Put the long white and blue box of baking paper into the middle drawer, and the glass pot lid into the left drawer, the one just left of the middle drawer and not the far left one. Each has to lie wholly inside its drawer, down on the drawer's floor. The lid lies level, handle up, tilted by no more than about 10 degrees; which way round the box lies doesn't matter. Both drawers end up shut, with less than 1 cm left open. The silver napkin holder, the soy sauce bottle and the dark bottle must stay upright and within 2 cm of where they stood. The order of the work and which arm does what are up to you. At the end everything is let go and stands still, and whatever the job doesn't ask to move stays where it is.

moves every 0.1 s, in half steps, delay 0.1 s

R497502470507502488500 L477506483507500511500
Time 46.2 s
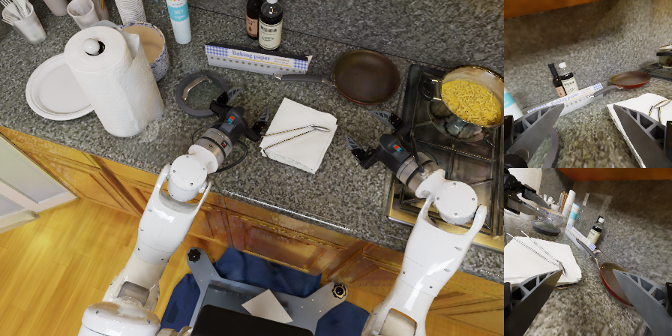C565 R568697371449525583573461556078e573712245 L502695388553519582579525443078e428718265

R492504442515506478500 L452510465514500521500
R492512444512506481500 L457512468511500520500
R491520440510504481500 L459512467513500519500
R491516432513506476500 L451512461516502523500
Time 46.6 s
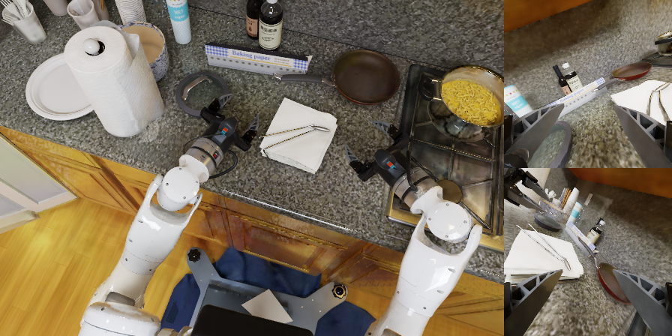C565 R566697362455523586568446550078e570716235 L495697383551519584575539446078e419716259

R492516444510506481500 L456514466511500518500
R490520443510504481500 L456512466511500520500
R490520435514506476500 L449512461514500523500
R492522442510506481500 L455512468511500520500
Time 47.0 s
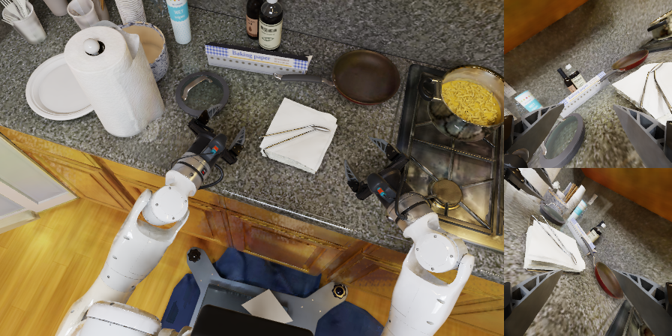C565 R565698351462521590560431541078e565720221 L486699376549518585567555450078e409712250

R491528440508506482500 L457514468511500520500
R492524434513506476500 L449512461516500523500
R489526441510504483500 L456514466511500518500
R491530440508506483500 L454514466511500518500
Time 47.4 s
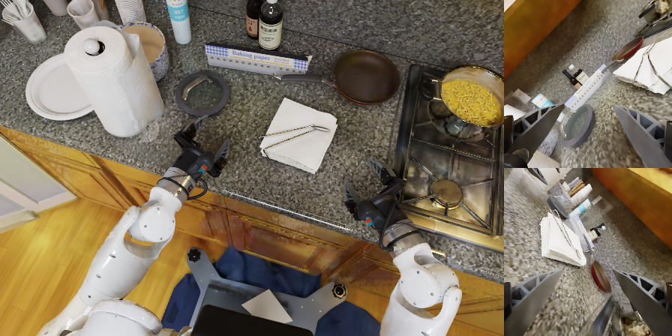C565 R563701339469517593549418531078e557720204 L477701369547516587558569456078e400706239

R492528434513508478500 L448510464514500523500
R492528442510506481500 L455516468511498520500
R493530440508506483500 L457512468511498520500
R492526434511506479500 L451514461514500523500
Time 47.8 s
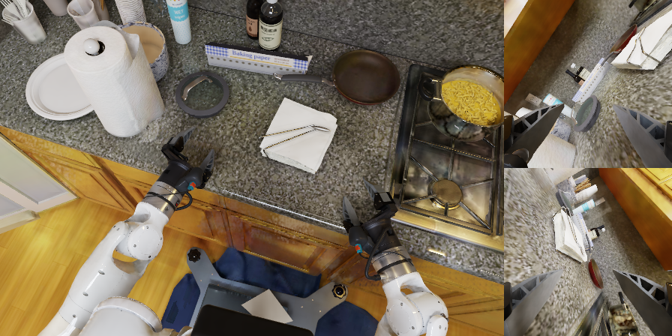C565 R562704328475512596537409521078e546717189 L468703363544514589547580463078e394698228

R494530442508506483500 L456512466511500520500
R494532442508508483500 L455516468509500518500
R494530436511508479500 L451510463514500521500
R495532439508508483500e449448447 L452514467511498520500
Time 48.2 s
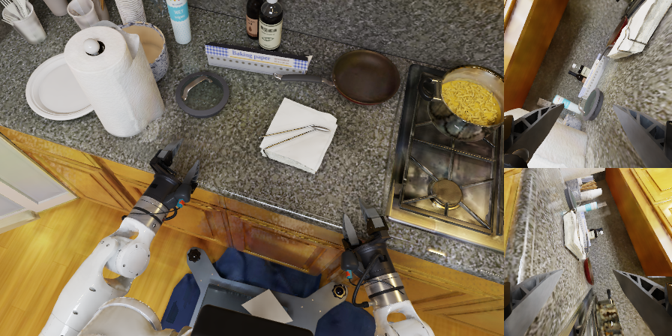C565 R560707318479506598524404511078e534711179 L460705356543512589536588470078e392692219

R496542445504510484500e466444447 L457516470509500518500
R488558443499510482500 L455514470511500520500
R490564443500510484500 L450518467511498520500
R493542463500506492500e497460464 L468514479507498511500
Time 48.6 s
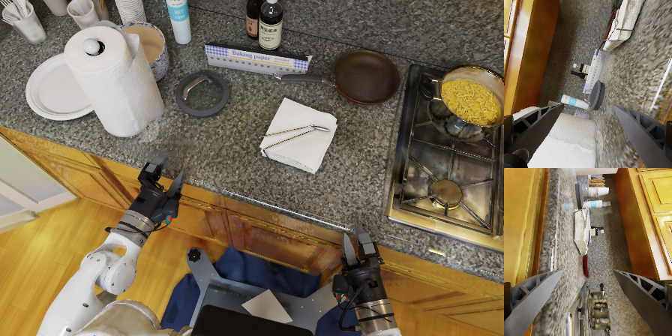C565 R559714307486503599509401504078e523701170 L451707350541510590523595479078e392684210

R496550474495508495500e509468469 L468520479505500513500
R490562476492510492500 L462524472509500518500
R493578471490512492500 L451534469507498521500
R495552481493508498500 L468524479503500514500
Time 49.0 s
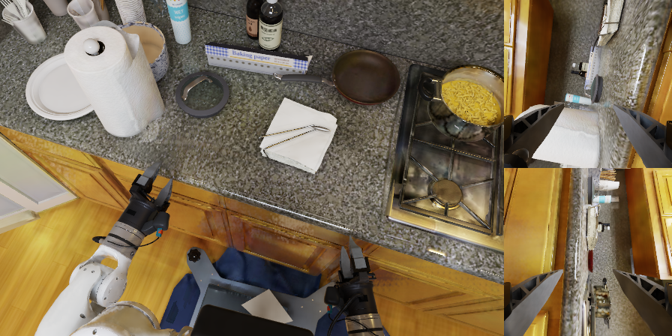C565 R558726300495506600501400506078e520694165 L443711344540508591510599486078e393679204

R496554491490510501500 L473534482501500512500
R499564496488514501500 L472546480503500514500
R497576495484514502500e496496499 L467562477500500515500e514508488
R497552497490508501500e509498494 L479546483499500511500e514510488
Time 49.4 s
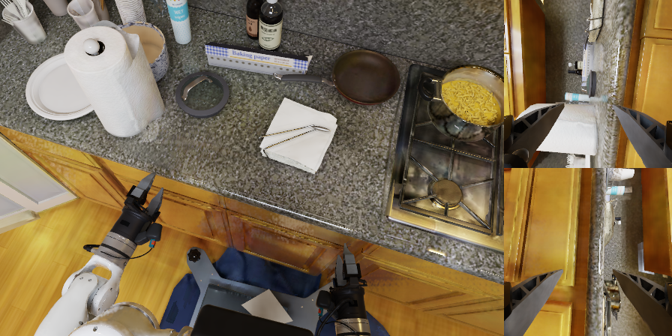C565 R558738298504513599501401513078e516692166 L438718340540510591500599489078e394678201

R491552496490506501500 L486544493497498505500
R499566496486512501500 L495556497495500505500
R498574499484514502500 L493568496493500506500
R498548500492510500500e507506502 L495546497
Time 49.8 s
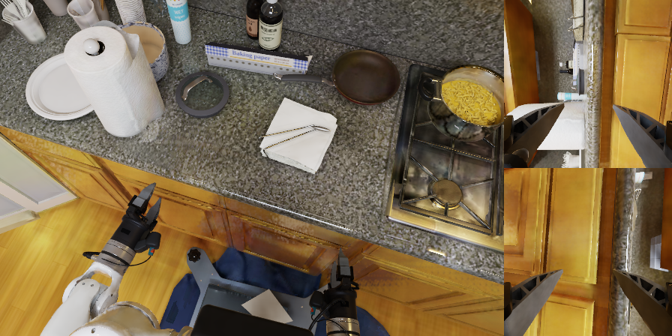C565 R558751297511523597502403522078e516693166 L435729338539515591495599486078e396680201

R499518502e520504491 L498550499495500503500
R496502501 L500562502493500504500
L500566500491500504500
L500544500494500501500
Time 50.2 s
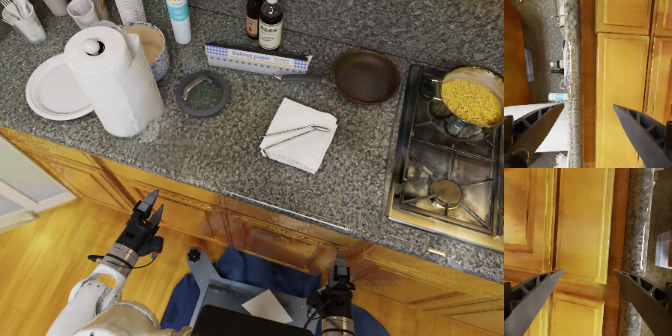C565 R558755297514525596503403524078e517694167 L435741337538520590492598482078e396684204

L500536502494500501500
Re515500492 L500536502
Re515500492 L500534500497500503500
R496502499 L498528500
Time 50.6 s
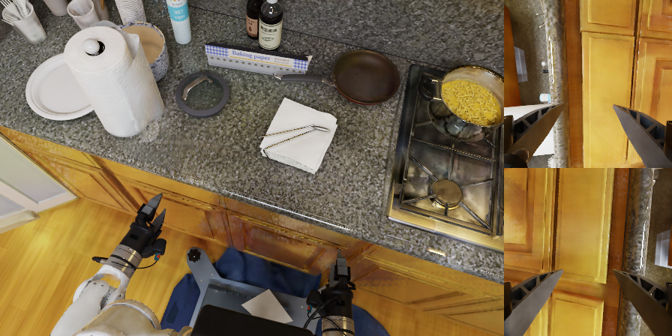C565 R558755297514524596503403524078e518694166 L435749337538524589491597478078e396686206

L500520502496500501500
L500516502
L500514502
L500516500499500502500
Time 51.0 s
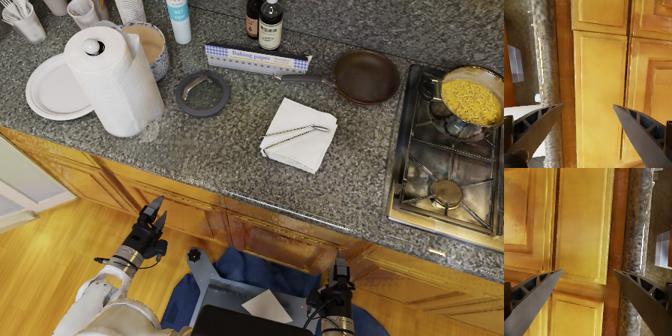C565 R558755297514525596503403524078e518694166 L434753337538526589490597476078e396688207

L500516500
L500514500498500500500
L500508502
hold
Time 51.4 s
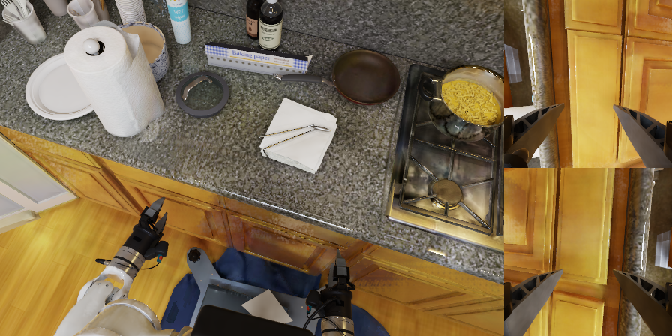C565 R558755297514525596503403524078e519694166 L434756337537527589489596475078e396689208

hold
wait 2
R504496526 L503498530
R507494552 L508494558
R507486560 L511488561
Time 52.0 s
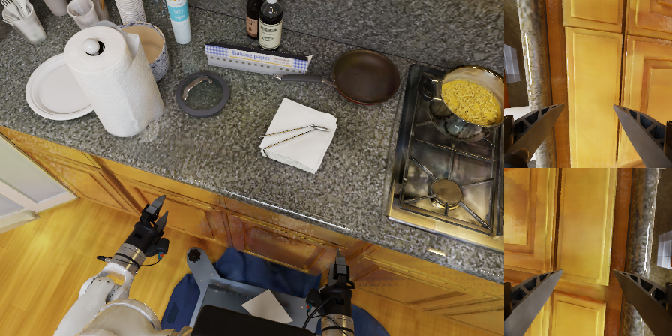C565 R558756298514526596503403526078e519694166 L435756339537528588489596474078e396690209

R510490557 L514496554
R516500554 L515504552
R516498547 L513502542
R514494538e519526520 L510500531
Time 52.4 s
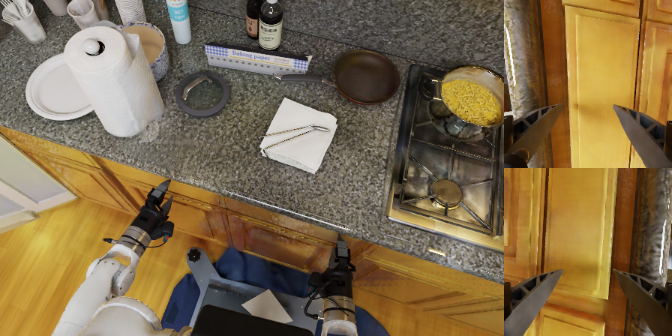C565 R560755309514526596503403525078e520702172 L437756351538528588489596474078e396696217

R508498525e517516510 L505504519
R504500517 L503504514
R502508510 L501510506
R501512506 L500514502
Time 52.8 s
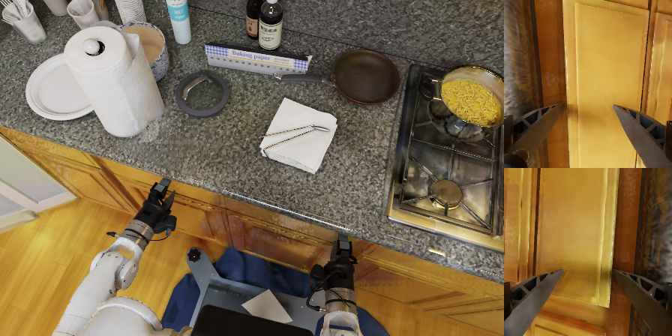C565 R562756314514525596503403525078e523705175 L439757355538527588489596475078e397699221

R500514502 L500516500
R500520498 L500518498
R499522496 L499520494
R499526494 L498524490
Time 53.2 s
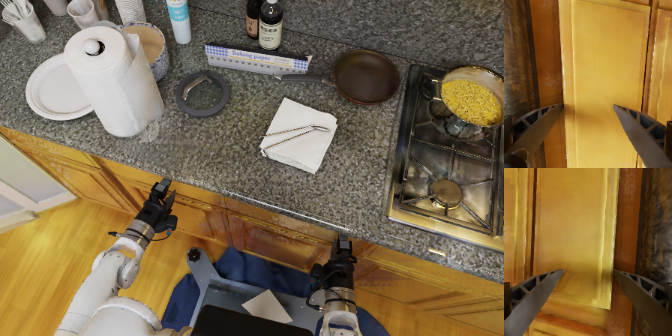C565 R562756315514522596503403522079e523706176 L439757356538526589490597476078e398700222

R497526488 L497524486
R496526484494500501500 L493524481
R492526475492500502500 L491524471494502501500
R489526466492500500500 L489524464494502501500
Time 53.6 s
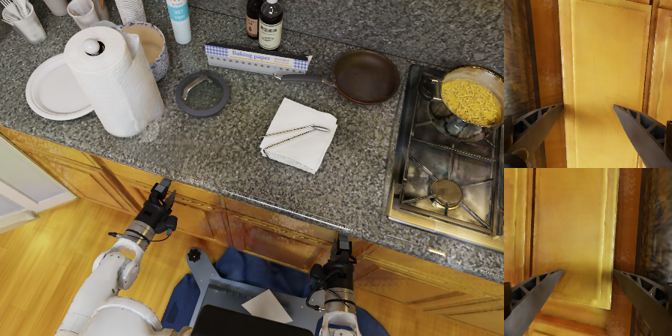C565 R562756314514521597503402521079e523706176 L439757356538525589490597478078e398700221

R487526456488500501500 L485522456491500504500
R485524450484500502500 L483522451487500505500
R484524444482496502500 L482520445483502506500
R483524440480494503500 L481520441482502509500
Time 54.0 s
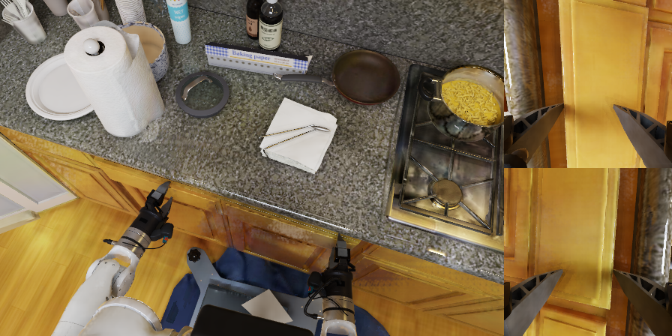C565 R560756308513525596504403525079e522701171 L437757349538528588489596474078e396695217

R485520442478492502500 L481516443480502509500
R486514444478490502500e514458459 L482512445480502509500e476446477
R491500455478490502500e518464465 L487498458484504508500
R494488467478490502500 L490486469487504505500
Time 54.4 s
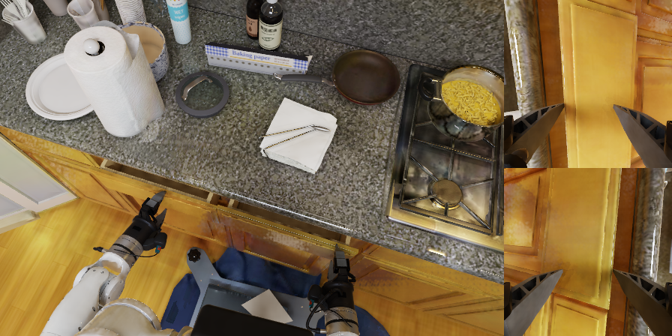C565 R557756299508536593503407536079e523695165 L433757341538539584484592464078e392686212

R500478484480492501500 L497476486485504506500
R506470499481492499500 L500470502484504508500
R514476523481490499500 L508474525484504510500
R519484543479490499500 L510486539482504511500
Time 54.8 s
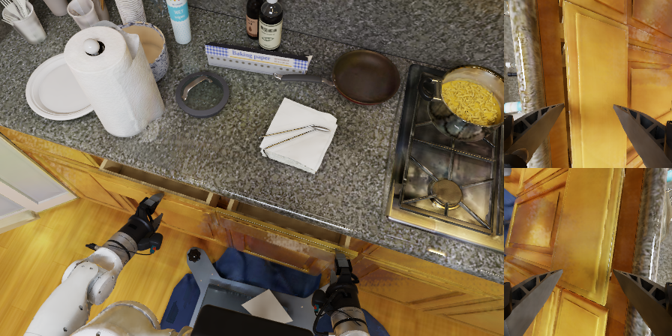C565 R556754296501552585502415552079e525693163 L433754338537552577478586453078e388679213

R521496542485492498500 L510502532485504508500
R516506531491492496500 L505514521491504506500
R505522503495492497500 L497530495495504503500
R499522488501490498500 L491528482
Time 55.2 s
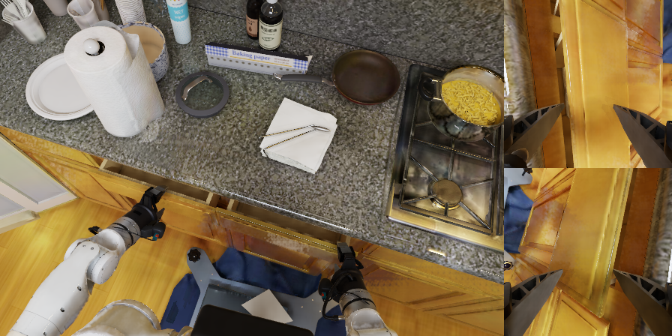C565 R559755301496561579498421561079e531702169 L434756343537561570472579446078e384679220

R492520459500490498500 L485522458498502500500
R489514439498492499500 L481512441
R483518426496492499500 L473514424498502500500
R481520424496492499500 L471516419
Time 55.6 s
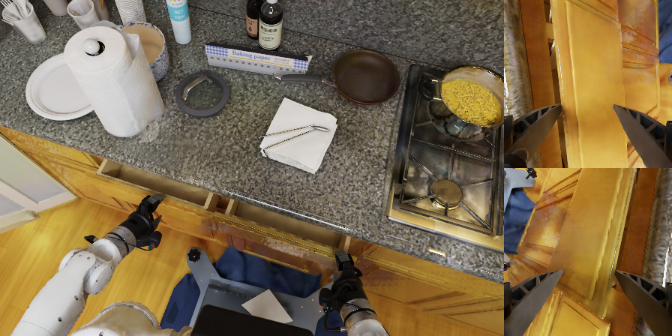C565 R557756295492558581494419558079e532697164 L432757336538559571471580448078e386676215

R486518437496494499500 L477516434498502500500
R486518436494494500500 L477514434e529488445
R484518428494494500500 L475514424494502501500e540488436
R488518437494494500500 L478514437
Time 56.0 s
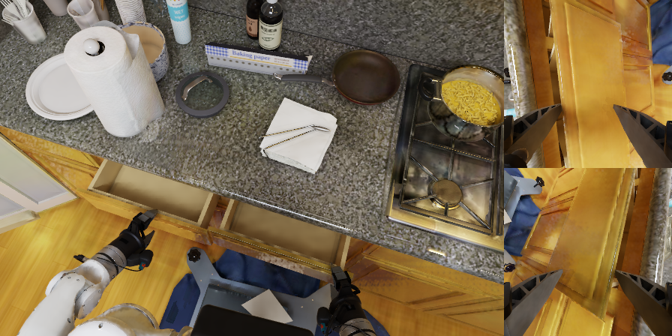C565 R553756284488557581491418557079e531686157 L427757324540558571471581450078e390672204

R488518437492494500500e502448477 L478514437494502501500
R486518429493494498500 L475514426e543488448
R488518437493494498500 L475516434497502503500e551502448
R489518439492494500500 L477516440
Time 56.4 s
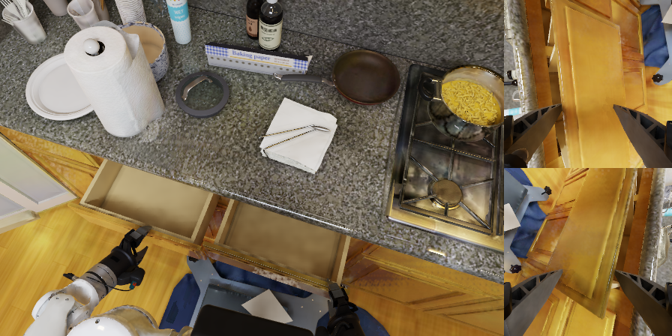C565 R550756275485557581489418556079e531677152 L424757314541558570470581450078e396669196

R491518440493494498500e480462493 L477514442
R490518443493496498500e472466497 L477514442494502501500e543500464
R495518454494498500500 L480514455494502501500e546516470
R496516458494496500500 L483512465
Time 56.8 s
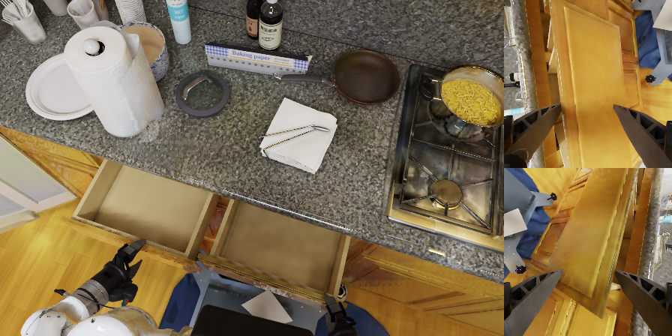C565 R547756266482557580487418556079e528669151 L421758303542558570470581450078e404669188

R496514462493496498500e480486501 L484510469
R497514464493496498500e474490504 L485508467e532508481
R500514469494498500500 L486508470497502503500e535516483
R502512475494498500500 L489508482
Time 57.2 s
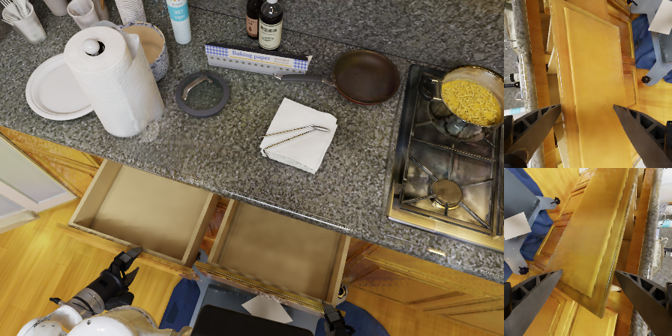C565 R546756262479558579485418556079e525666151 L419758299542559569469581450078e409670185

R504502484495496497500 L492498494
R508492492495492497500e496504501 L495488497496502501500
R505494497496494499500e495508503 L496488499e507502496
R507498502 L498494500e509508496
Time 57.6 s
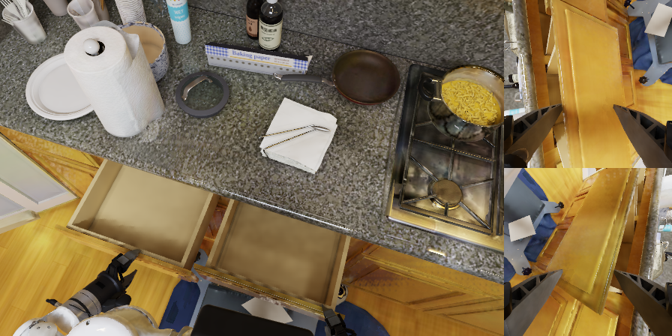C565 R546755259477560577483420557079e525665150 L418757297543560568469580449078e411670184

L499496502
hold
hold
hold
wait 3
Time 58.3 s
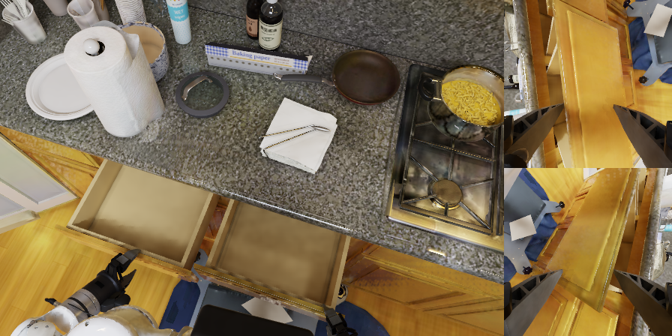C565 R547755259477560576483420558079e525666151 L418756297543560567468580449078e412670183

L496454501504500499500
L493406504505500497500
L489388505506500499500
L488390503506500499500e522462482
L500404531e509482494
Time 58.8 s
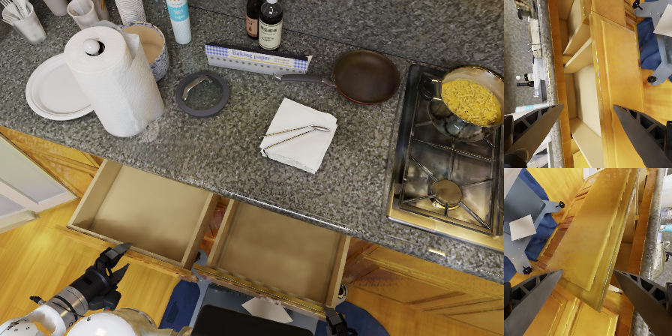C565 R547755259477560576483420558079e525666151 L417738298545556570471583452078e413663181

L507416562504496501500
L522442571
L524470562499498502500
L524476562e471544526
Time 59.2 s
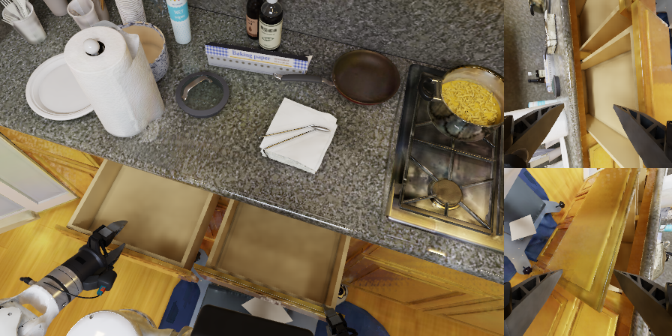C565 R547755259477560576483420558079e525666151 L419724308543554572473584453078e410660182

L518484539e495560514
L515476550504498501500
L517476560500496500500
L527472565500498500500e464552546
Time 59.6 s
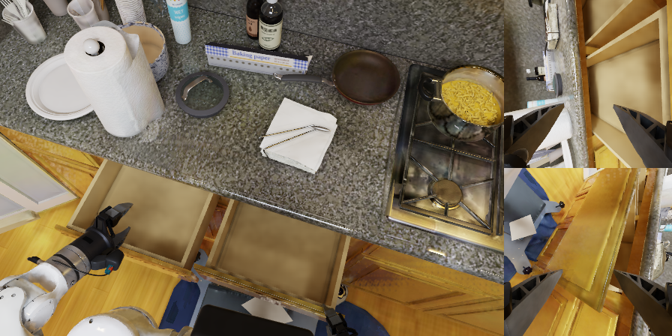C565 R547755259477560576483420558079e525666151 L422721318541556572473583451078e405667187

L517482541e491562529
L518474547504498499500
L519476559500496500500
L527474567
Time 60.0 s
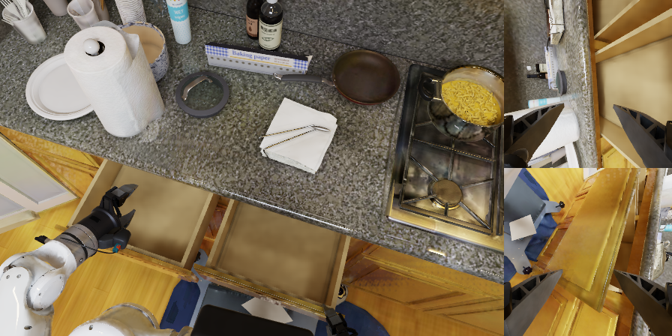C565 R547755259477560576483420558079e525666151 L425716331539556573474583450078e399676196

L519484543500498500500e472522544
L517486541498494499500e475520548
L522480556495492497500
L531474564498494499500
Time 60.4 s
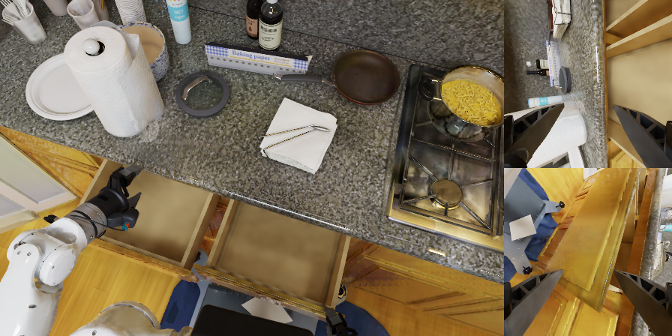C565 R547755259477560576483420558079e525666151 L429712341536558573476582448078e391679207

L517486541
L519490541493492498500
L521488557488484495500
L533480566490486494500
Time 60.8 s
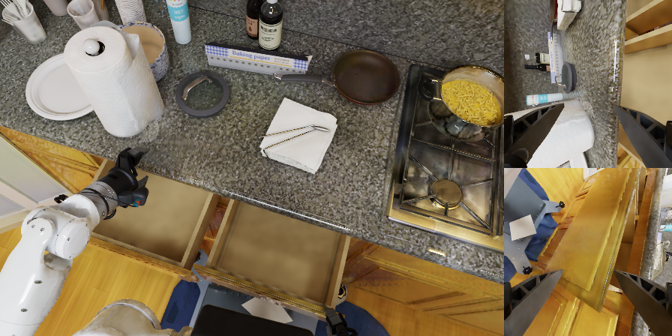C565 R547755259477560576483420558079e525666151 L433709352532560573481580443078e383678222

L519490541493490498500
L518492539491488496500
L524492554485480491500
L526488553488482495500
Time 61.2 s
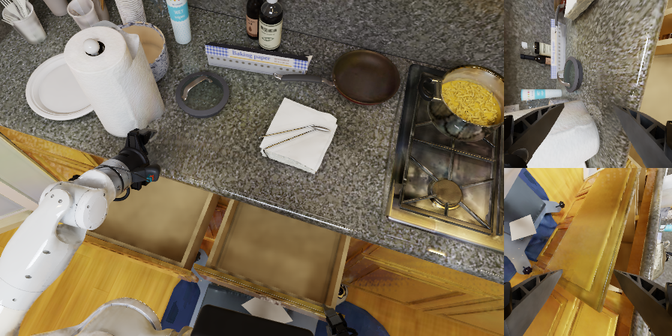C565 R547755259477560576483420558079e525666151 L438706362527564572491576436078e378672240

L524490554486480495500
L527490559482474492500
L515492542489482497500
L510494539489482497500
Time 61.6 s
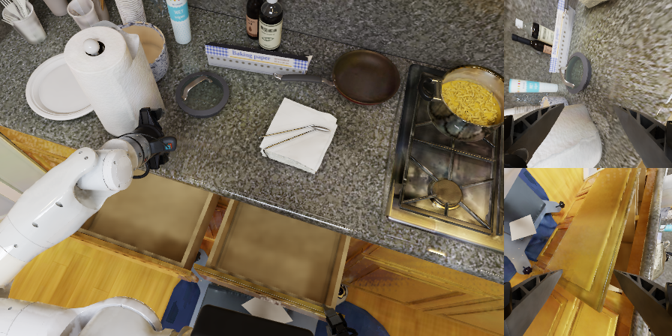C565 R547755259477560576483420558079e525666151 L444704372520570568505569428078e378656262

L522498546481474490500
L523488560482470492500
L519494557480470493500
L521494557480470493500e572424579
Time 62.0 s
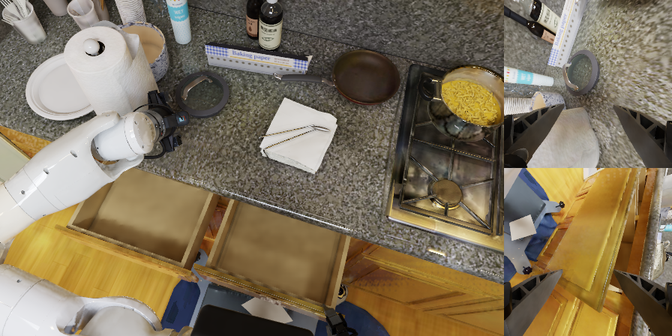C565 R547755259477560576483420558079e525666151 L450703381513578561523558422078e385639278

L523492558481470490500e578434573
L517492560482468492500
L517494558480468493500
L513494536488482495500
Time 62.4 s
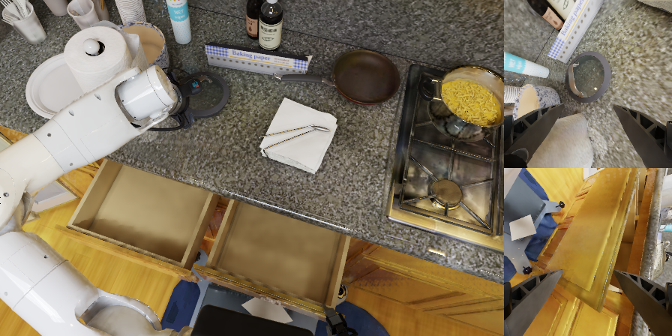C565 R547755259477560576483420558079e525666151 L454702391508585552542545421078e399628291

L510496532490484494500e556472527
L512500532486480493500e569466530
L508490539491480498500
L498496523496488499500
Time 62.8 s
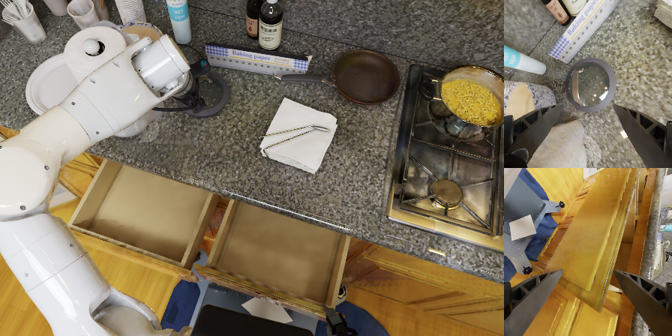C565 R547755259477560576483420558079e525666151 L459700399505590544556534424078e413622300

L504502516493492498500
L508500516493490496500e551480514
L506498517493490498500e554476511
L490496519496490501500
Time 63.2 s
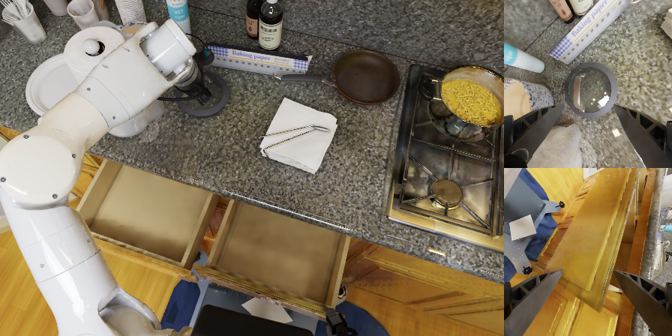C565 R547755259477560576483420558079e525666151 L462700402506592539561528426078e422620303

L497494519496490499500
L503502512493492498500e544494510
L503500514496492499500e548492509
L491498513499492502500
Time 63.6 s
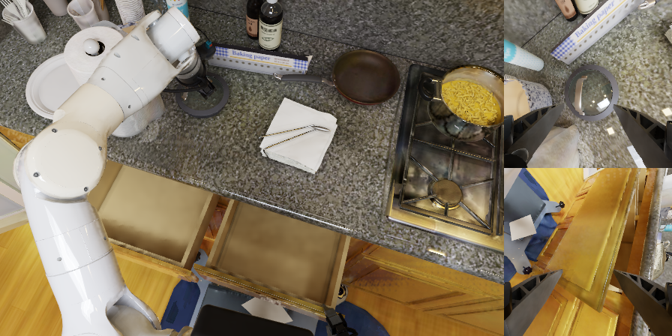C565 R547755259477560576483420558079e525666151 L463700404505593536566524429078e429619305

L494498508
L496504501
hold
hold
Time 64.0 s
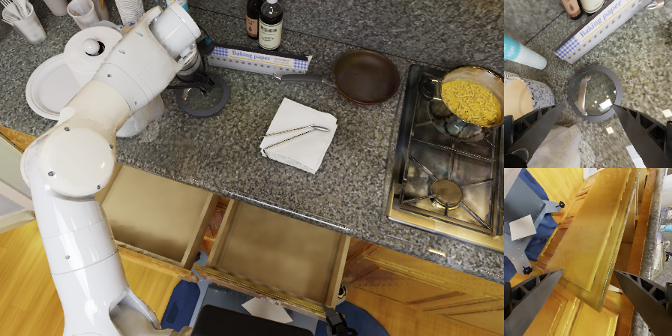C565 R547755259477560576483420558079e525666151 L463699406504593536568524430078e433619306

hold
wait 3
L492522517503506503471
L486544534507514504471
L485554531505510505477
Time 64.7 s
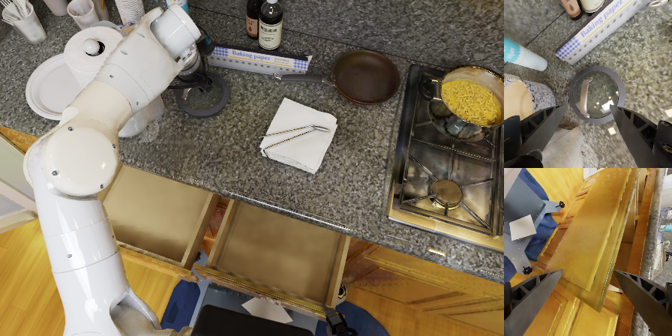C565 R547755259477560576483420558079e525666151 L462702409504592538565527429059e433620306

L491548521501504504491
L497540521500502502494e526522514
L501540518e526524514
L493524512500498502460
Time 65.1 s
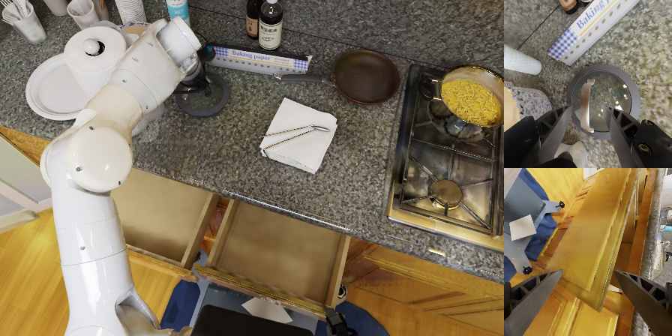C565 R547755259477560576483420558079e525666151 L461711413504592539562528427043e436625309

L497510503500498500460
L500498502502500500472
L502498500500500500485
L502498500500500500485
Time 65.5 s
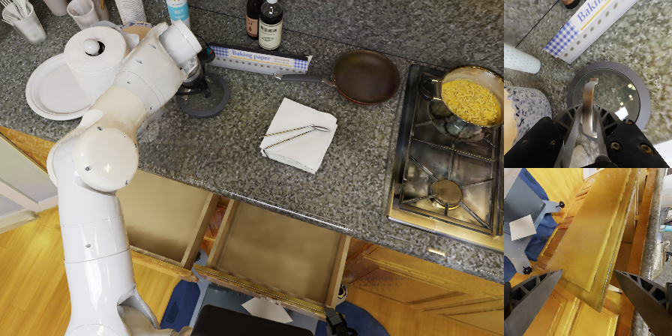C565 R547755259477560576483420558079e525666151 L460713414503592539562529427015e438627310

L500498502500500500485
L504480499
L505462497
L523438486
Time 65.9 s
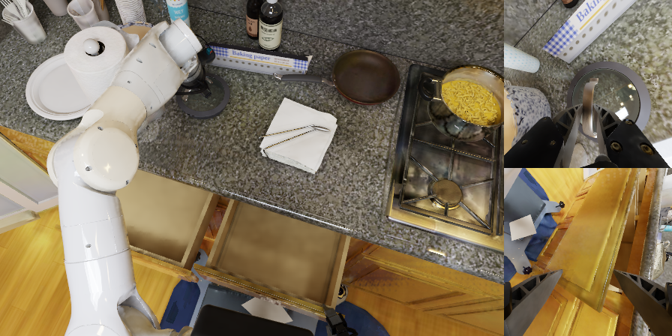C565 R547755259477560576483420558079e525666151 L460713413503592538562528427015e438627310

L537428476
L533452483
L516478496e506482492
L499494502
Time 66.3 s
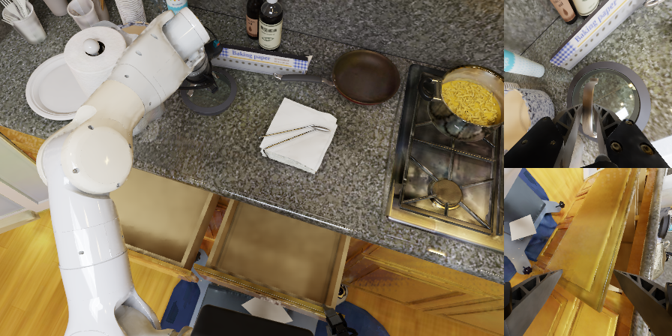C565 R547755259477560576483420558079e525666151 L466703409503592538562528427015e438620307

L497492505
L499490504
L499492504
L501494504
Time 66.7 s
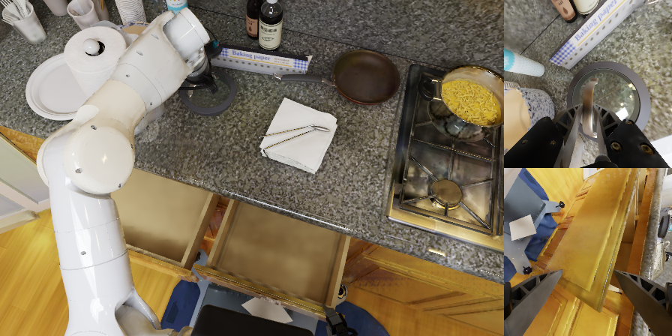C565 R547755259477560576483420558079e525666151 L466703409503592538562528427015e439619307

hold
hold
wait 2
L491500471500510500490
L481500443500518500490
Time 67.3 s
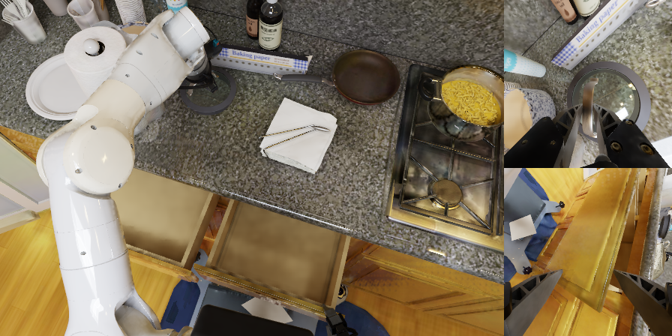C565 R547755259477560576483420558079e525666151 L466702409504592539561529426015e437618306

L473500426500520500490
L488502452498512500490
L488502452498512500490e469472469
L480500439500518500490
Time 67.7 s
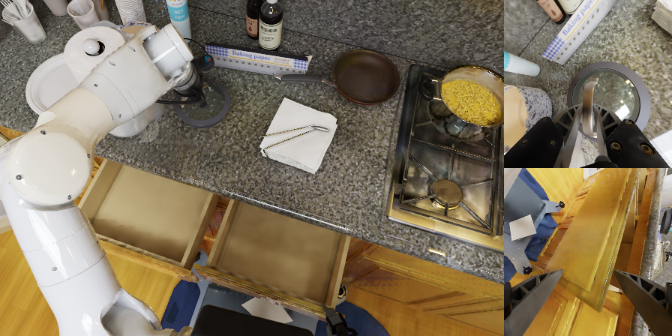C565 R547755259477560576483420558079e525666151 L462702398508592538553529420015e426612299

L469502427500520500490
L482502455498512500490
L486502452498512500490
L479500441500518500490
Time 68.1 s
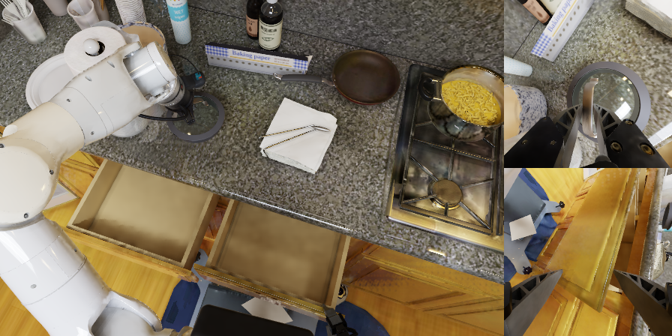C565 R547755259477560576483420558079e525666151 L458702387512592537543529414015e417607291

L473504426498520500490
L486502452500512500490
L484502454500514498490
L474500445500520500490
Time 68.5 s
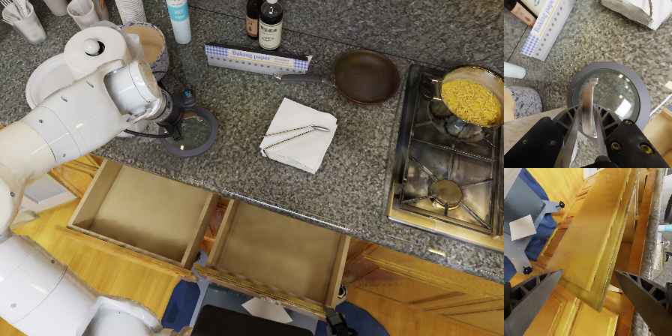C565 R547755259477560576483420558079e525666151 L454702377517592536532529410015e408606283

L464504433498520500490
L480502455500512500490
L475502459500512498490e462514462
L466502449500518500490e452518450
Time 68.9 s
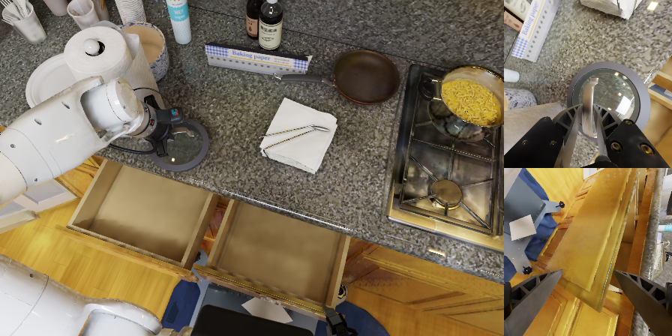C565 R547755259477560576483420558079e525666151 L448702366521592533521529407015e400606274

L460504438498518499490
L480500460500512498490
L472502464500512500490
L461502452500518500490
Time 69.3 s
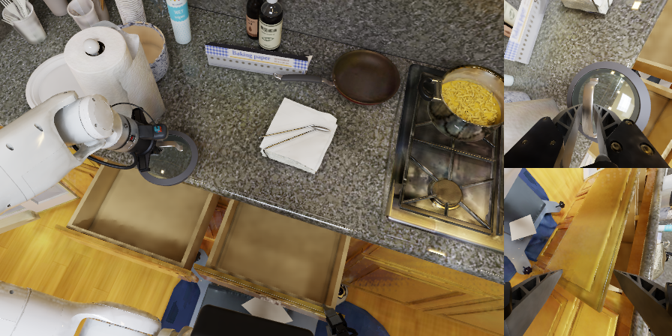C565 R547755259477560576483420558079e525666151 L442702357525592531510529405015e393609264

L450506442498518500490
L470504464500510500490
L468504465500512500490e484510463
L459502453500520500490
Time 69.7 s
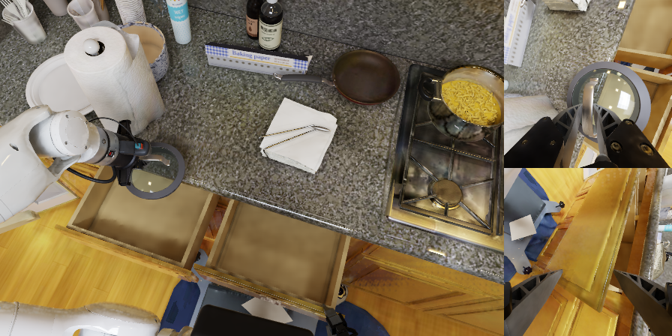C565 R547755259477560576483420558079e525666151 L434703348528592528499529404015e389610255

L451504444498518499490
L468502465498510499490
L472520470500508500490
L465536461500514500490
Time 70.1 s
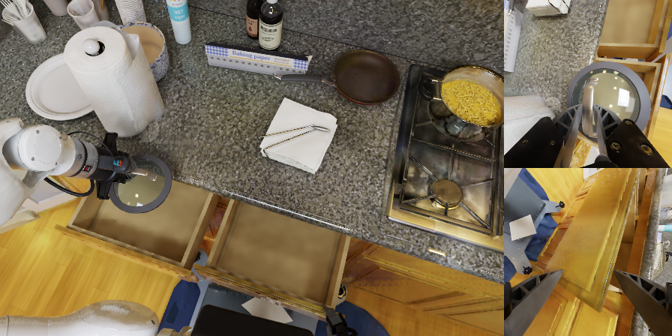C565 R547755259477560576483420558079e525666151 L426703340531592524488529405015e388611247

L462542456498514500490
L479554474498508500490
L493568489
L503572489
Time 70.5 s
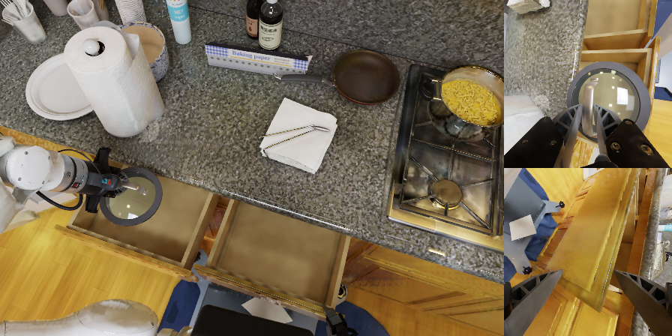C565 R547755259477560576483420558079e525666151 L420712335532592522480529407015e387612245

L501574489
L502576493
L502574493e481536523
L500572494e483538523
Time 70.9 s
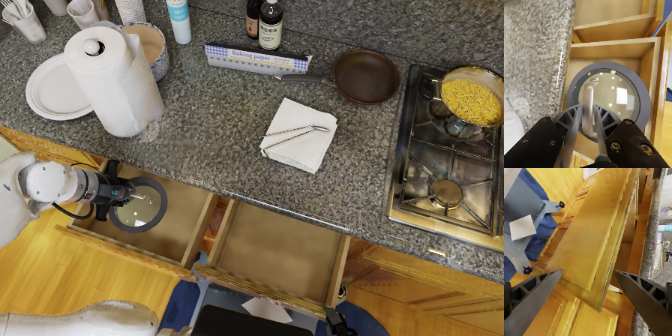C565 R547755259477560576483420558079e525666151 L421727334532592521480529406015e384617250

L501572498
L501570496
L500572494
L499574494
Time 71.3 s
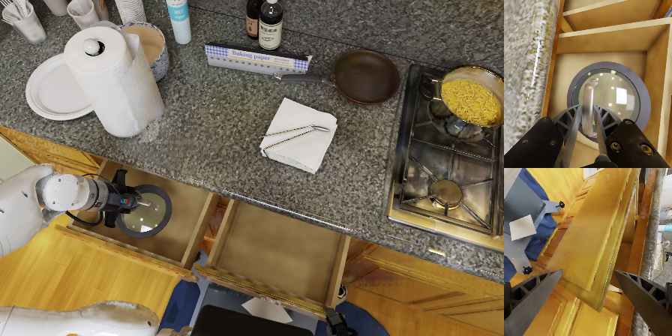C565 R547755259477560576483420558079e525666151 L421741334533592522480529407015e381625255

L500572494
L500566494
L499562496
L499552496
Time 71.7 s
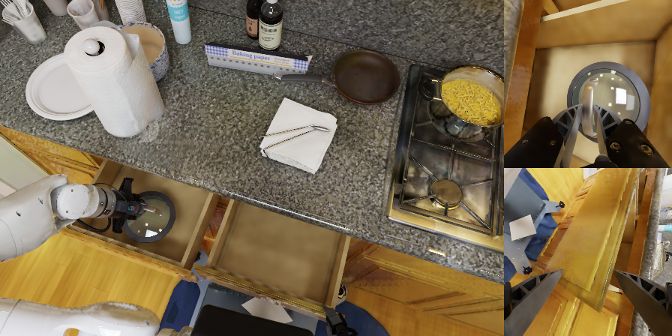C565 R547755259477560576483420558079e525666151 L421754334533592521480529406015e379633259

L499540496
L501522496500500500527
L501510496500500500527
L501504496500500500521
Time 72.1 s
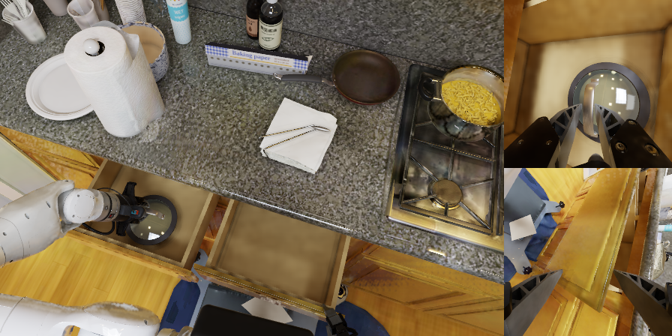C565 R547755259477560576483420558079e525666151 L421760334533592522480529406029e378638261

L500504494
L500504492
L502504491
L501504496
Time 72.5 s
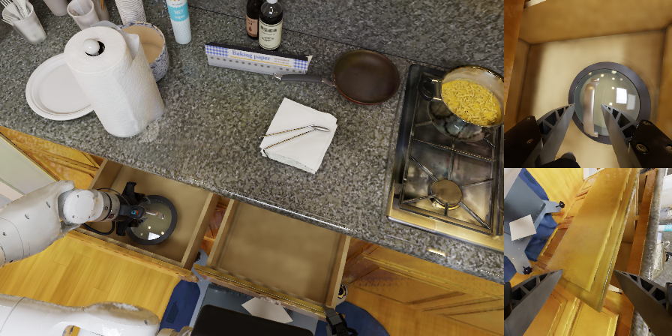C565 R547755259477560576483420558079e525666151 L421760334533592522480529407041e378637261

L497472495
L494442493
L491426480
L491424465
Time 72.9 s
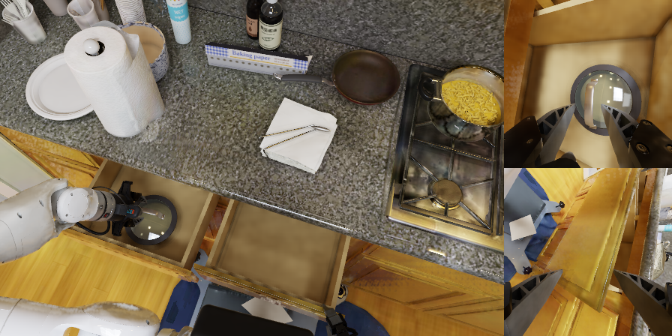C565 R547755259477560576483420558079e525666151 L420755333532592521480529406041e379633259

L487426448
L487428439
L492460461
L499490488
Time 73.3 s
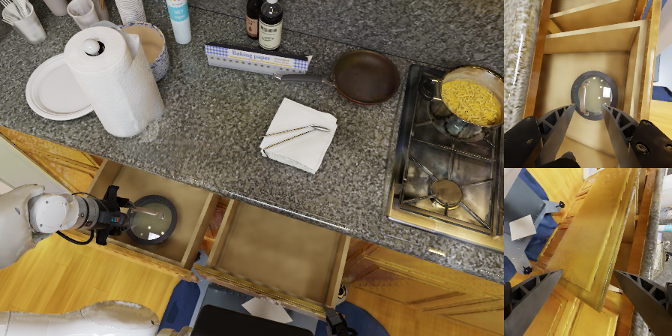C565 R547755259477560576483420558079e525666151 L417739323532592521480529406041e385615249

hold
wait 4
L491498473511504501500
L480496445524506504500
L480502447517502502500
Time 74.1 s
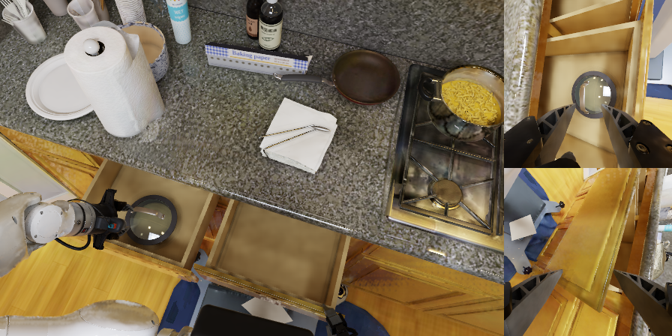C565 R547755259477560576483420558079e525666151 L415738320532591527477535409041e387612245

L486502444516504500500
L477498440526508504500
L482502445515502502500
L484502446515502502500
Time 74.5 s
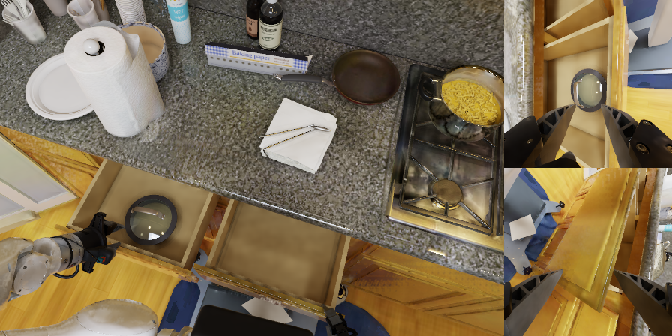C565 R547755259477560576483420558079e525666151 L411737309532586540472548417041e392606236

L477496442526506504500
L479502450517500502500
L479512450517500502500
L478514444526506504500
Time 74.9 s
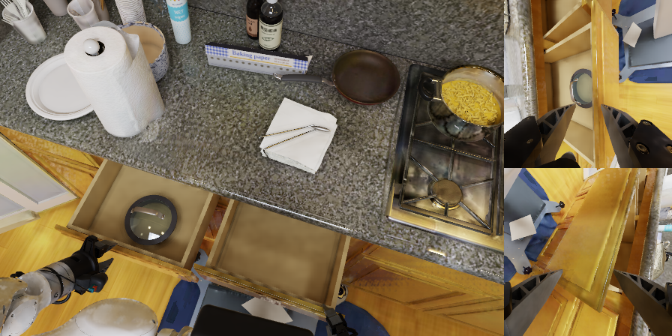C565 R547755259477560576483420558079e525666151 L408737299532580551468560427041e393606229

L475516451517502502500
L485540473510498499500
L491562488510500499500
L494568485507500496500
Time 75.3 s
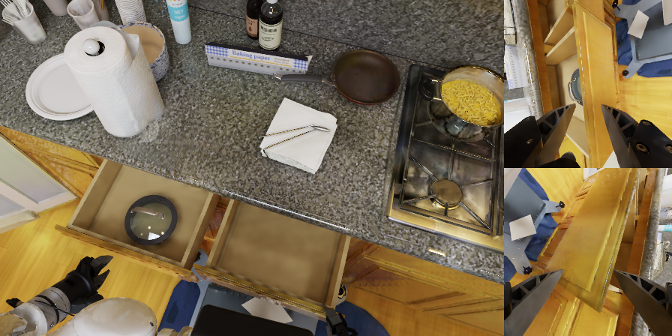C565 R547755259477560576483420558079e525666151 L406741292533573560465568435041e390611226

L492566492507500496500
L493572496508500498500
L495570497506500499500e463576549
L499560511e475560548
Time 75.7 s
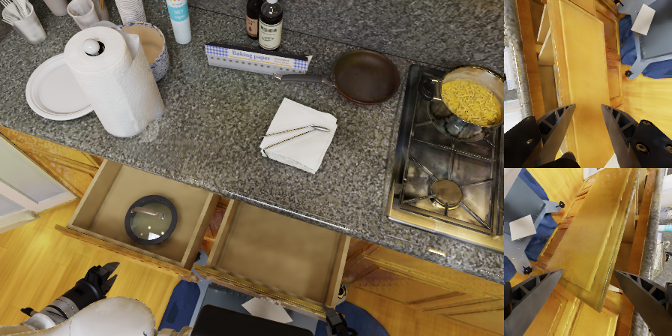C565 R547755259477560576483420558079e525666151 L406756291535568565468574440041e380628232

L504552526
L507528535502500500500
L506510533
L507504535504500499500
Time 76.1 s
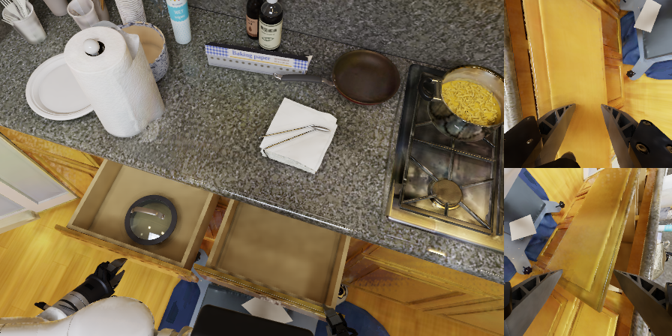C565 R547755259477560576483420558079e525666151 L407764296536567565469574441041e376637240

L514498548508500498500
L518496562510500498500
L519496565510500498500
L519496567510502498500
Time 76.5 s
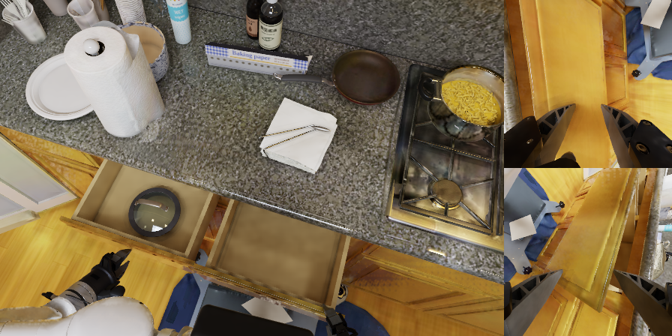C565 R547755259477560576483420558079e525666151 L410765304536565567470576443041e376640242

L519496565510502498500
L516496564510500498500
L516496564510500498500
L517496566508500498500
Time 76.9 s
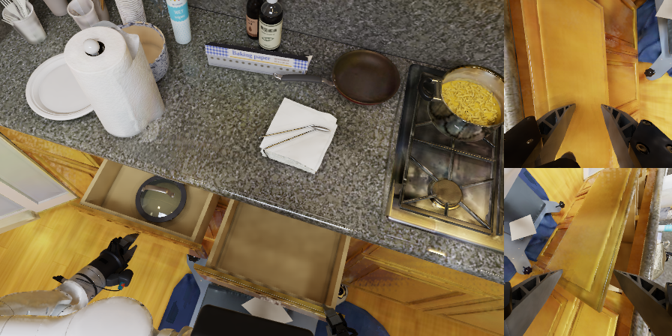C565 R547755259477560576483420558079e525666151 L414766315538560570472580447041e375645247

L517494566508500498500
L517494566510500498500
L516496564510500498500e504522538
L516496564510500498500
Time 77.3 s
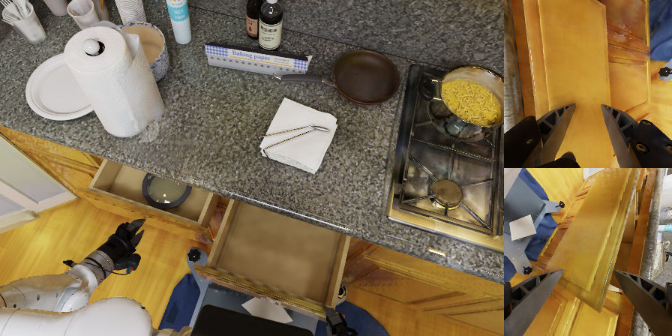C565 R547755259477560576483420558079e525666151 L418766327540556573474583450041e375649252

L514496563508500498500
L514496563508500498500
L516496564510500498500
L517494566510500498500
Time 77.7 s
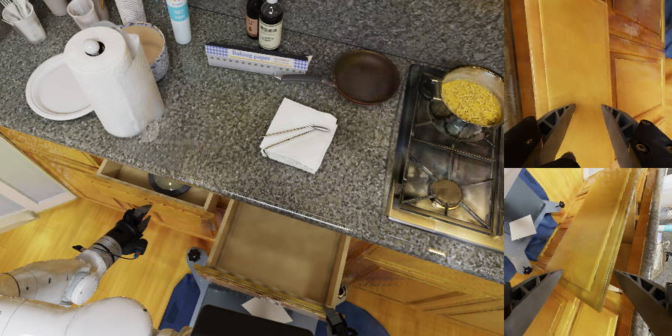C565 R547755259477560576483420558079e525666151 L421766338541552575476585454041e376654259

L516494564508500498500
L516494564507500496500
L515494566509500496500
L512494555508500498500
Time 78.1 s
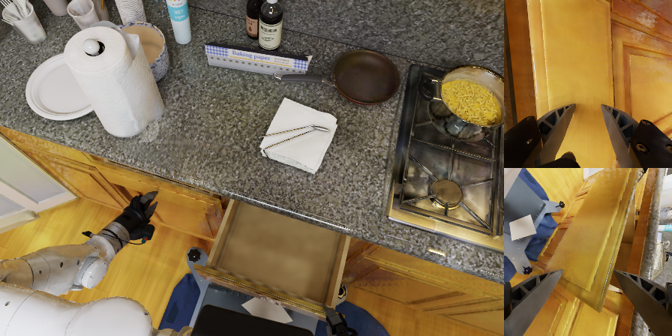C565 R547755259477560576483420558079e525666151 L425766349542548577478588458041e378658265

L506494542
L497486497506500500500
L491478465508500498500
L487486448503498497500
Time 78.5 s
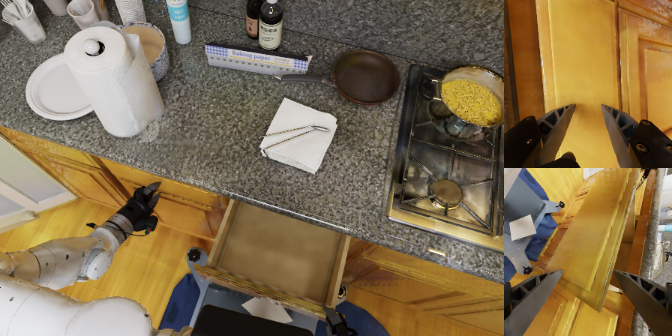C565 R547755259477560576483420558079e525666151 L427763354543543579479590463041e379660268

L492498467
L496498474502500500500
L494492475
L490496469502500500500
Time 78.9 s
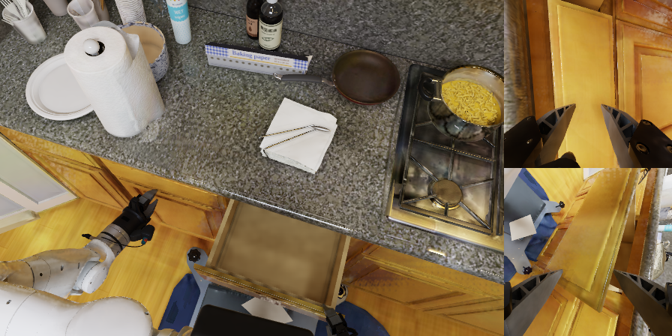C565 R547755259477560576483420558079e525666151 L426761347544540580481592465041e378658265

L492496477
L495500481
L494498483502500500500
L496496483
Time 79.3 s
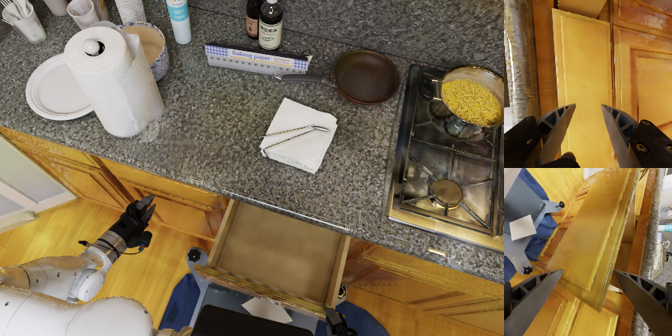C565 R547755259477560576483420558079e525666151 L425760343544538581482592466041e377657263

L494500483
L494498485
L496500491
L497502495
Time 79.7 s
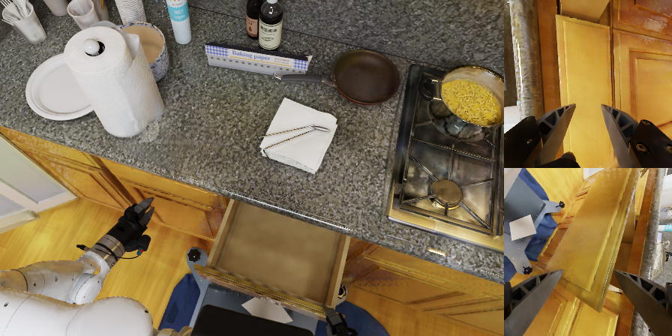C565 R547755259477560576483420558079e525666151 L424759341544538581482593467041e377656262

L497502497
L497502497
L497502497
hold
hold
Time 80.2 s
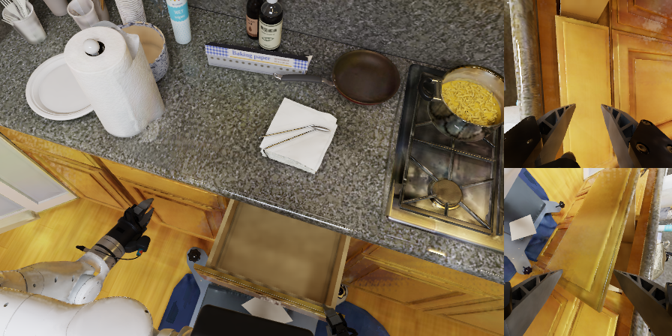C565 R547755259477560576483420558079e525666151 L424759340544538581482592466041e377656262

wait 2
L503454497497498503510
L507410496491498504510
L512376505492498502515
L518372508495500503511
L518374508493502504516
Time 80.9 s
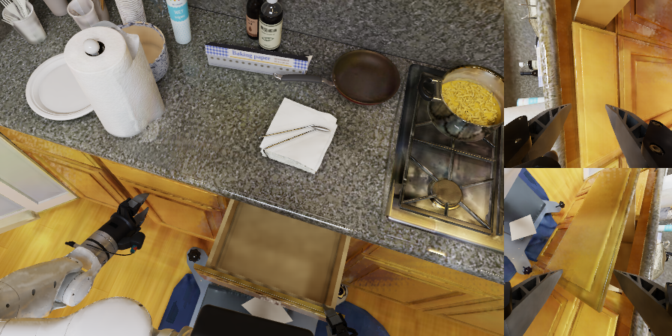C565 R547755259477560576483420558079e525666151 L424743338541547578478588459057e376642243

L520376507493502504511
L533386525492510508513e525444452
L549398539488518511509e513464486
L554426552493524512505
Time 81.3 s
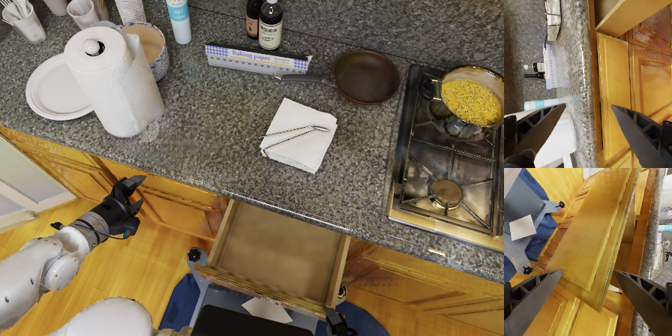C565 R547755259477560576483420558079e525666151 L429722340542556572473583451074e379631229

L552452557496524509500
L545468557494522508500
L544470559496522509500
L545474563496524507500
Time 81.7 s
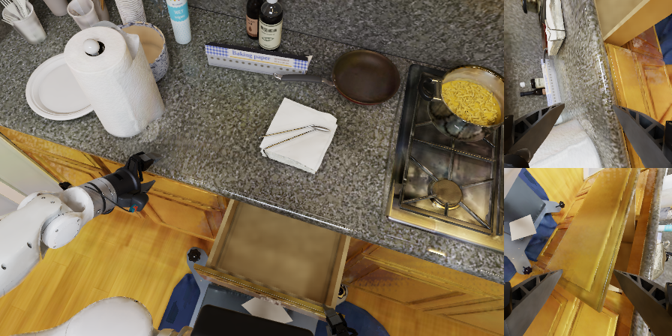C565 R547755259477560576483420558079e525666151 L439714350549563560459577452077e377634237

L544476559496522507500
L540476562498520507500
L544476561497520505500
L545476563495518505500
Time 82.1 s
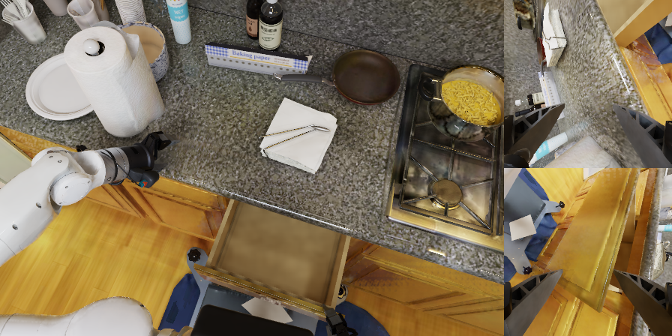C565 R547755259477560576483420558079e525666151 L447712359553568550448573455077e376642250

L525480543499508502500
L528480545500504500500
L536488551497504503500
L550480560499506502500
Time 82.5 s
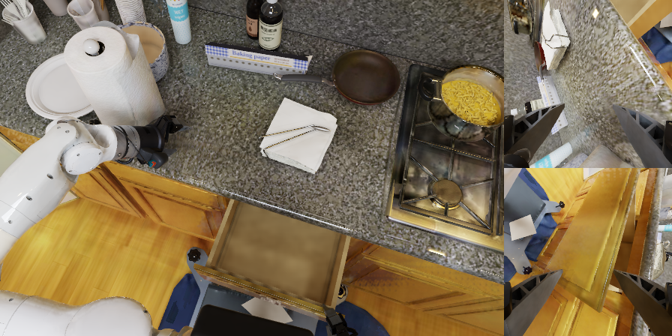C565 R547755259477560576483420558079e525666151 L455710369555572542442569457077e378652265

L529484540
L527486543
L534492553500494502500
L548488560500494500500
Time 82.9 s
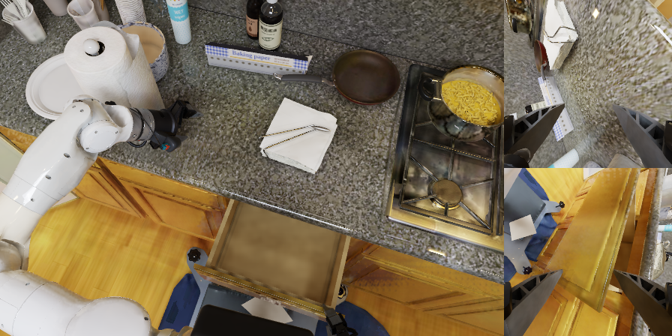C565 R547755259477560576483420558079e525666151 L463708378554574541440568457077e383659277

L530488538
L527490541503490497500
L534494553503482497500e534528537
L551496555503484497500e544532545
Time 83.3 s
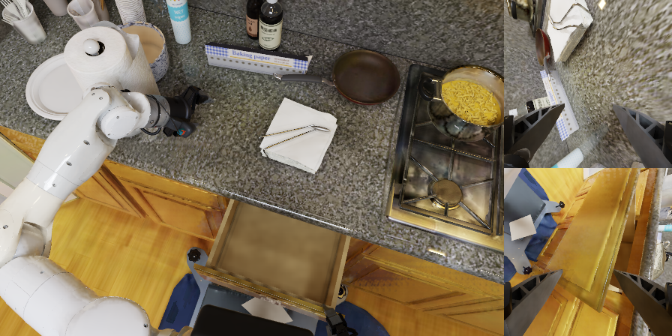C565 R547755259477560576483420558079e525666151 L470707388552573545443568454077e390663286

L531496533501490498500
L527498534501486498500
L534498551503478497500
L551500553505478495500
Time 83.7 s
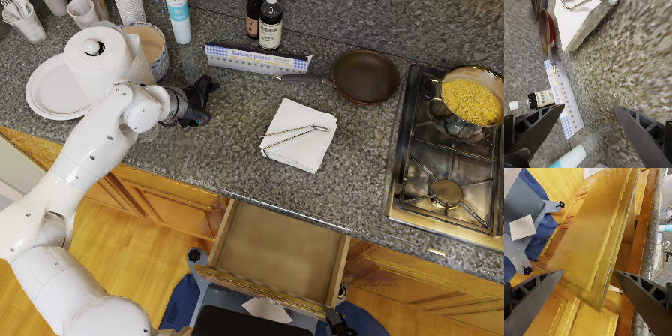C565 R547755259477560576483420558079e525666151 L477707397547571552450570449077e397668293

L547498556505476497500
L545498557503476497500
L549498554503478495500
L543498557505476495500
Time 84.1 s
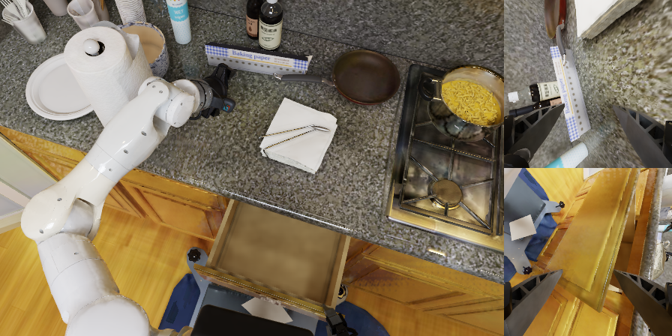C565 R547755259477560576483420558079e525666151 L487708408539568562461573444077e408671301

L543500557505476497500
L542500551503480497500
L527498532501488498500
L518496529501488498500
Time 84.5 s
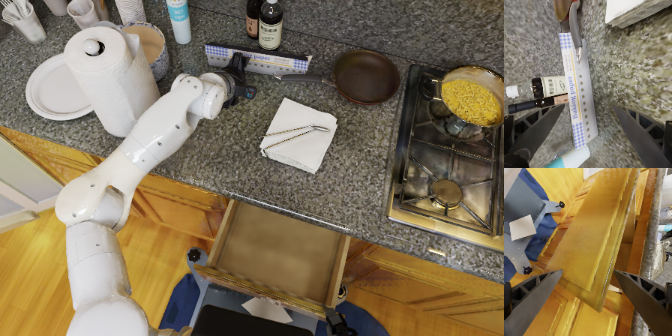C565 R547755259477560576483420558079e525666151 L495708418531566569471575441077e420673307

L518496531504486499500
L525498525504490499500
L518500520501492498500
L509498520500492498500
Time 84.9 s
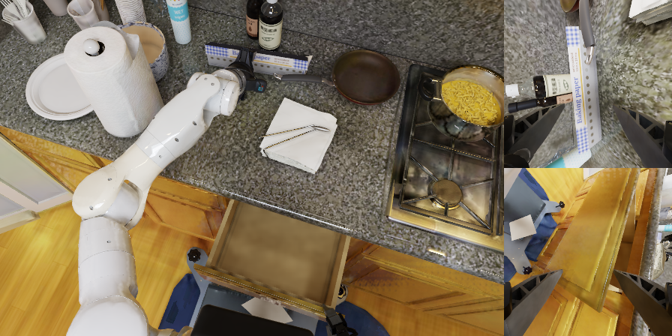C565 R547755259477560576483420558079e525666151 L499708424526564572478577440077e428672310

L510496516500494500500
L510494514502494500500
L510496514502494500500
L510498514502494500500
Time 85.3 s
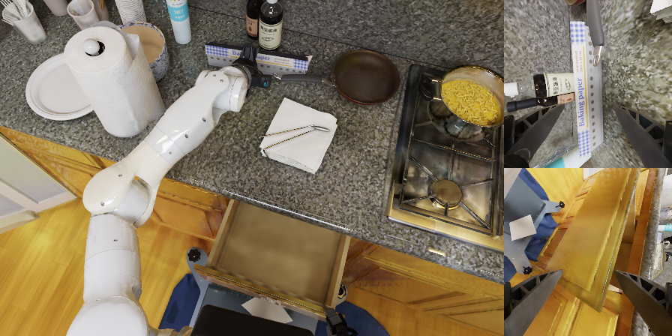C565 R547755259477560576483420558079e525666151 L501708427523564574481577439077e433672311

L507496513
L504498507
L501496504
L502496501
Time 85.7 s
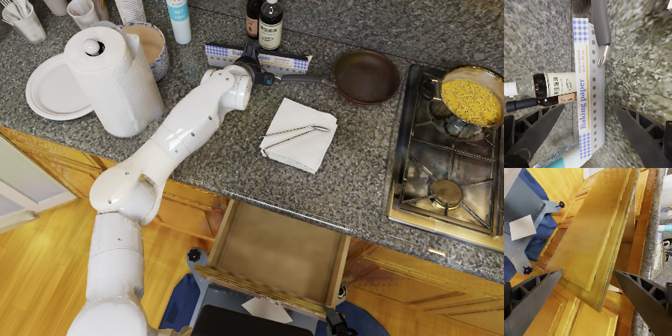C565 R547755259477560576483420558079e525666151 L502708428521563575482578439077e436672312

L502496501
L502496501
L502496501
hold
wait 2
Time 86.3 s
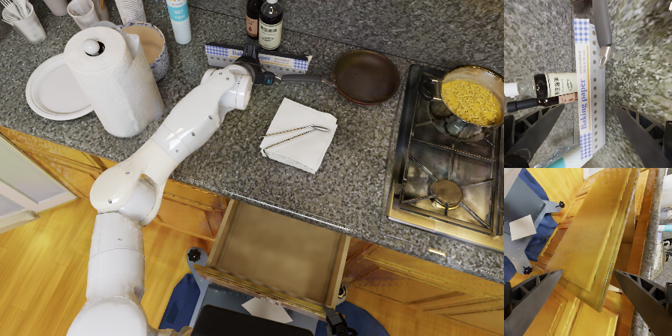C565 R547755259477560576483420558079e525666151 L502708429521563575482578439077e437672312

hold
L502516518
L505532538
L501542545
L499542546
L498536532498498499485
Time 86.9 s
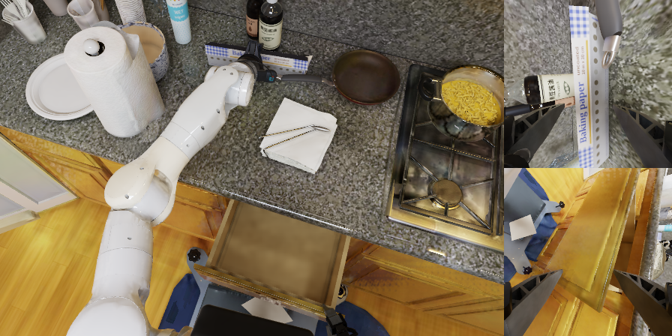C565 R547755259477560576483420558079e525666151 L504714436522563575482578440077e444671312

L494528518498498499485
L495522514500498500475
L501522512500498500482
L500524506498500500491
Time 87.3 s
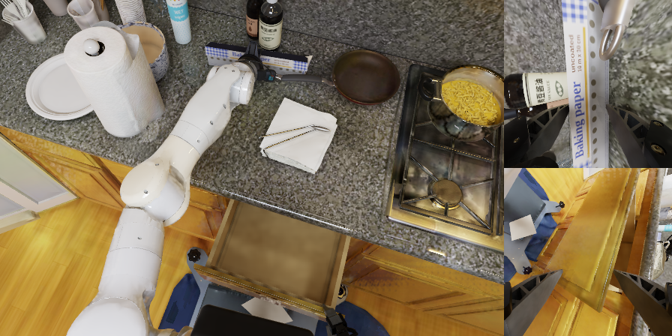C565 R547755259477560576483420558079e525666151 L505719440522563575482578440052e452670313

L495522503
L494522501
L495528497
L482528492
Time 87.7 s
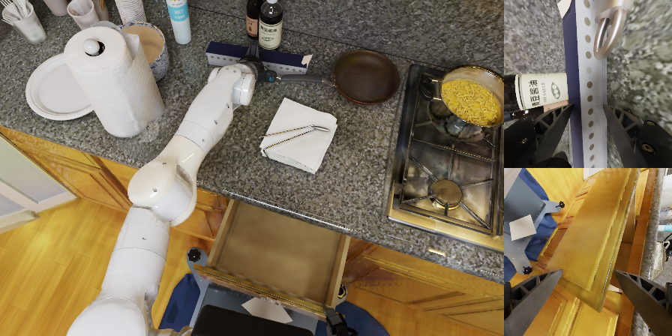C565 R547755259477560576483420558079e525666151 L505721441522562575482579441047e454670312

L467526490
L446526489
L433526488
L429526487
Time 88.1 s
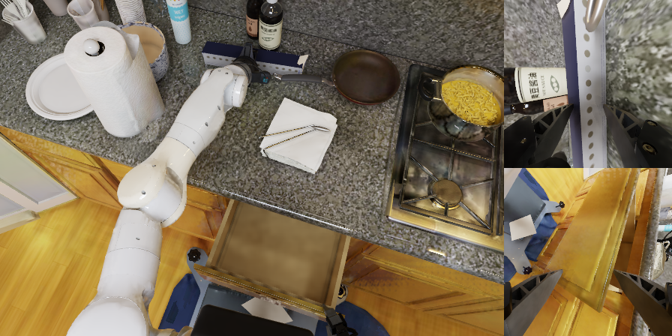C565 R547755259477560576483420558079e525666151 L500721441523561576482579441048e448672312

L433524486
L432524482
L433524480
L439524470
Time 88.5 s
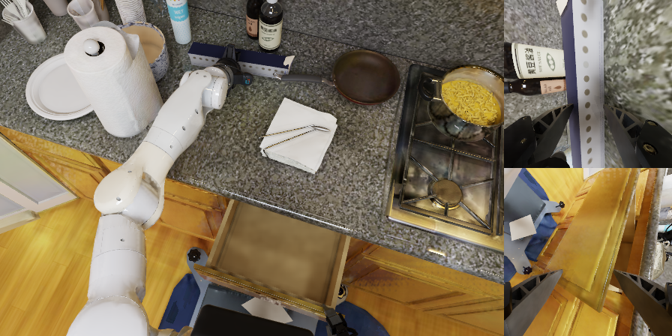C565 R547755259477560576483420558079e525666151 L489721440523561576482579441048e437674311

L443524461
L452524450
L459524444
L472524439
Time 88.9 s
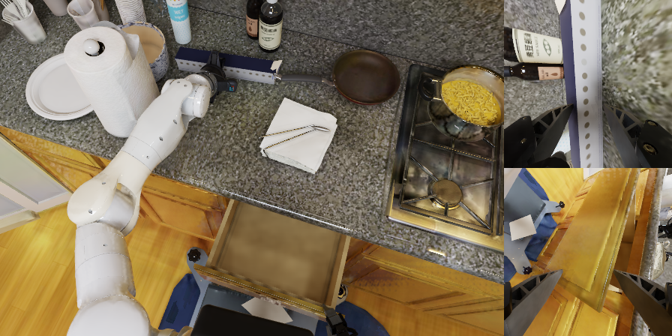C565 R547755259477560576483420558079e525666151 L478721434522561576483579441048e424677307

L478524436
L483524432
L483526432
L483524432
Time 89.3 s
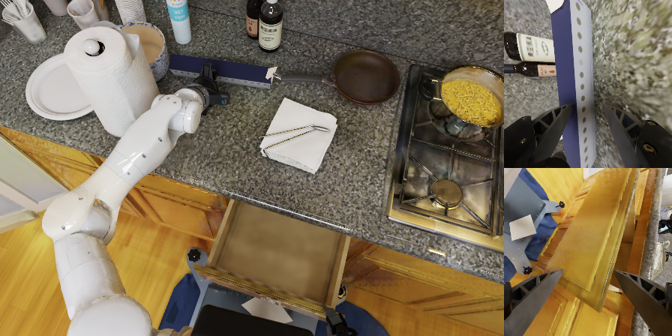C565 R547755259477560576483420558079e525666151 L472722422522562576483579441048e411678300

L483516434
L489508447
L492506459
L496496476
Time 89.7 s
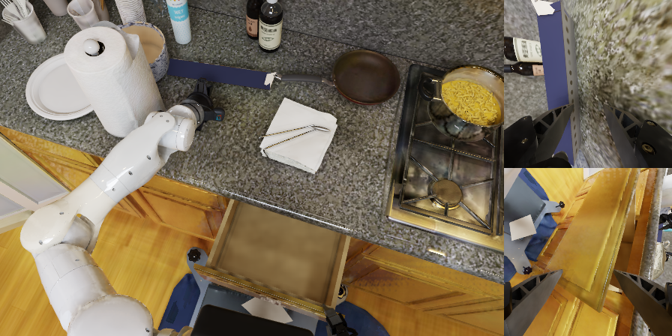C565 R547755259477560576483420558079e525666151 L469724411522563575482578440047e403678294

L497486488
L500464494496498501512
L499442496492496502512
L504444501482498502513
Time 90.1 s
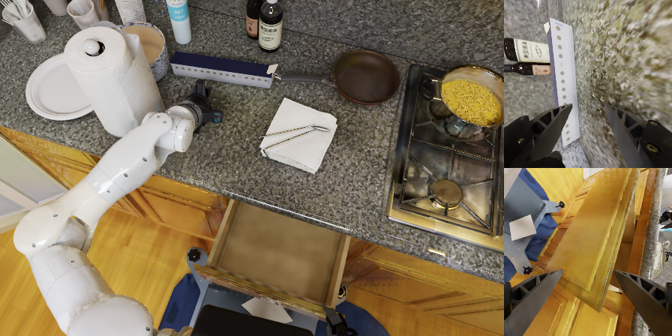C565 R547755259477560576483420558079e525666151 L468720408520566573482575437054e402676294

L507458502474496504508
L506468507473494507509
L506472509471496507505
L504474507471496507507
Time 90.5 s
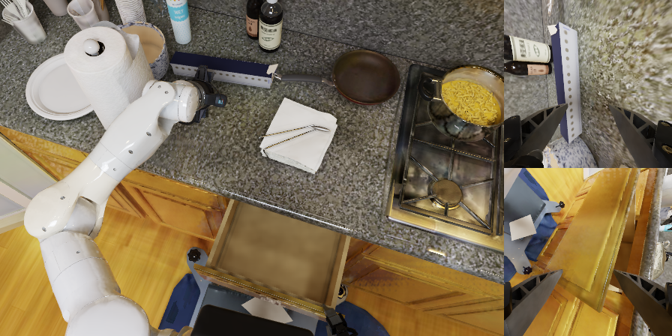C565 R547755259477560576483420558079e525666151 L470713408516579559480561423067e409669302

L500474508471494507505
L502476508471494507507
L502476508471492507505
L498484507483494504500
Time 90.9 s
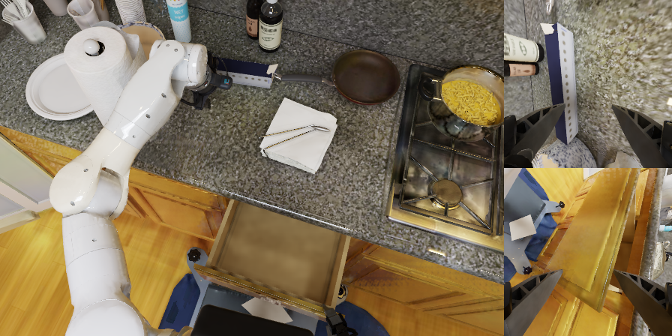C565 R547755259477560576483420558079e525666151 L472709408510591541479542412075e423661311

L493494506
L492502500
hold
hold
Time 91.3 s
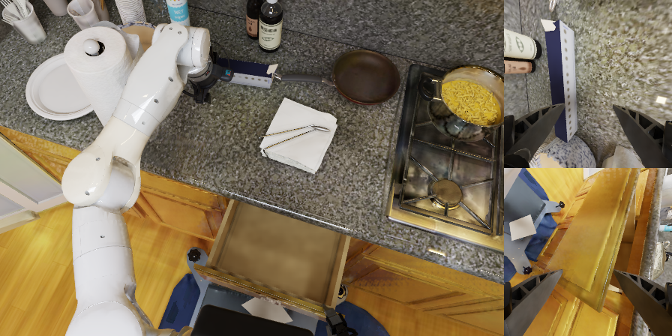C565 R547755259477560576483420558079e525666151 L471707409508593537481537409077e429657313

hold
L505508521508500498500
L513514542516500498500
L516524547518498498500
L517524549517498496500
L515522550517498496500
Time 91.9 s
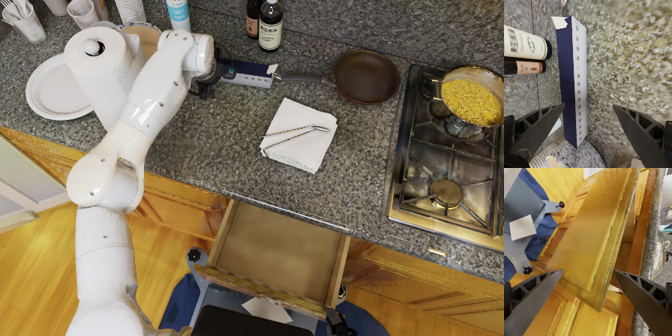C565 R547755259477560576483420558079e525666151 L474709418509588547482548414077e431659313

L513522550517498496500
L515522550516500496500
L515524550516498496500
L508528531510498498491
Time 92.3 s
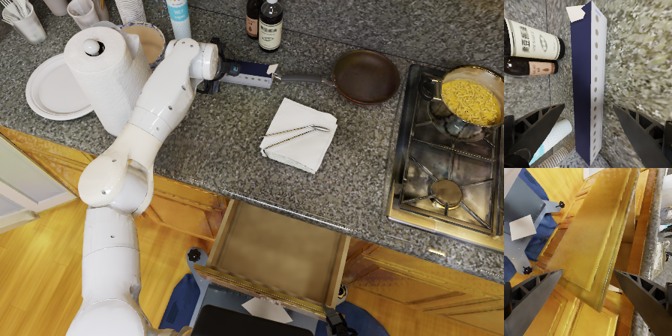C565 R547755259477560576483420558079e525666151 L477712429511580558484560421077e435663313

L503536512501500498491
L498534509500500498485
L502534508498498500489
L501530504498498500494
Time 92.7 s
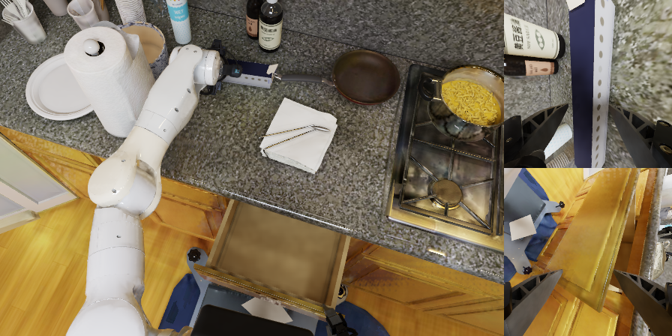C565 R547755259477560576483420558079e525666151 L478718433512579561485562423062e438665313

L500524500
L496524499
L498526499
L494526483
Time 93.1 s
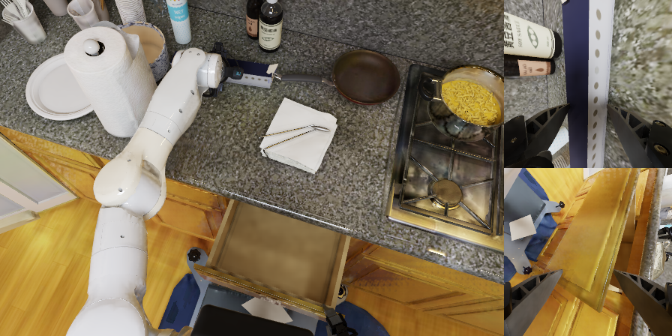C565 R547755259477560576483420558079e525666151 L478721434512578561485562423059e439666313

L489524466
L483524449
L482524438
L484524436
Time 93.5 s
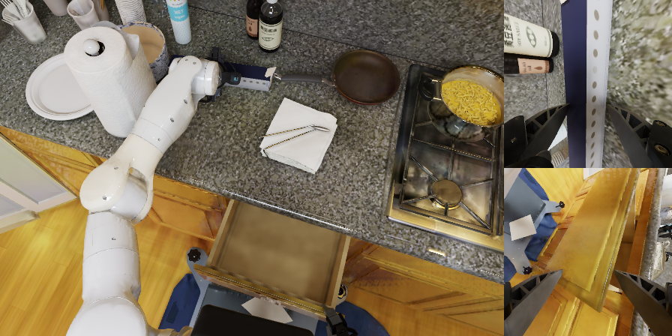C565 R547755259477560576483420558079e525666151 L476721429511577562486563424059e431669311

L486524436
L485524434
L485524434
L490522443
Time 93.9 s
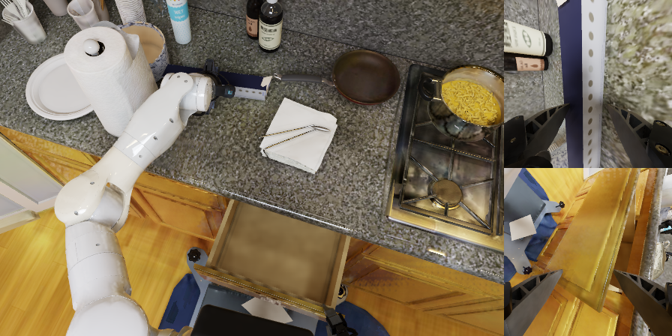C565 R547755259477560576483420558079e525666151 L472721418511577562486563424060e419672306

L491524449
L496512466
L497502480
L498478484492500500512
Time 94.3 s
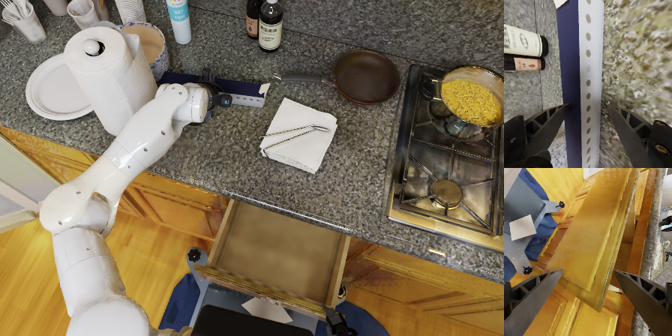C565 R547755259477560576483420558079e525666151 L471721411511578562485563424060e413672304

L498452484490500502512
L499440496483500504511
L502446501474500504505
L499452504470498505505
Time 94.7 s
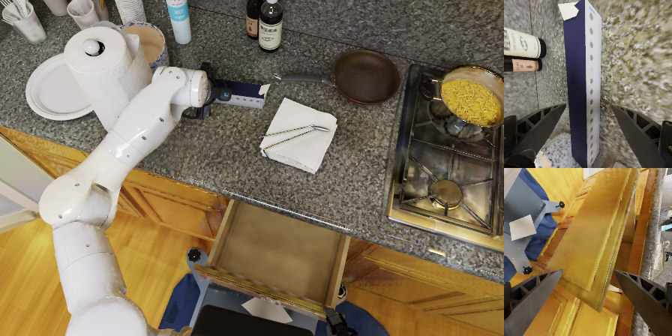C565 R547755259477560576483420558079e525666151 L471714408510585551483552416073e417666307

L497456505468498506500
L495474505482498502500
L493488506e509476504
L494502500e494488500
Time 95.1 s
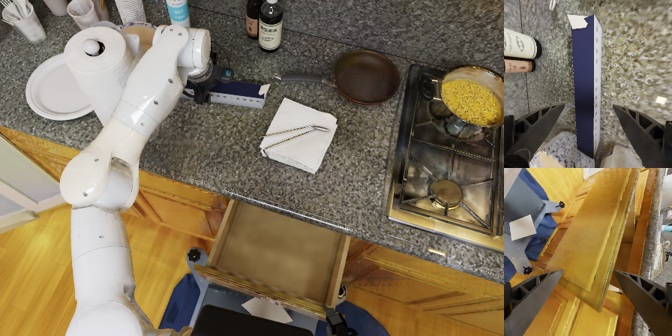C565 R547755259477560576483420558079e525666151 L471707408507593537482537409077e428657313

L497498503
hold
hold
hold
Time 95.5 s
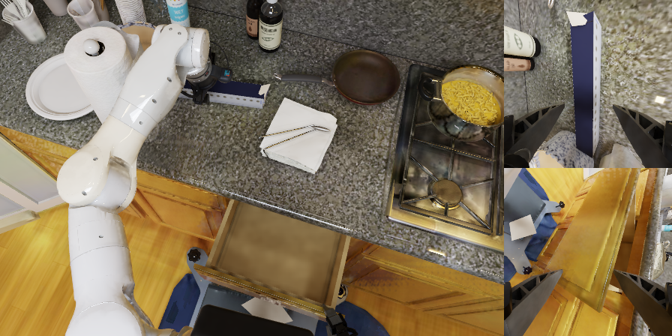C565 R547755259477560576483420558079e525666151 L470707409507593537482537409077e428656313

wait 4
L497522513502498500500
L496544526506496499500
L498556523
L501550518
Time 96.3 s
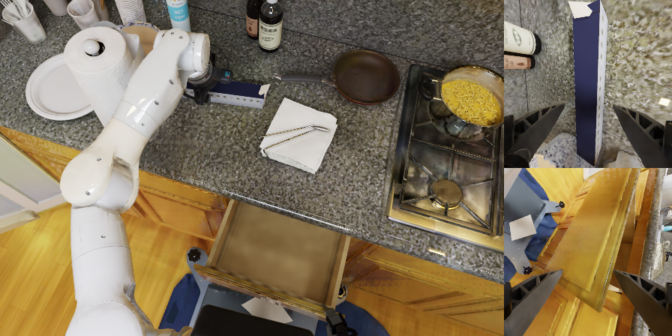C565 R547755259477560576483420558079e525666151 L470712412507592539484540410077e429658313

L502544516
L500546515
L499538513
L500530508
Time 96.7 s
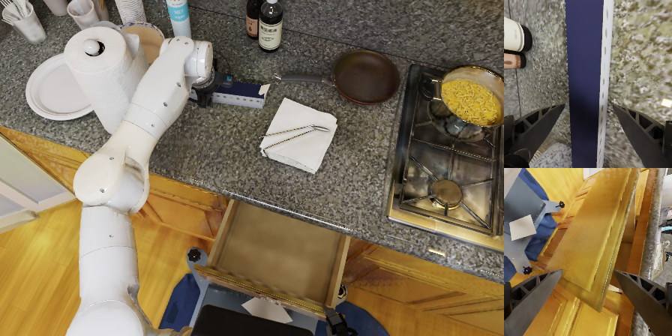C565 R547755259477560576483420558079e525666151 L471721416507592539484540410077e433660313

L499516504500498500460
L498508500500500500460
L500502500500500500460e496492501
L500502498500500500460e496492501
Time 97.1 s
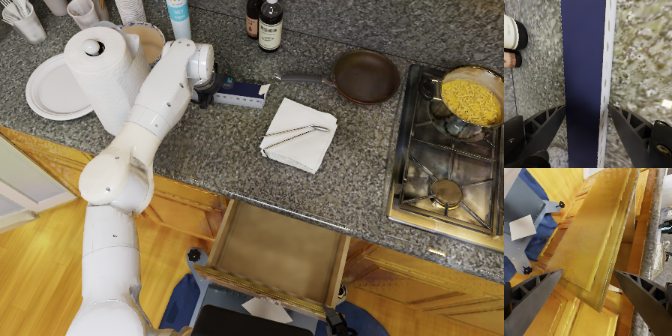C565 R547755259477560576483420558079e525666151 L471723417507592539485540410061e435661314

L495504497499500502460
L497504497499500502460
L504486491
L509468485
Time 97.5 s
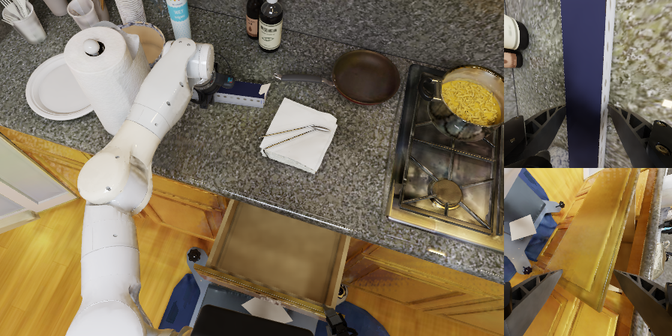C565 R547755259477560576483420558079e525666151 L471723417507592539485540410060e434660314

L513432484
L513406484502502500460
L513390484504502499460
L512392483504500499460
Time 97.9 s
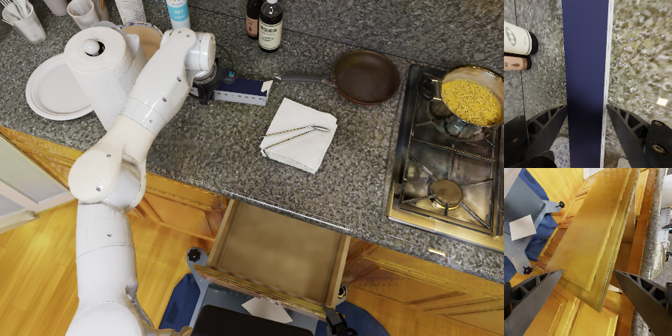C565 R547755259477560576483420558079e525666151 L472711412506592538484538409057e432655314

L508432492
L504472501
L500494502
L500494502e496488499
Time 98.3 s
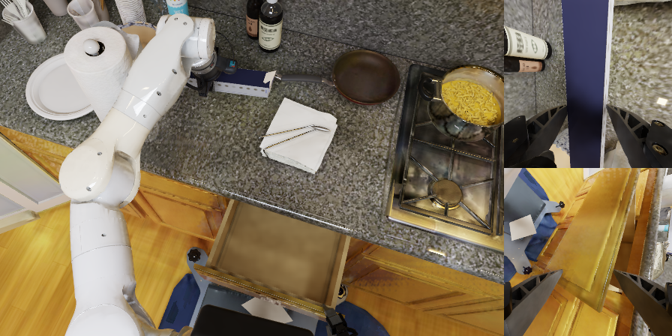C565 R547755259477560576483420558079e525666151 L473701410506592539484539409057e431651313

L500494502e496488499
L497494503
L500496502
L504498501
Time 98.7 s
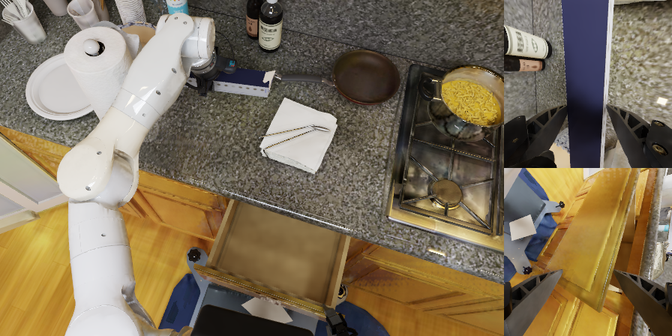C565 R547755259477560576483420558079e525666151 L473700410506592539485540409057e431650313

hold
hold
hold
hold
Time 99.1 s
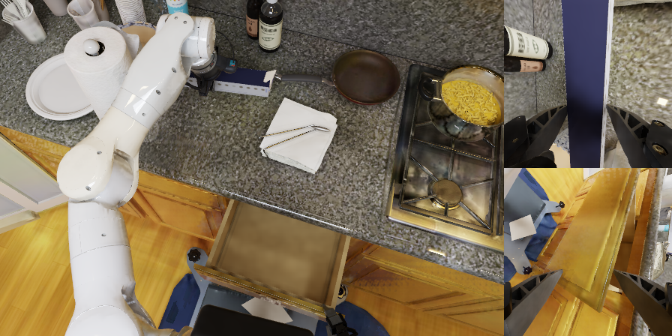C565 R547755259477560576483420558079e525666151 L473700411506592539485540410057e430649313

L511486477498502500490
L523470453
L531460443496504501490
L521474462
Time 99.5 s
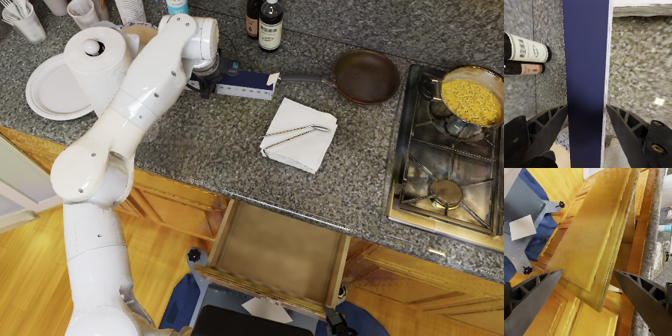C565 R547755259477560576483420558079e525666151 L476696404506592538484538409056e428648313

L519478462e481466490
L520476448496502501490e474458488
L520466441497504505490
L515478461
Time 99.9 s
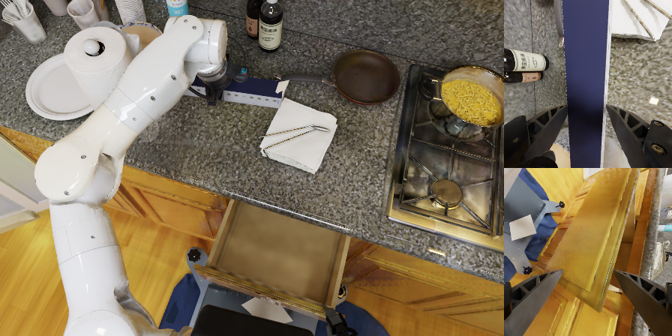C565 R547755259477560576483420558079e525666151 L481691395507593535482536408056e425642311

L518486456498504500490
L518490442e480470486
L526486432496504501490e482460484
L510490458
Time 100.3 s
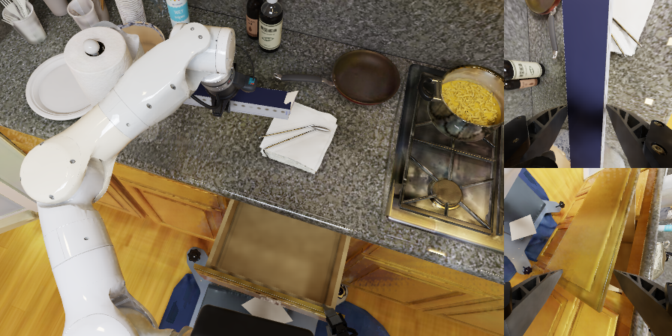C565 R547755259477560576483420558079e525666151 L486688384508594533481534408056e422638309

L512494456
L516498440496500501490
L523496428496504501490e488468485
L513498453e492468485
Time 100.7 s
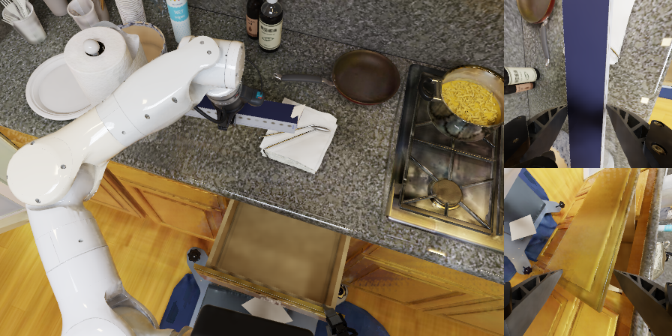C565 R547755259477560576483420558079e525666151 L489687373507595531480532407056e420634307

L508500457499502504490
L512504441
L521504427496504501490
L512504451
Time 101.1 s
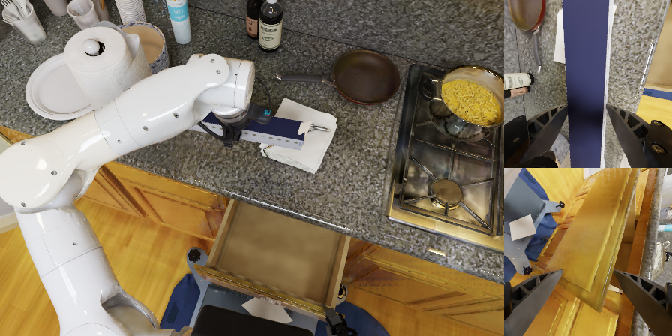C565 R547755259477560576483420558079e525666151 L492687362506595530478530407056e418629305

L513502453498502500490e497470486
L517502438496502501490e498448478
L516502432
L508502457
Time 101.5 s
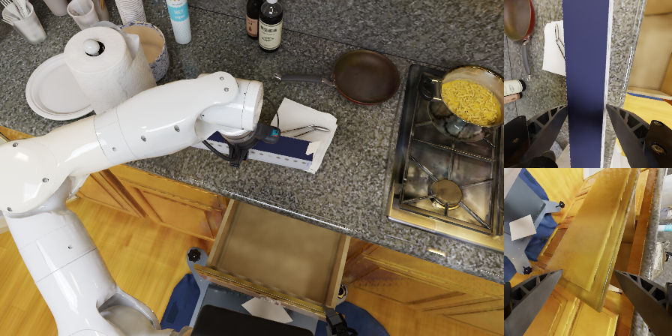C565 R547755259477560576483420558079e525666151 L497688350508596526476527407056e418622302

L498502461501500506490
L509506444
L514504433497502503490
L504502460
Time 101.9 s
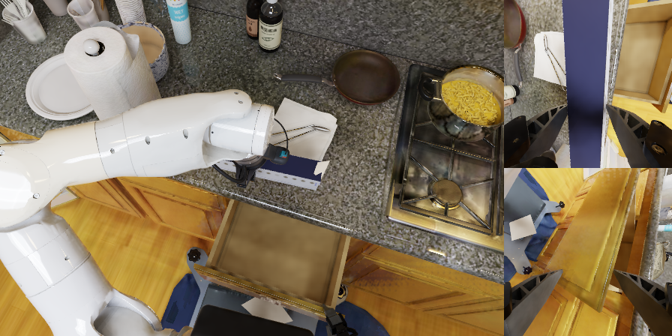C565 R547755259477560576483420558079e525666151 L500688338507597525475526407056e420608294

L508504459e515462471
L514510441499502502490e522454464
L514510433499504504490
L508506459
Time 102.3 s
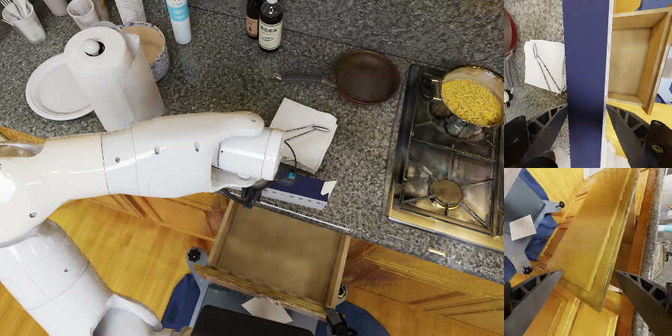C565 R547755259477560576483420558079e525666151 L503689327507597523474524406056e424600288

L511516460499502502490
L518528448496502501490e527478485
L517538438497504503490
L510524465
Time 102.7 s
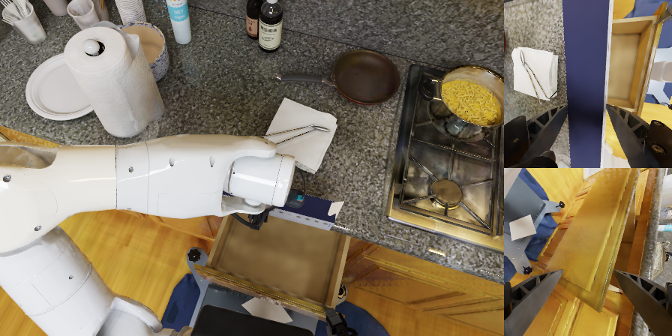C565 R547755259477560576483420558079e525666151 L506694317506597521473522406056e428596285

L513534470496502501490e529488493
L517552469e542486496
L512562464497502503490
L508542475
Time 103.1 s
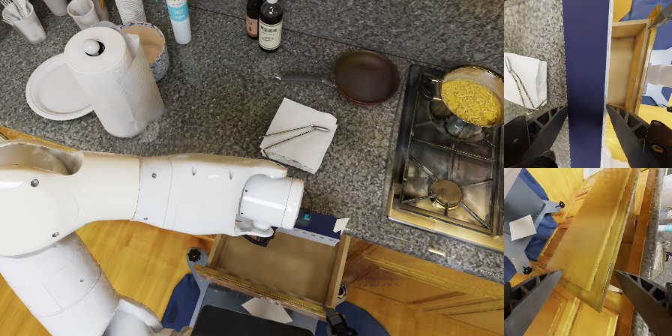C565 R547755259477560576483420558079e525666151 L510702311506598520472521406056e435594284

L510546481e543492497
L515560486e559492495
L507572488497502505490
L504550491
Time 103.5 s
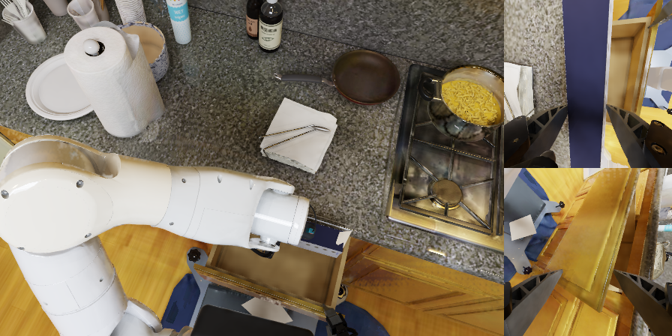C565 R547755259477560576483420558079e525666151 L513710307507598519471520407056e443593285

L508550490e548502500
L515562492e560506501
L509568494
L504548493496500501490
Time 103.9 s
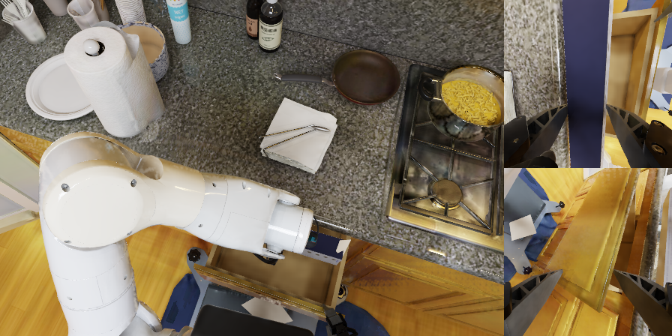C565 R547755259477560576483420558079e525666151 L516724306506598518470519407056e454595287

L504540491
L507540494
L506538492
L505530495
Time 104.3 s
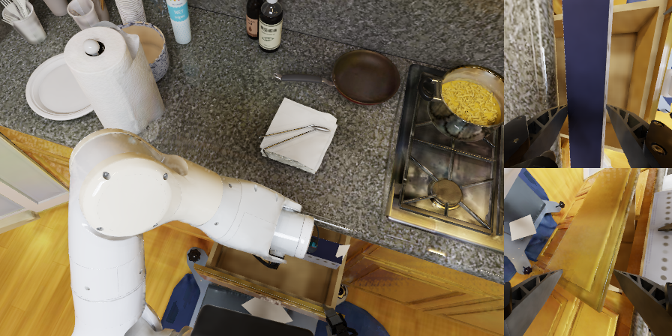C565 R547755259477560576483420558079e525666151 L517732304506598517469518406056e460599290

L505524495498500500490
L503522495
L503518495
L501516496
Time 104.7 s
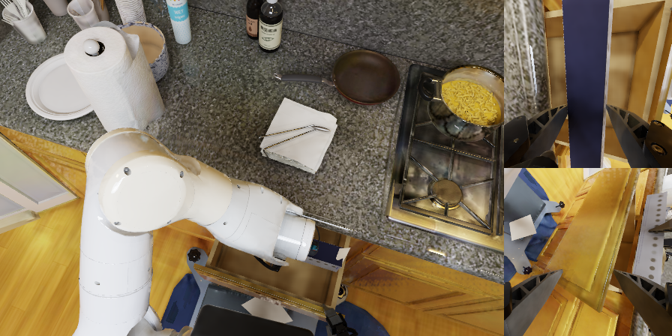C565 R547755259477560576483420558079e525666151 L518736304506598517469518406056e463602292

L503516495
L503518497498500500490
L501512498
L500506498
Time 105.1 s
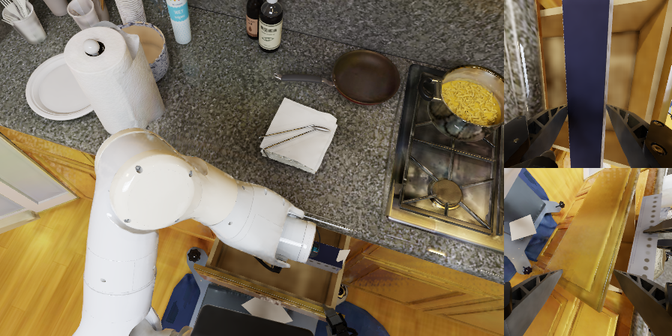C565 R547755259477560576483420558079e525666151 L519739303505599516469517406056e465604293

hold
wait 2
L498530499
L494556501
L487570499
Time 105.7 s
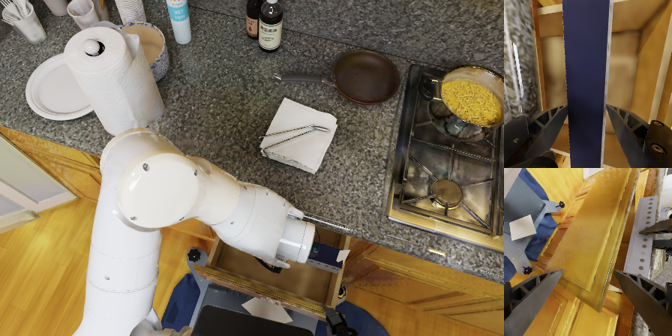C565 R547755259477560576483420558079e525666151 L519743304506598516469517406056e467606295

L490570501
L491570498
L491570498e515562533
L493566498e510562532
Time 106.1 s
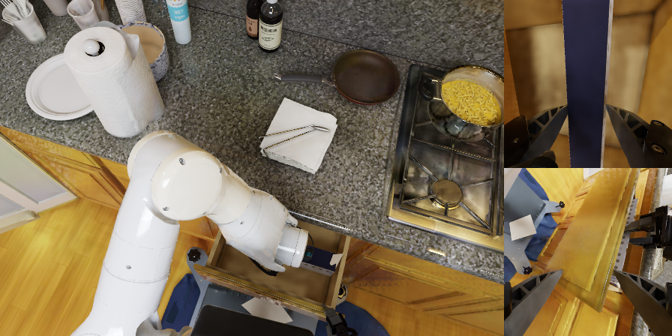C565 R547755259477560576483420558079e525666151 L518757304506598516469517407056e472616299

L493562498
L497548497
L498536499
L500520498499500502522
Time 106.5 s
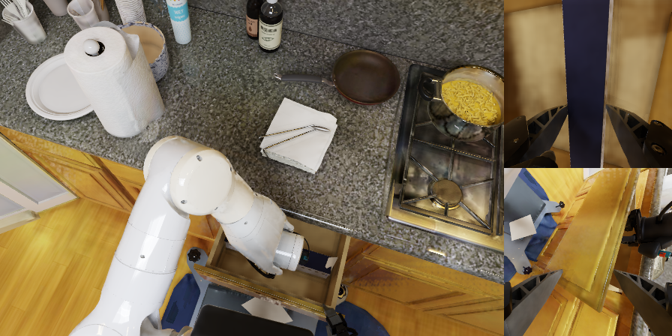C565 R547755259477560576483420558079e525666151 L517767304505599516469517406056e475625304

L498508500500500502522e496512507
L498502499500500500519e491506506
L499500494
L499500494
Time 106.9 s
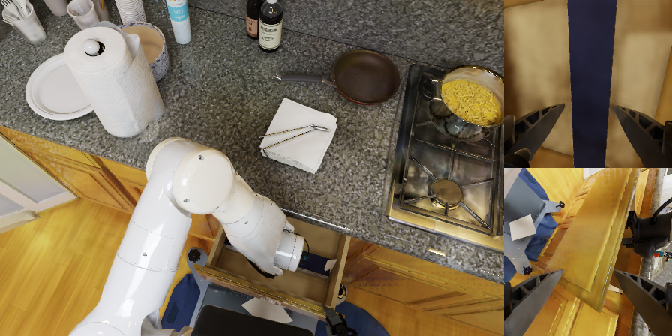C565 R547755259477560576483420558079e525666151 L517769304505599516469517406077e475628305

hold
hold
L499472494
L498444490
L500430492
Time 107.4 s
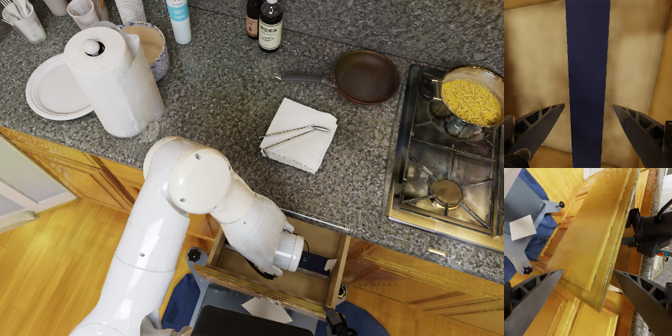C565 R547755259477560576483420558079e525666151 L516767303505599515469516406077e474626304

L498430492
L497418488e453446487
L497404486e446440481
L499398482
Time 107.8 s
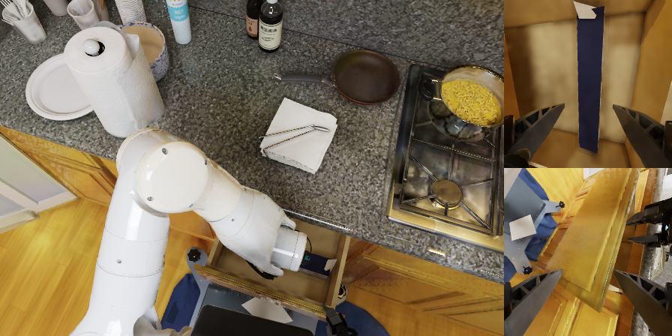C565 R547755259477560576483420558079e525666151 L515750301504599515469516406077e466614301

L498396484
L499396486
L499396486
L502438493e475458459
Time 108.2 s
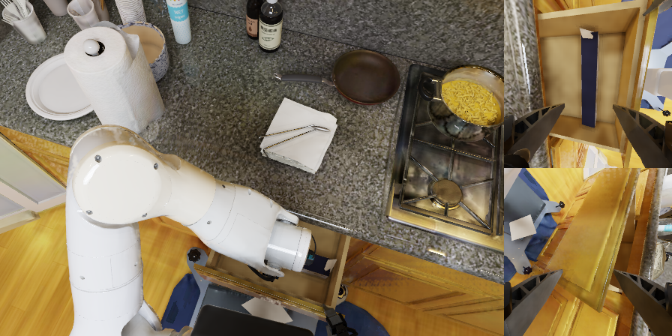C565 R547755259477560576483420558079e525666151 L514730297504599515469516406077e456602294

L504480499e498478476
L497500503
hold
hold
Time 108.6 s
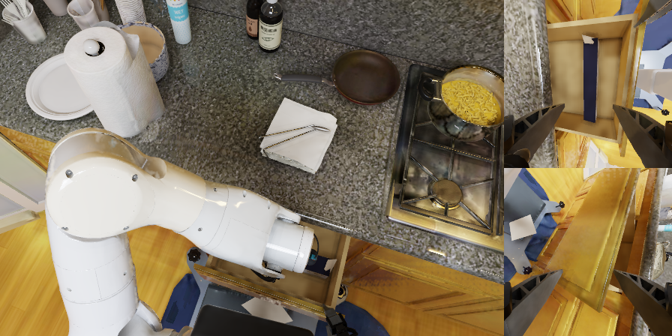C565 R547755259477560576483420558079e525666151 L515724296505599516469517406077e453597289

hold
R487496505502500501500 L483498506
R476490512504498501500 L466498511498500500500
R471486516504498501500 L455498511496500501500
R471486516504498501500 L455500511496500501500e474482478
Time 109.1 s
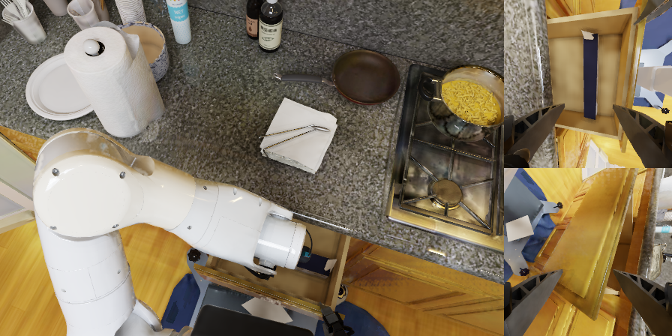C565 R544754261476559577483419556079e524665151 L510724298505599515469516406077e449597289

R486492520507502502500 L456500513497498503500e479478472
R502500524509506504500 L453496518
R513502534511510503500 L456496515496498501500
R520500545513512503500e485544516 L457498511
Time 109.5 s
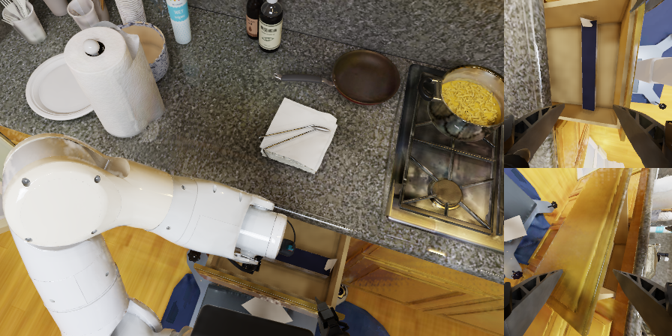C565 R542754265476555580485417553079e523667152 L502724300504599513468513406077e443594286

R522494556517514502500 L458500513496500501500e471492483
R523496560519514501500 L457500511e474490480
R522496561521514501500 L454498516499498502500
R521496559518514499500 L458498513
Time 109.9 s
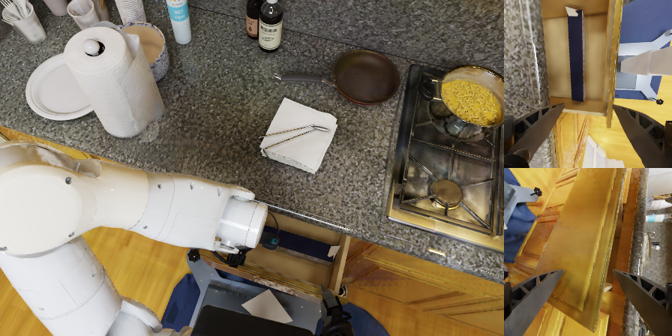C565 R546754274484546587491411545079e521676155 L493723303503599510468511406077e436593284

R521496559518512499500 L458498513496498501500
R521496559519512501500 L458498513
R521496559519514501500 L458498513496498501500
R521496559519514501500 L457498511
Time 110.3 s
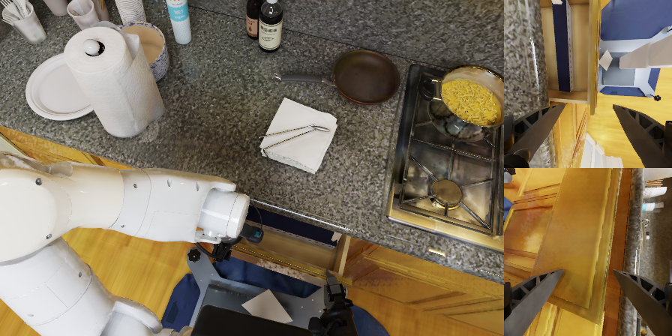C565 R549754283491537593494407536079e520684159 L486723305502600509468509406077e429594282

R519496559517512502500 L458498513
R519496559516512500500 L458498513496498501500
R521494559518514499500 L458498513
R521496559519514501500 L459498517498498500500e464510488
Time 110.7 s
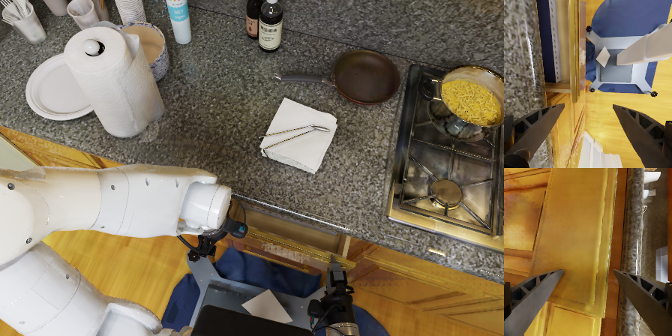C565 R554754295501525597498403525079e518694166 L476723308501600506468506405077e422594278

R521496559519512501500e515544533 L458498515e464510488
R519496559518512499500e519542534 L460498512496498501500
R519496557516512500500 L460496514
R519496557517512502500 L459496517498498500500
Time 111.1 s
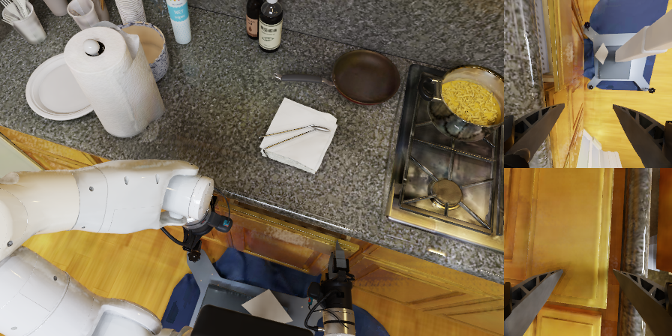C565 R558755306510513599500401513079e520702173 L468722310501600504468504405077e416595275

R513494544511508501500 L458498515496498501500
R507494529 L458498515
R505496519e522512505 L476498512e482508492
R505496519e524512504 L493498506e487506499
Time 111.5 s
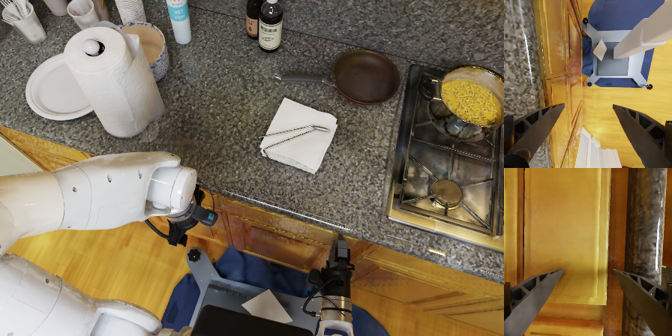C565 R561754313515508599501400508079e520706178 L460722313500600502468501405077e413595273

R492496485498498499500
R482494455494498501500
R479502441490500502500
R486504460492500502500
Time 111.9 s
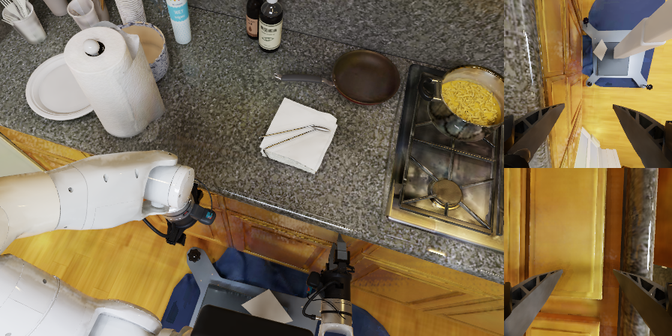C565 R560753310514509599501400509079e521705176 L459722313500600502468501405077e412596273

R488504468494500501500
R490500469496500499500
R488502470494500500500e506474474
R491500473e508478475
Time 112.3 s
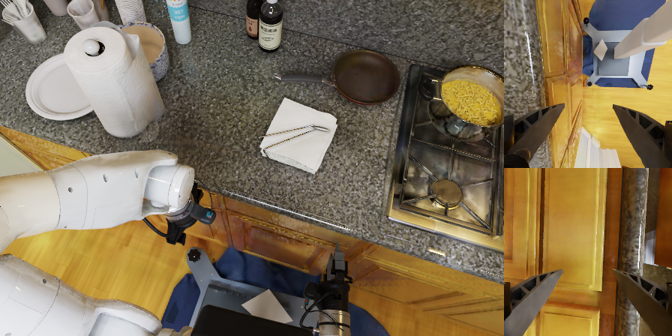C565 R557753302515514598502401513079e519699170 L459722313500600502469502405077e412596273

R490500478
R493502481496500501500
R494500485
R494500485
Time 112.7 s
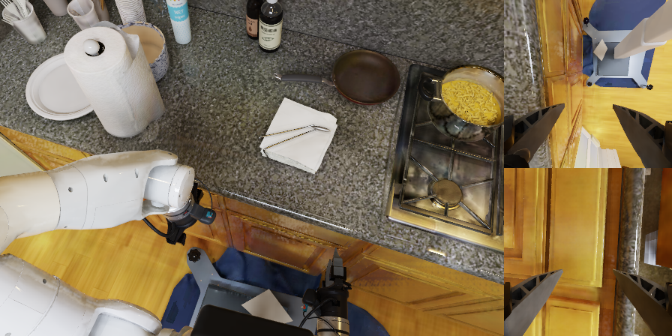C565 R556753299514516598502401516079e520696167 L459722313500600502469502405077e412596273

R494500485
R495502489498500500500
R498500492
R499500496
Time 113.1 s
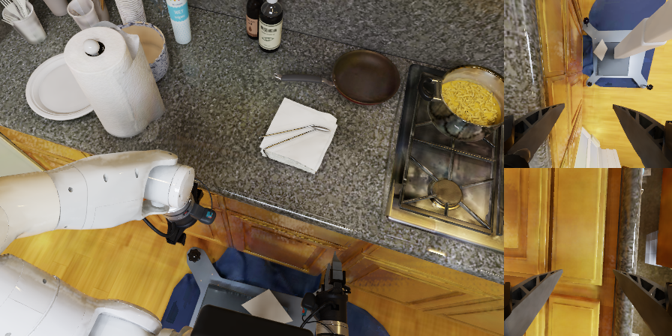C565 R555753296514517598502401516078e519694165 L459722313500600502469502405077e412596273

hold
hold
hold
hold
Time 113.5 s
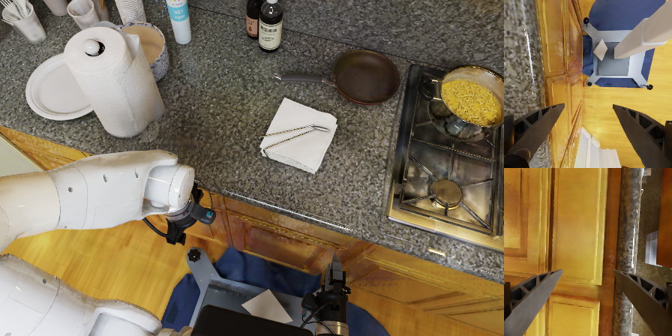C565 R555753296514517598502401517078e519693165 L459722313500600502469502405077e412596273

hold
hold
hold
hold
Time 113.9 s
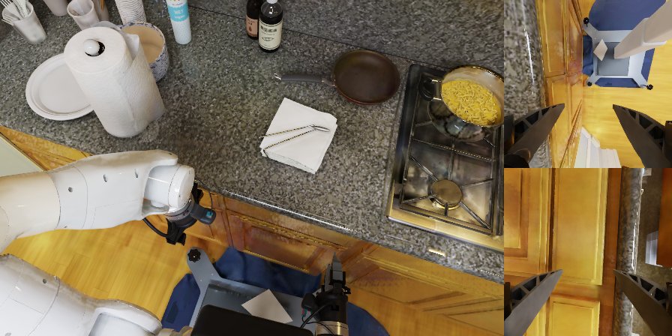C565 R555753296514517598502401517078e519693165 L459722313500600502469502405077e412596273

hold
hold
hold
hold
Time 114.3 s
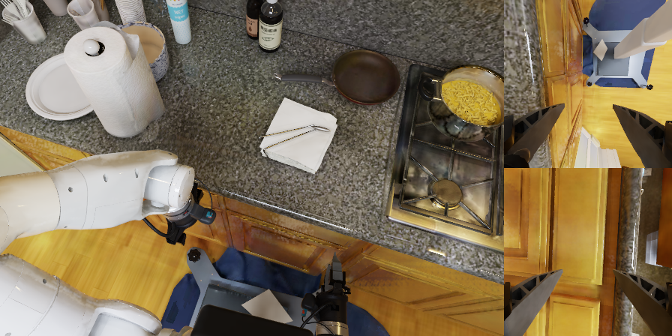C565 R555753296514517598502401517078e519693165 L459722313500600502469502405077e412596273

done
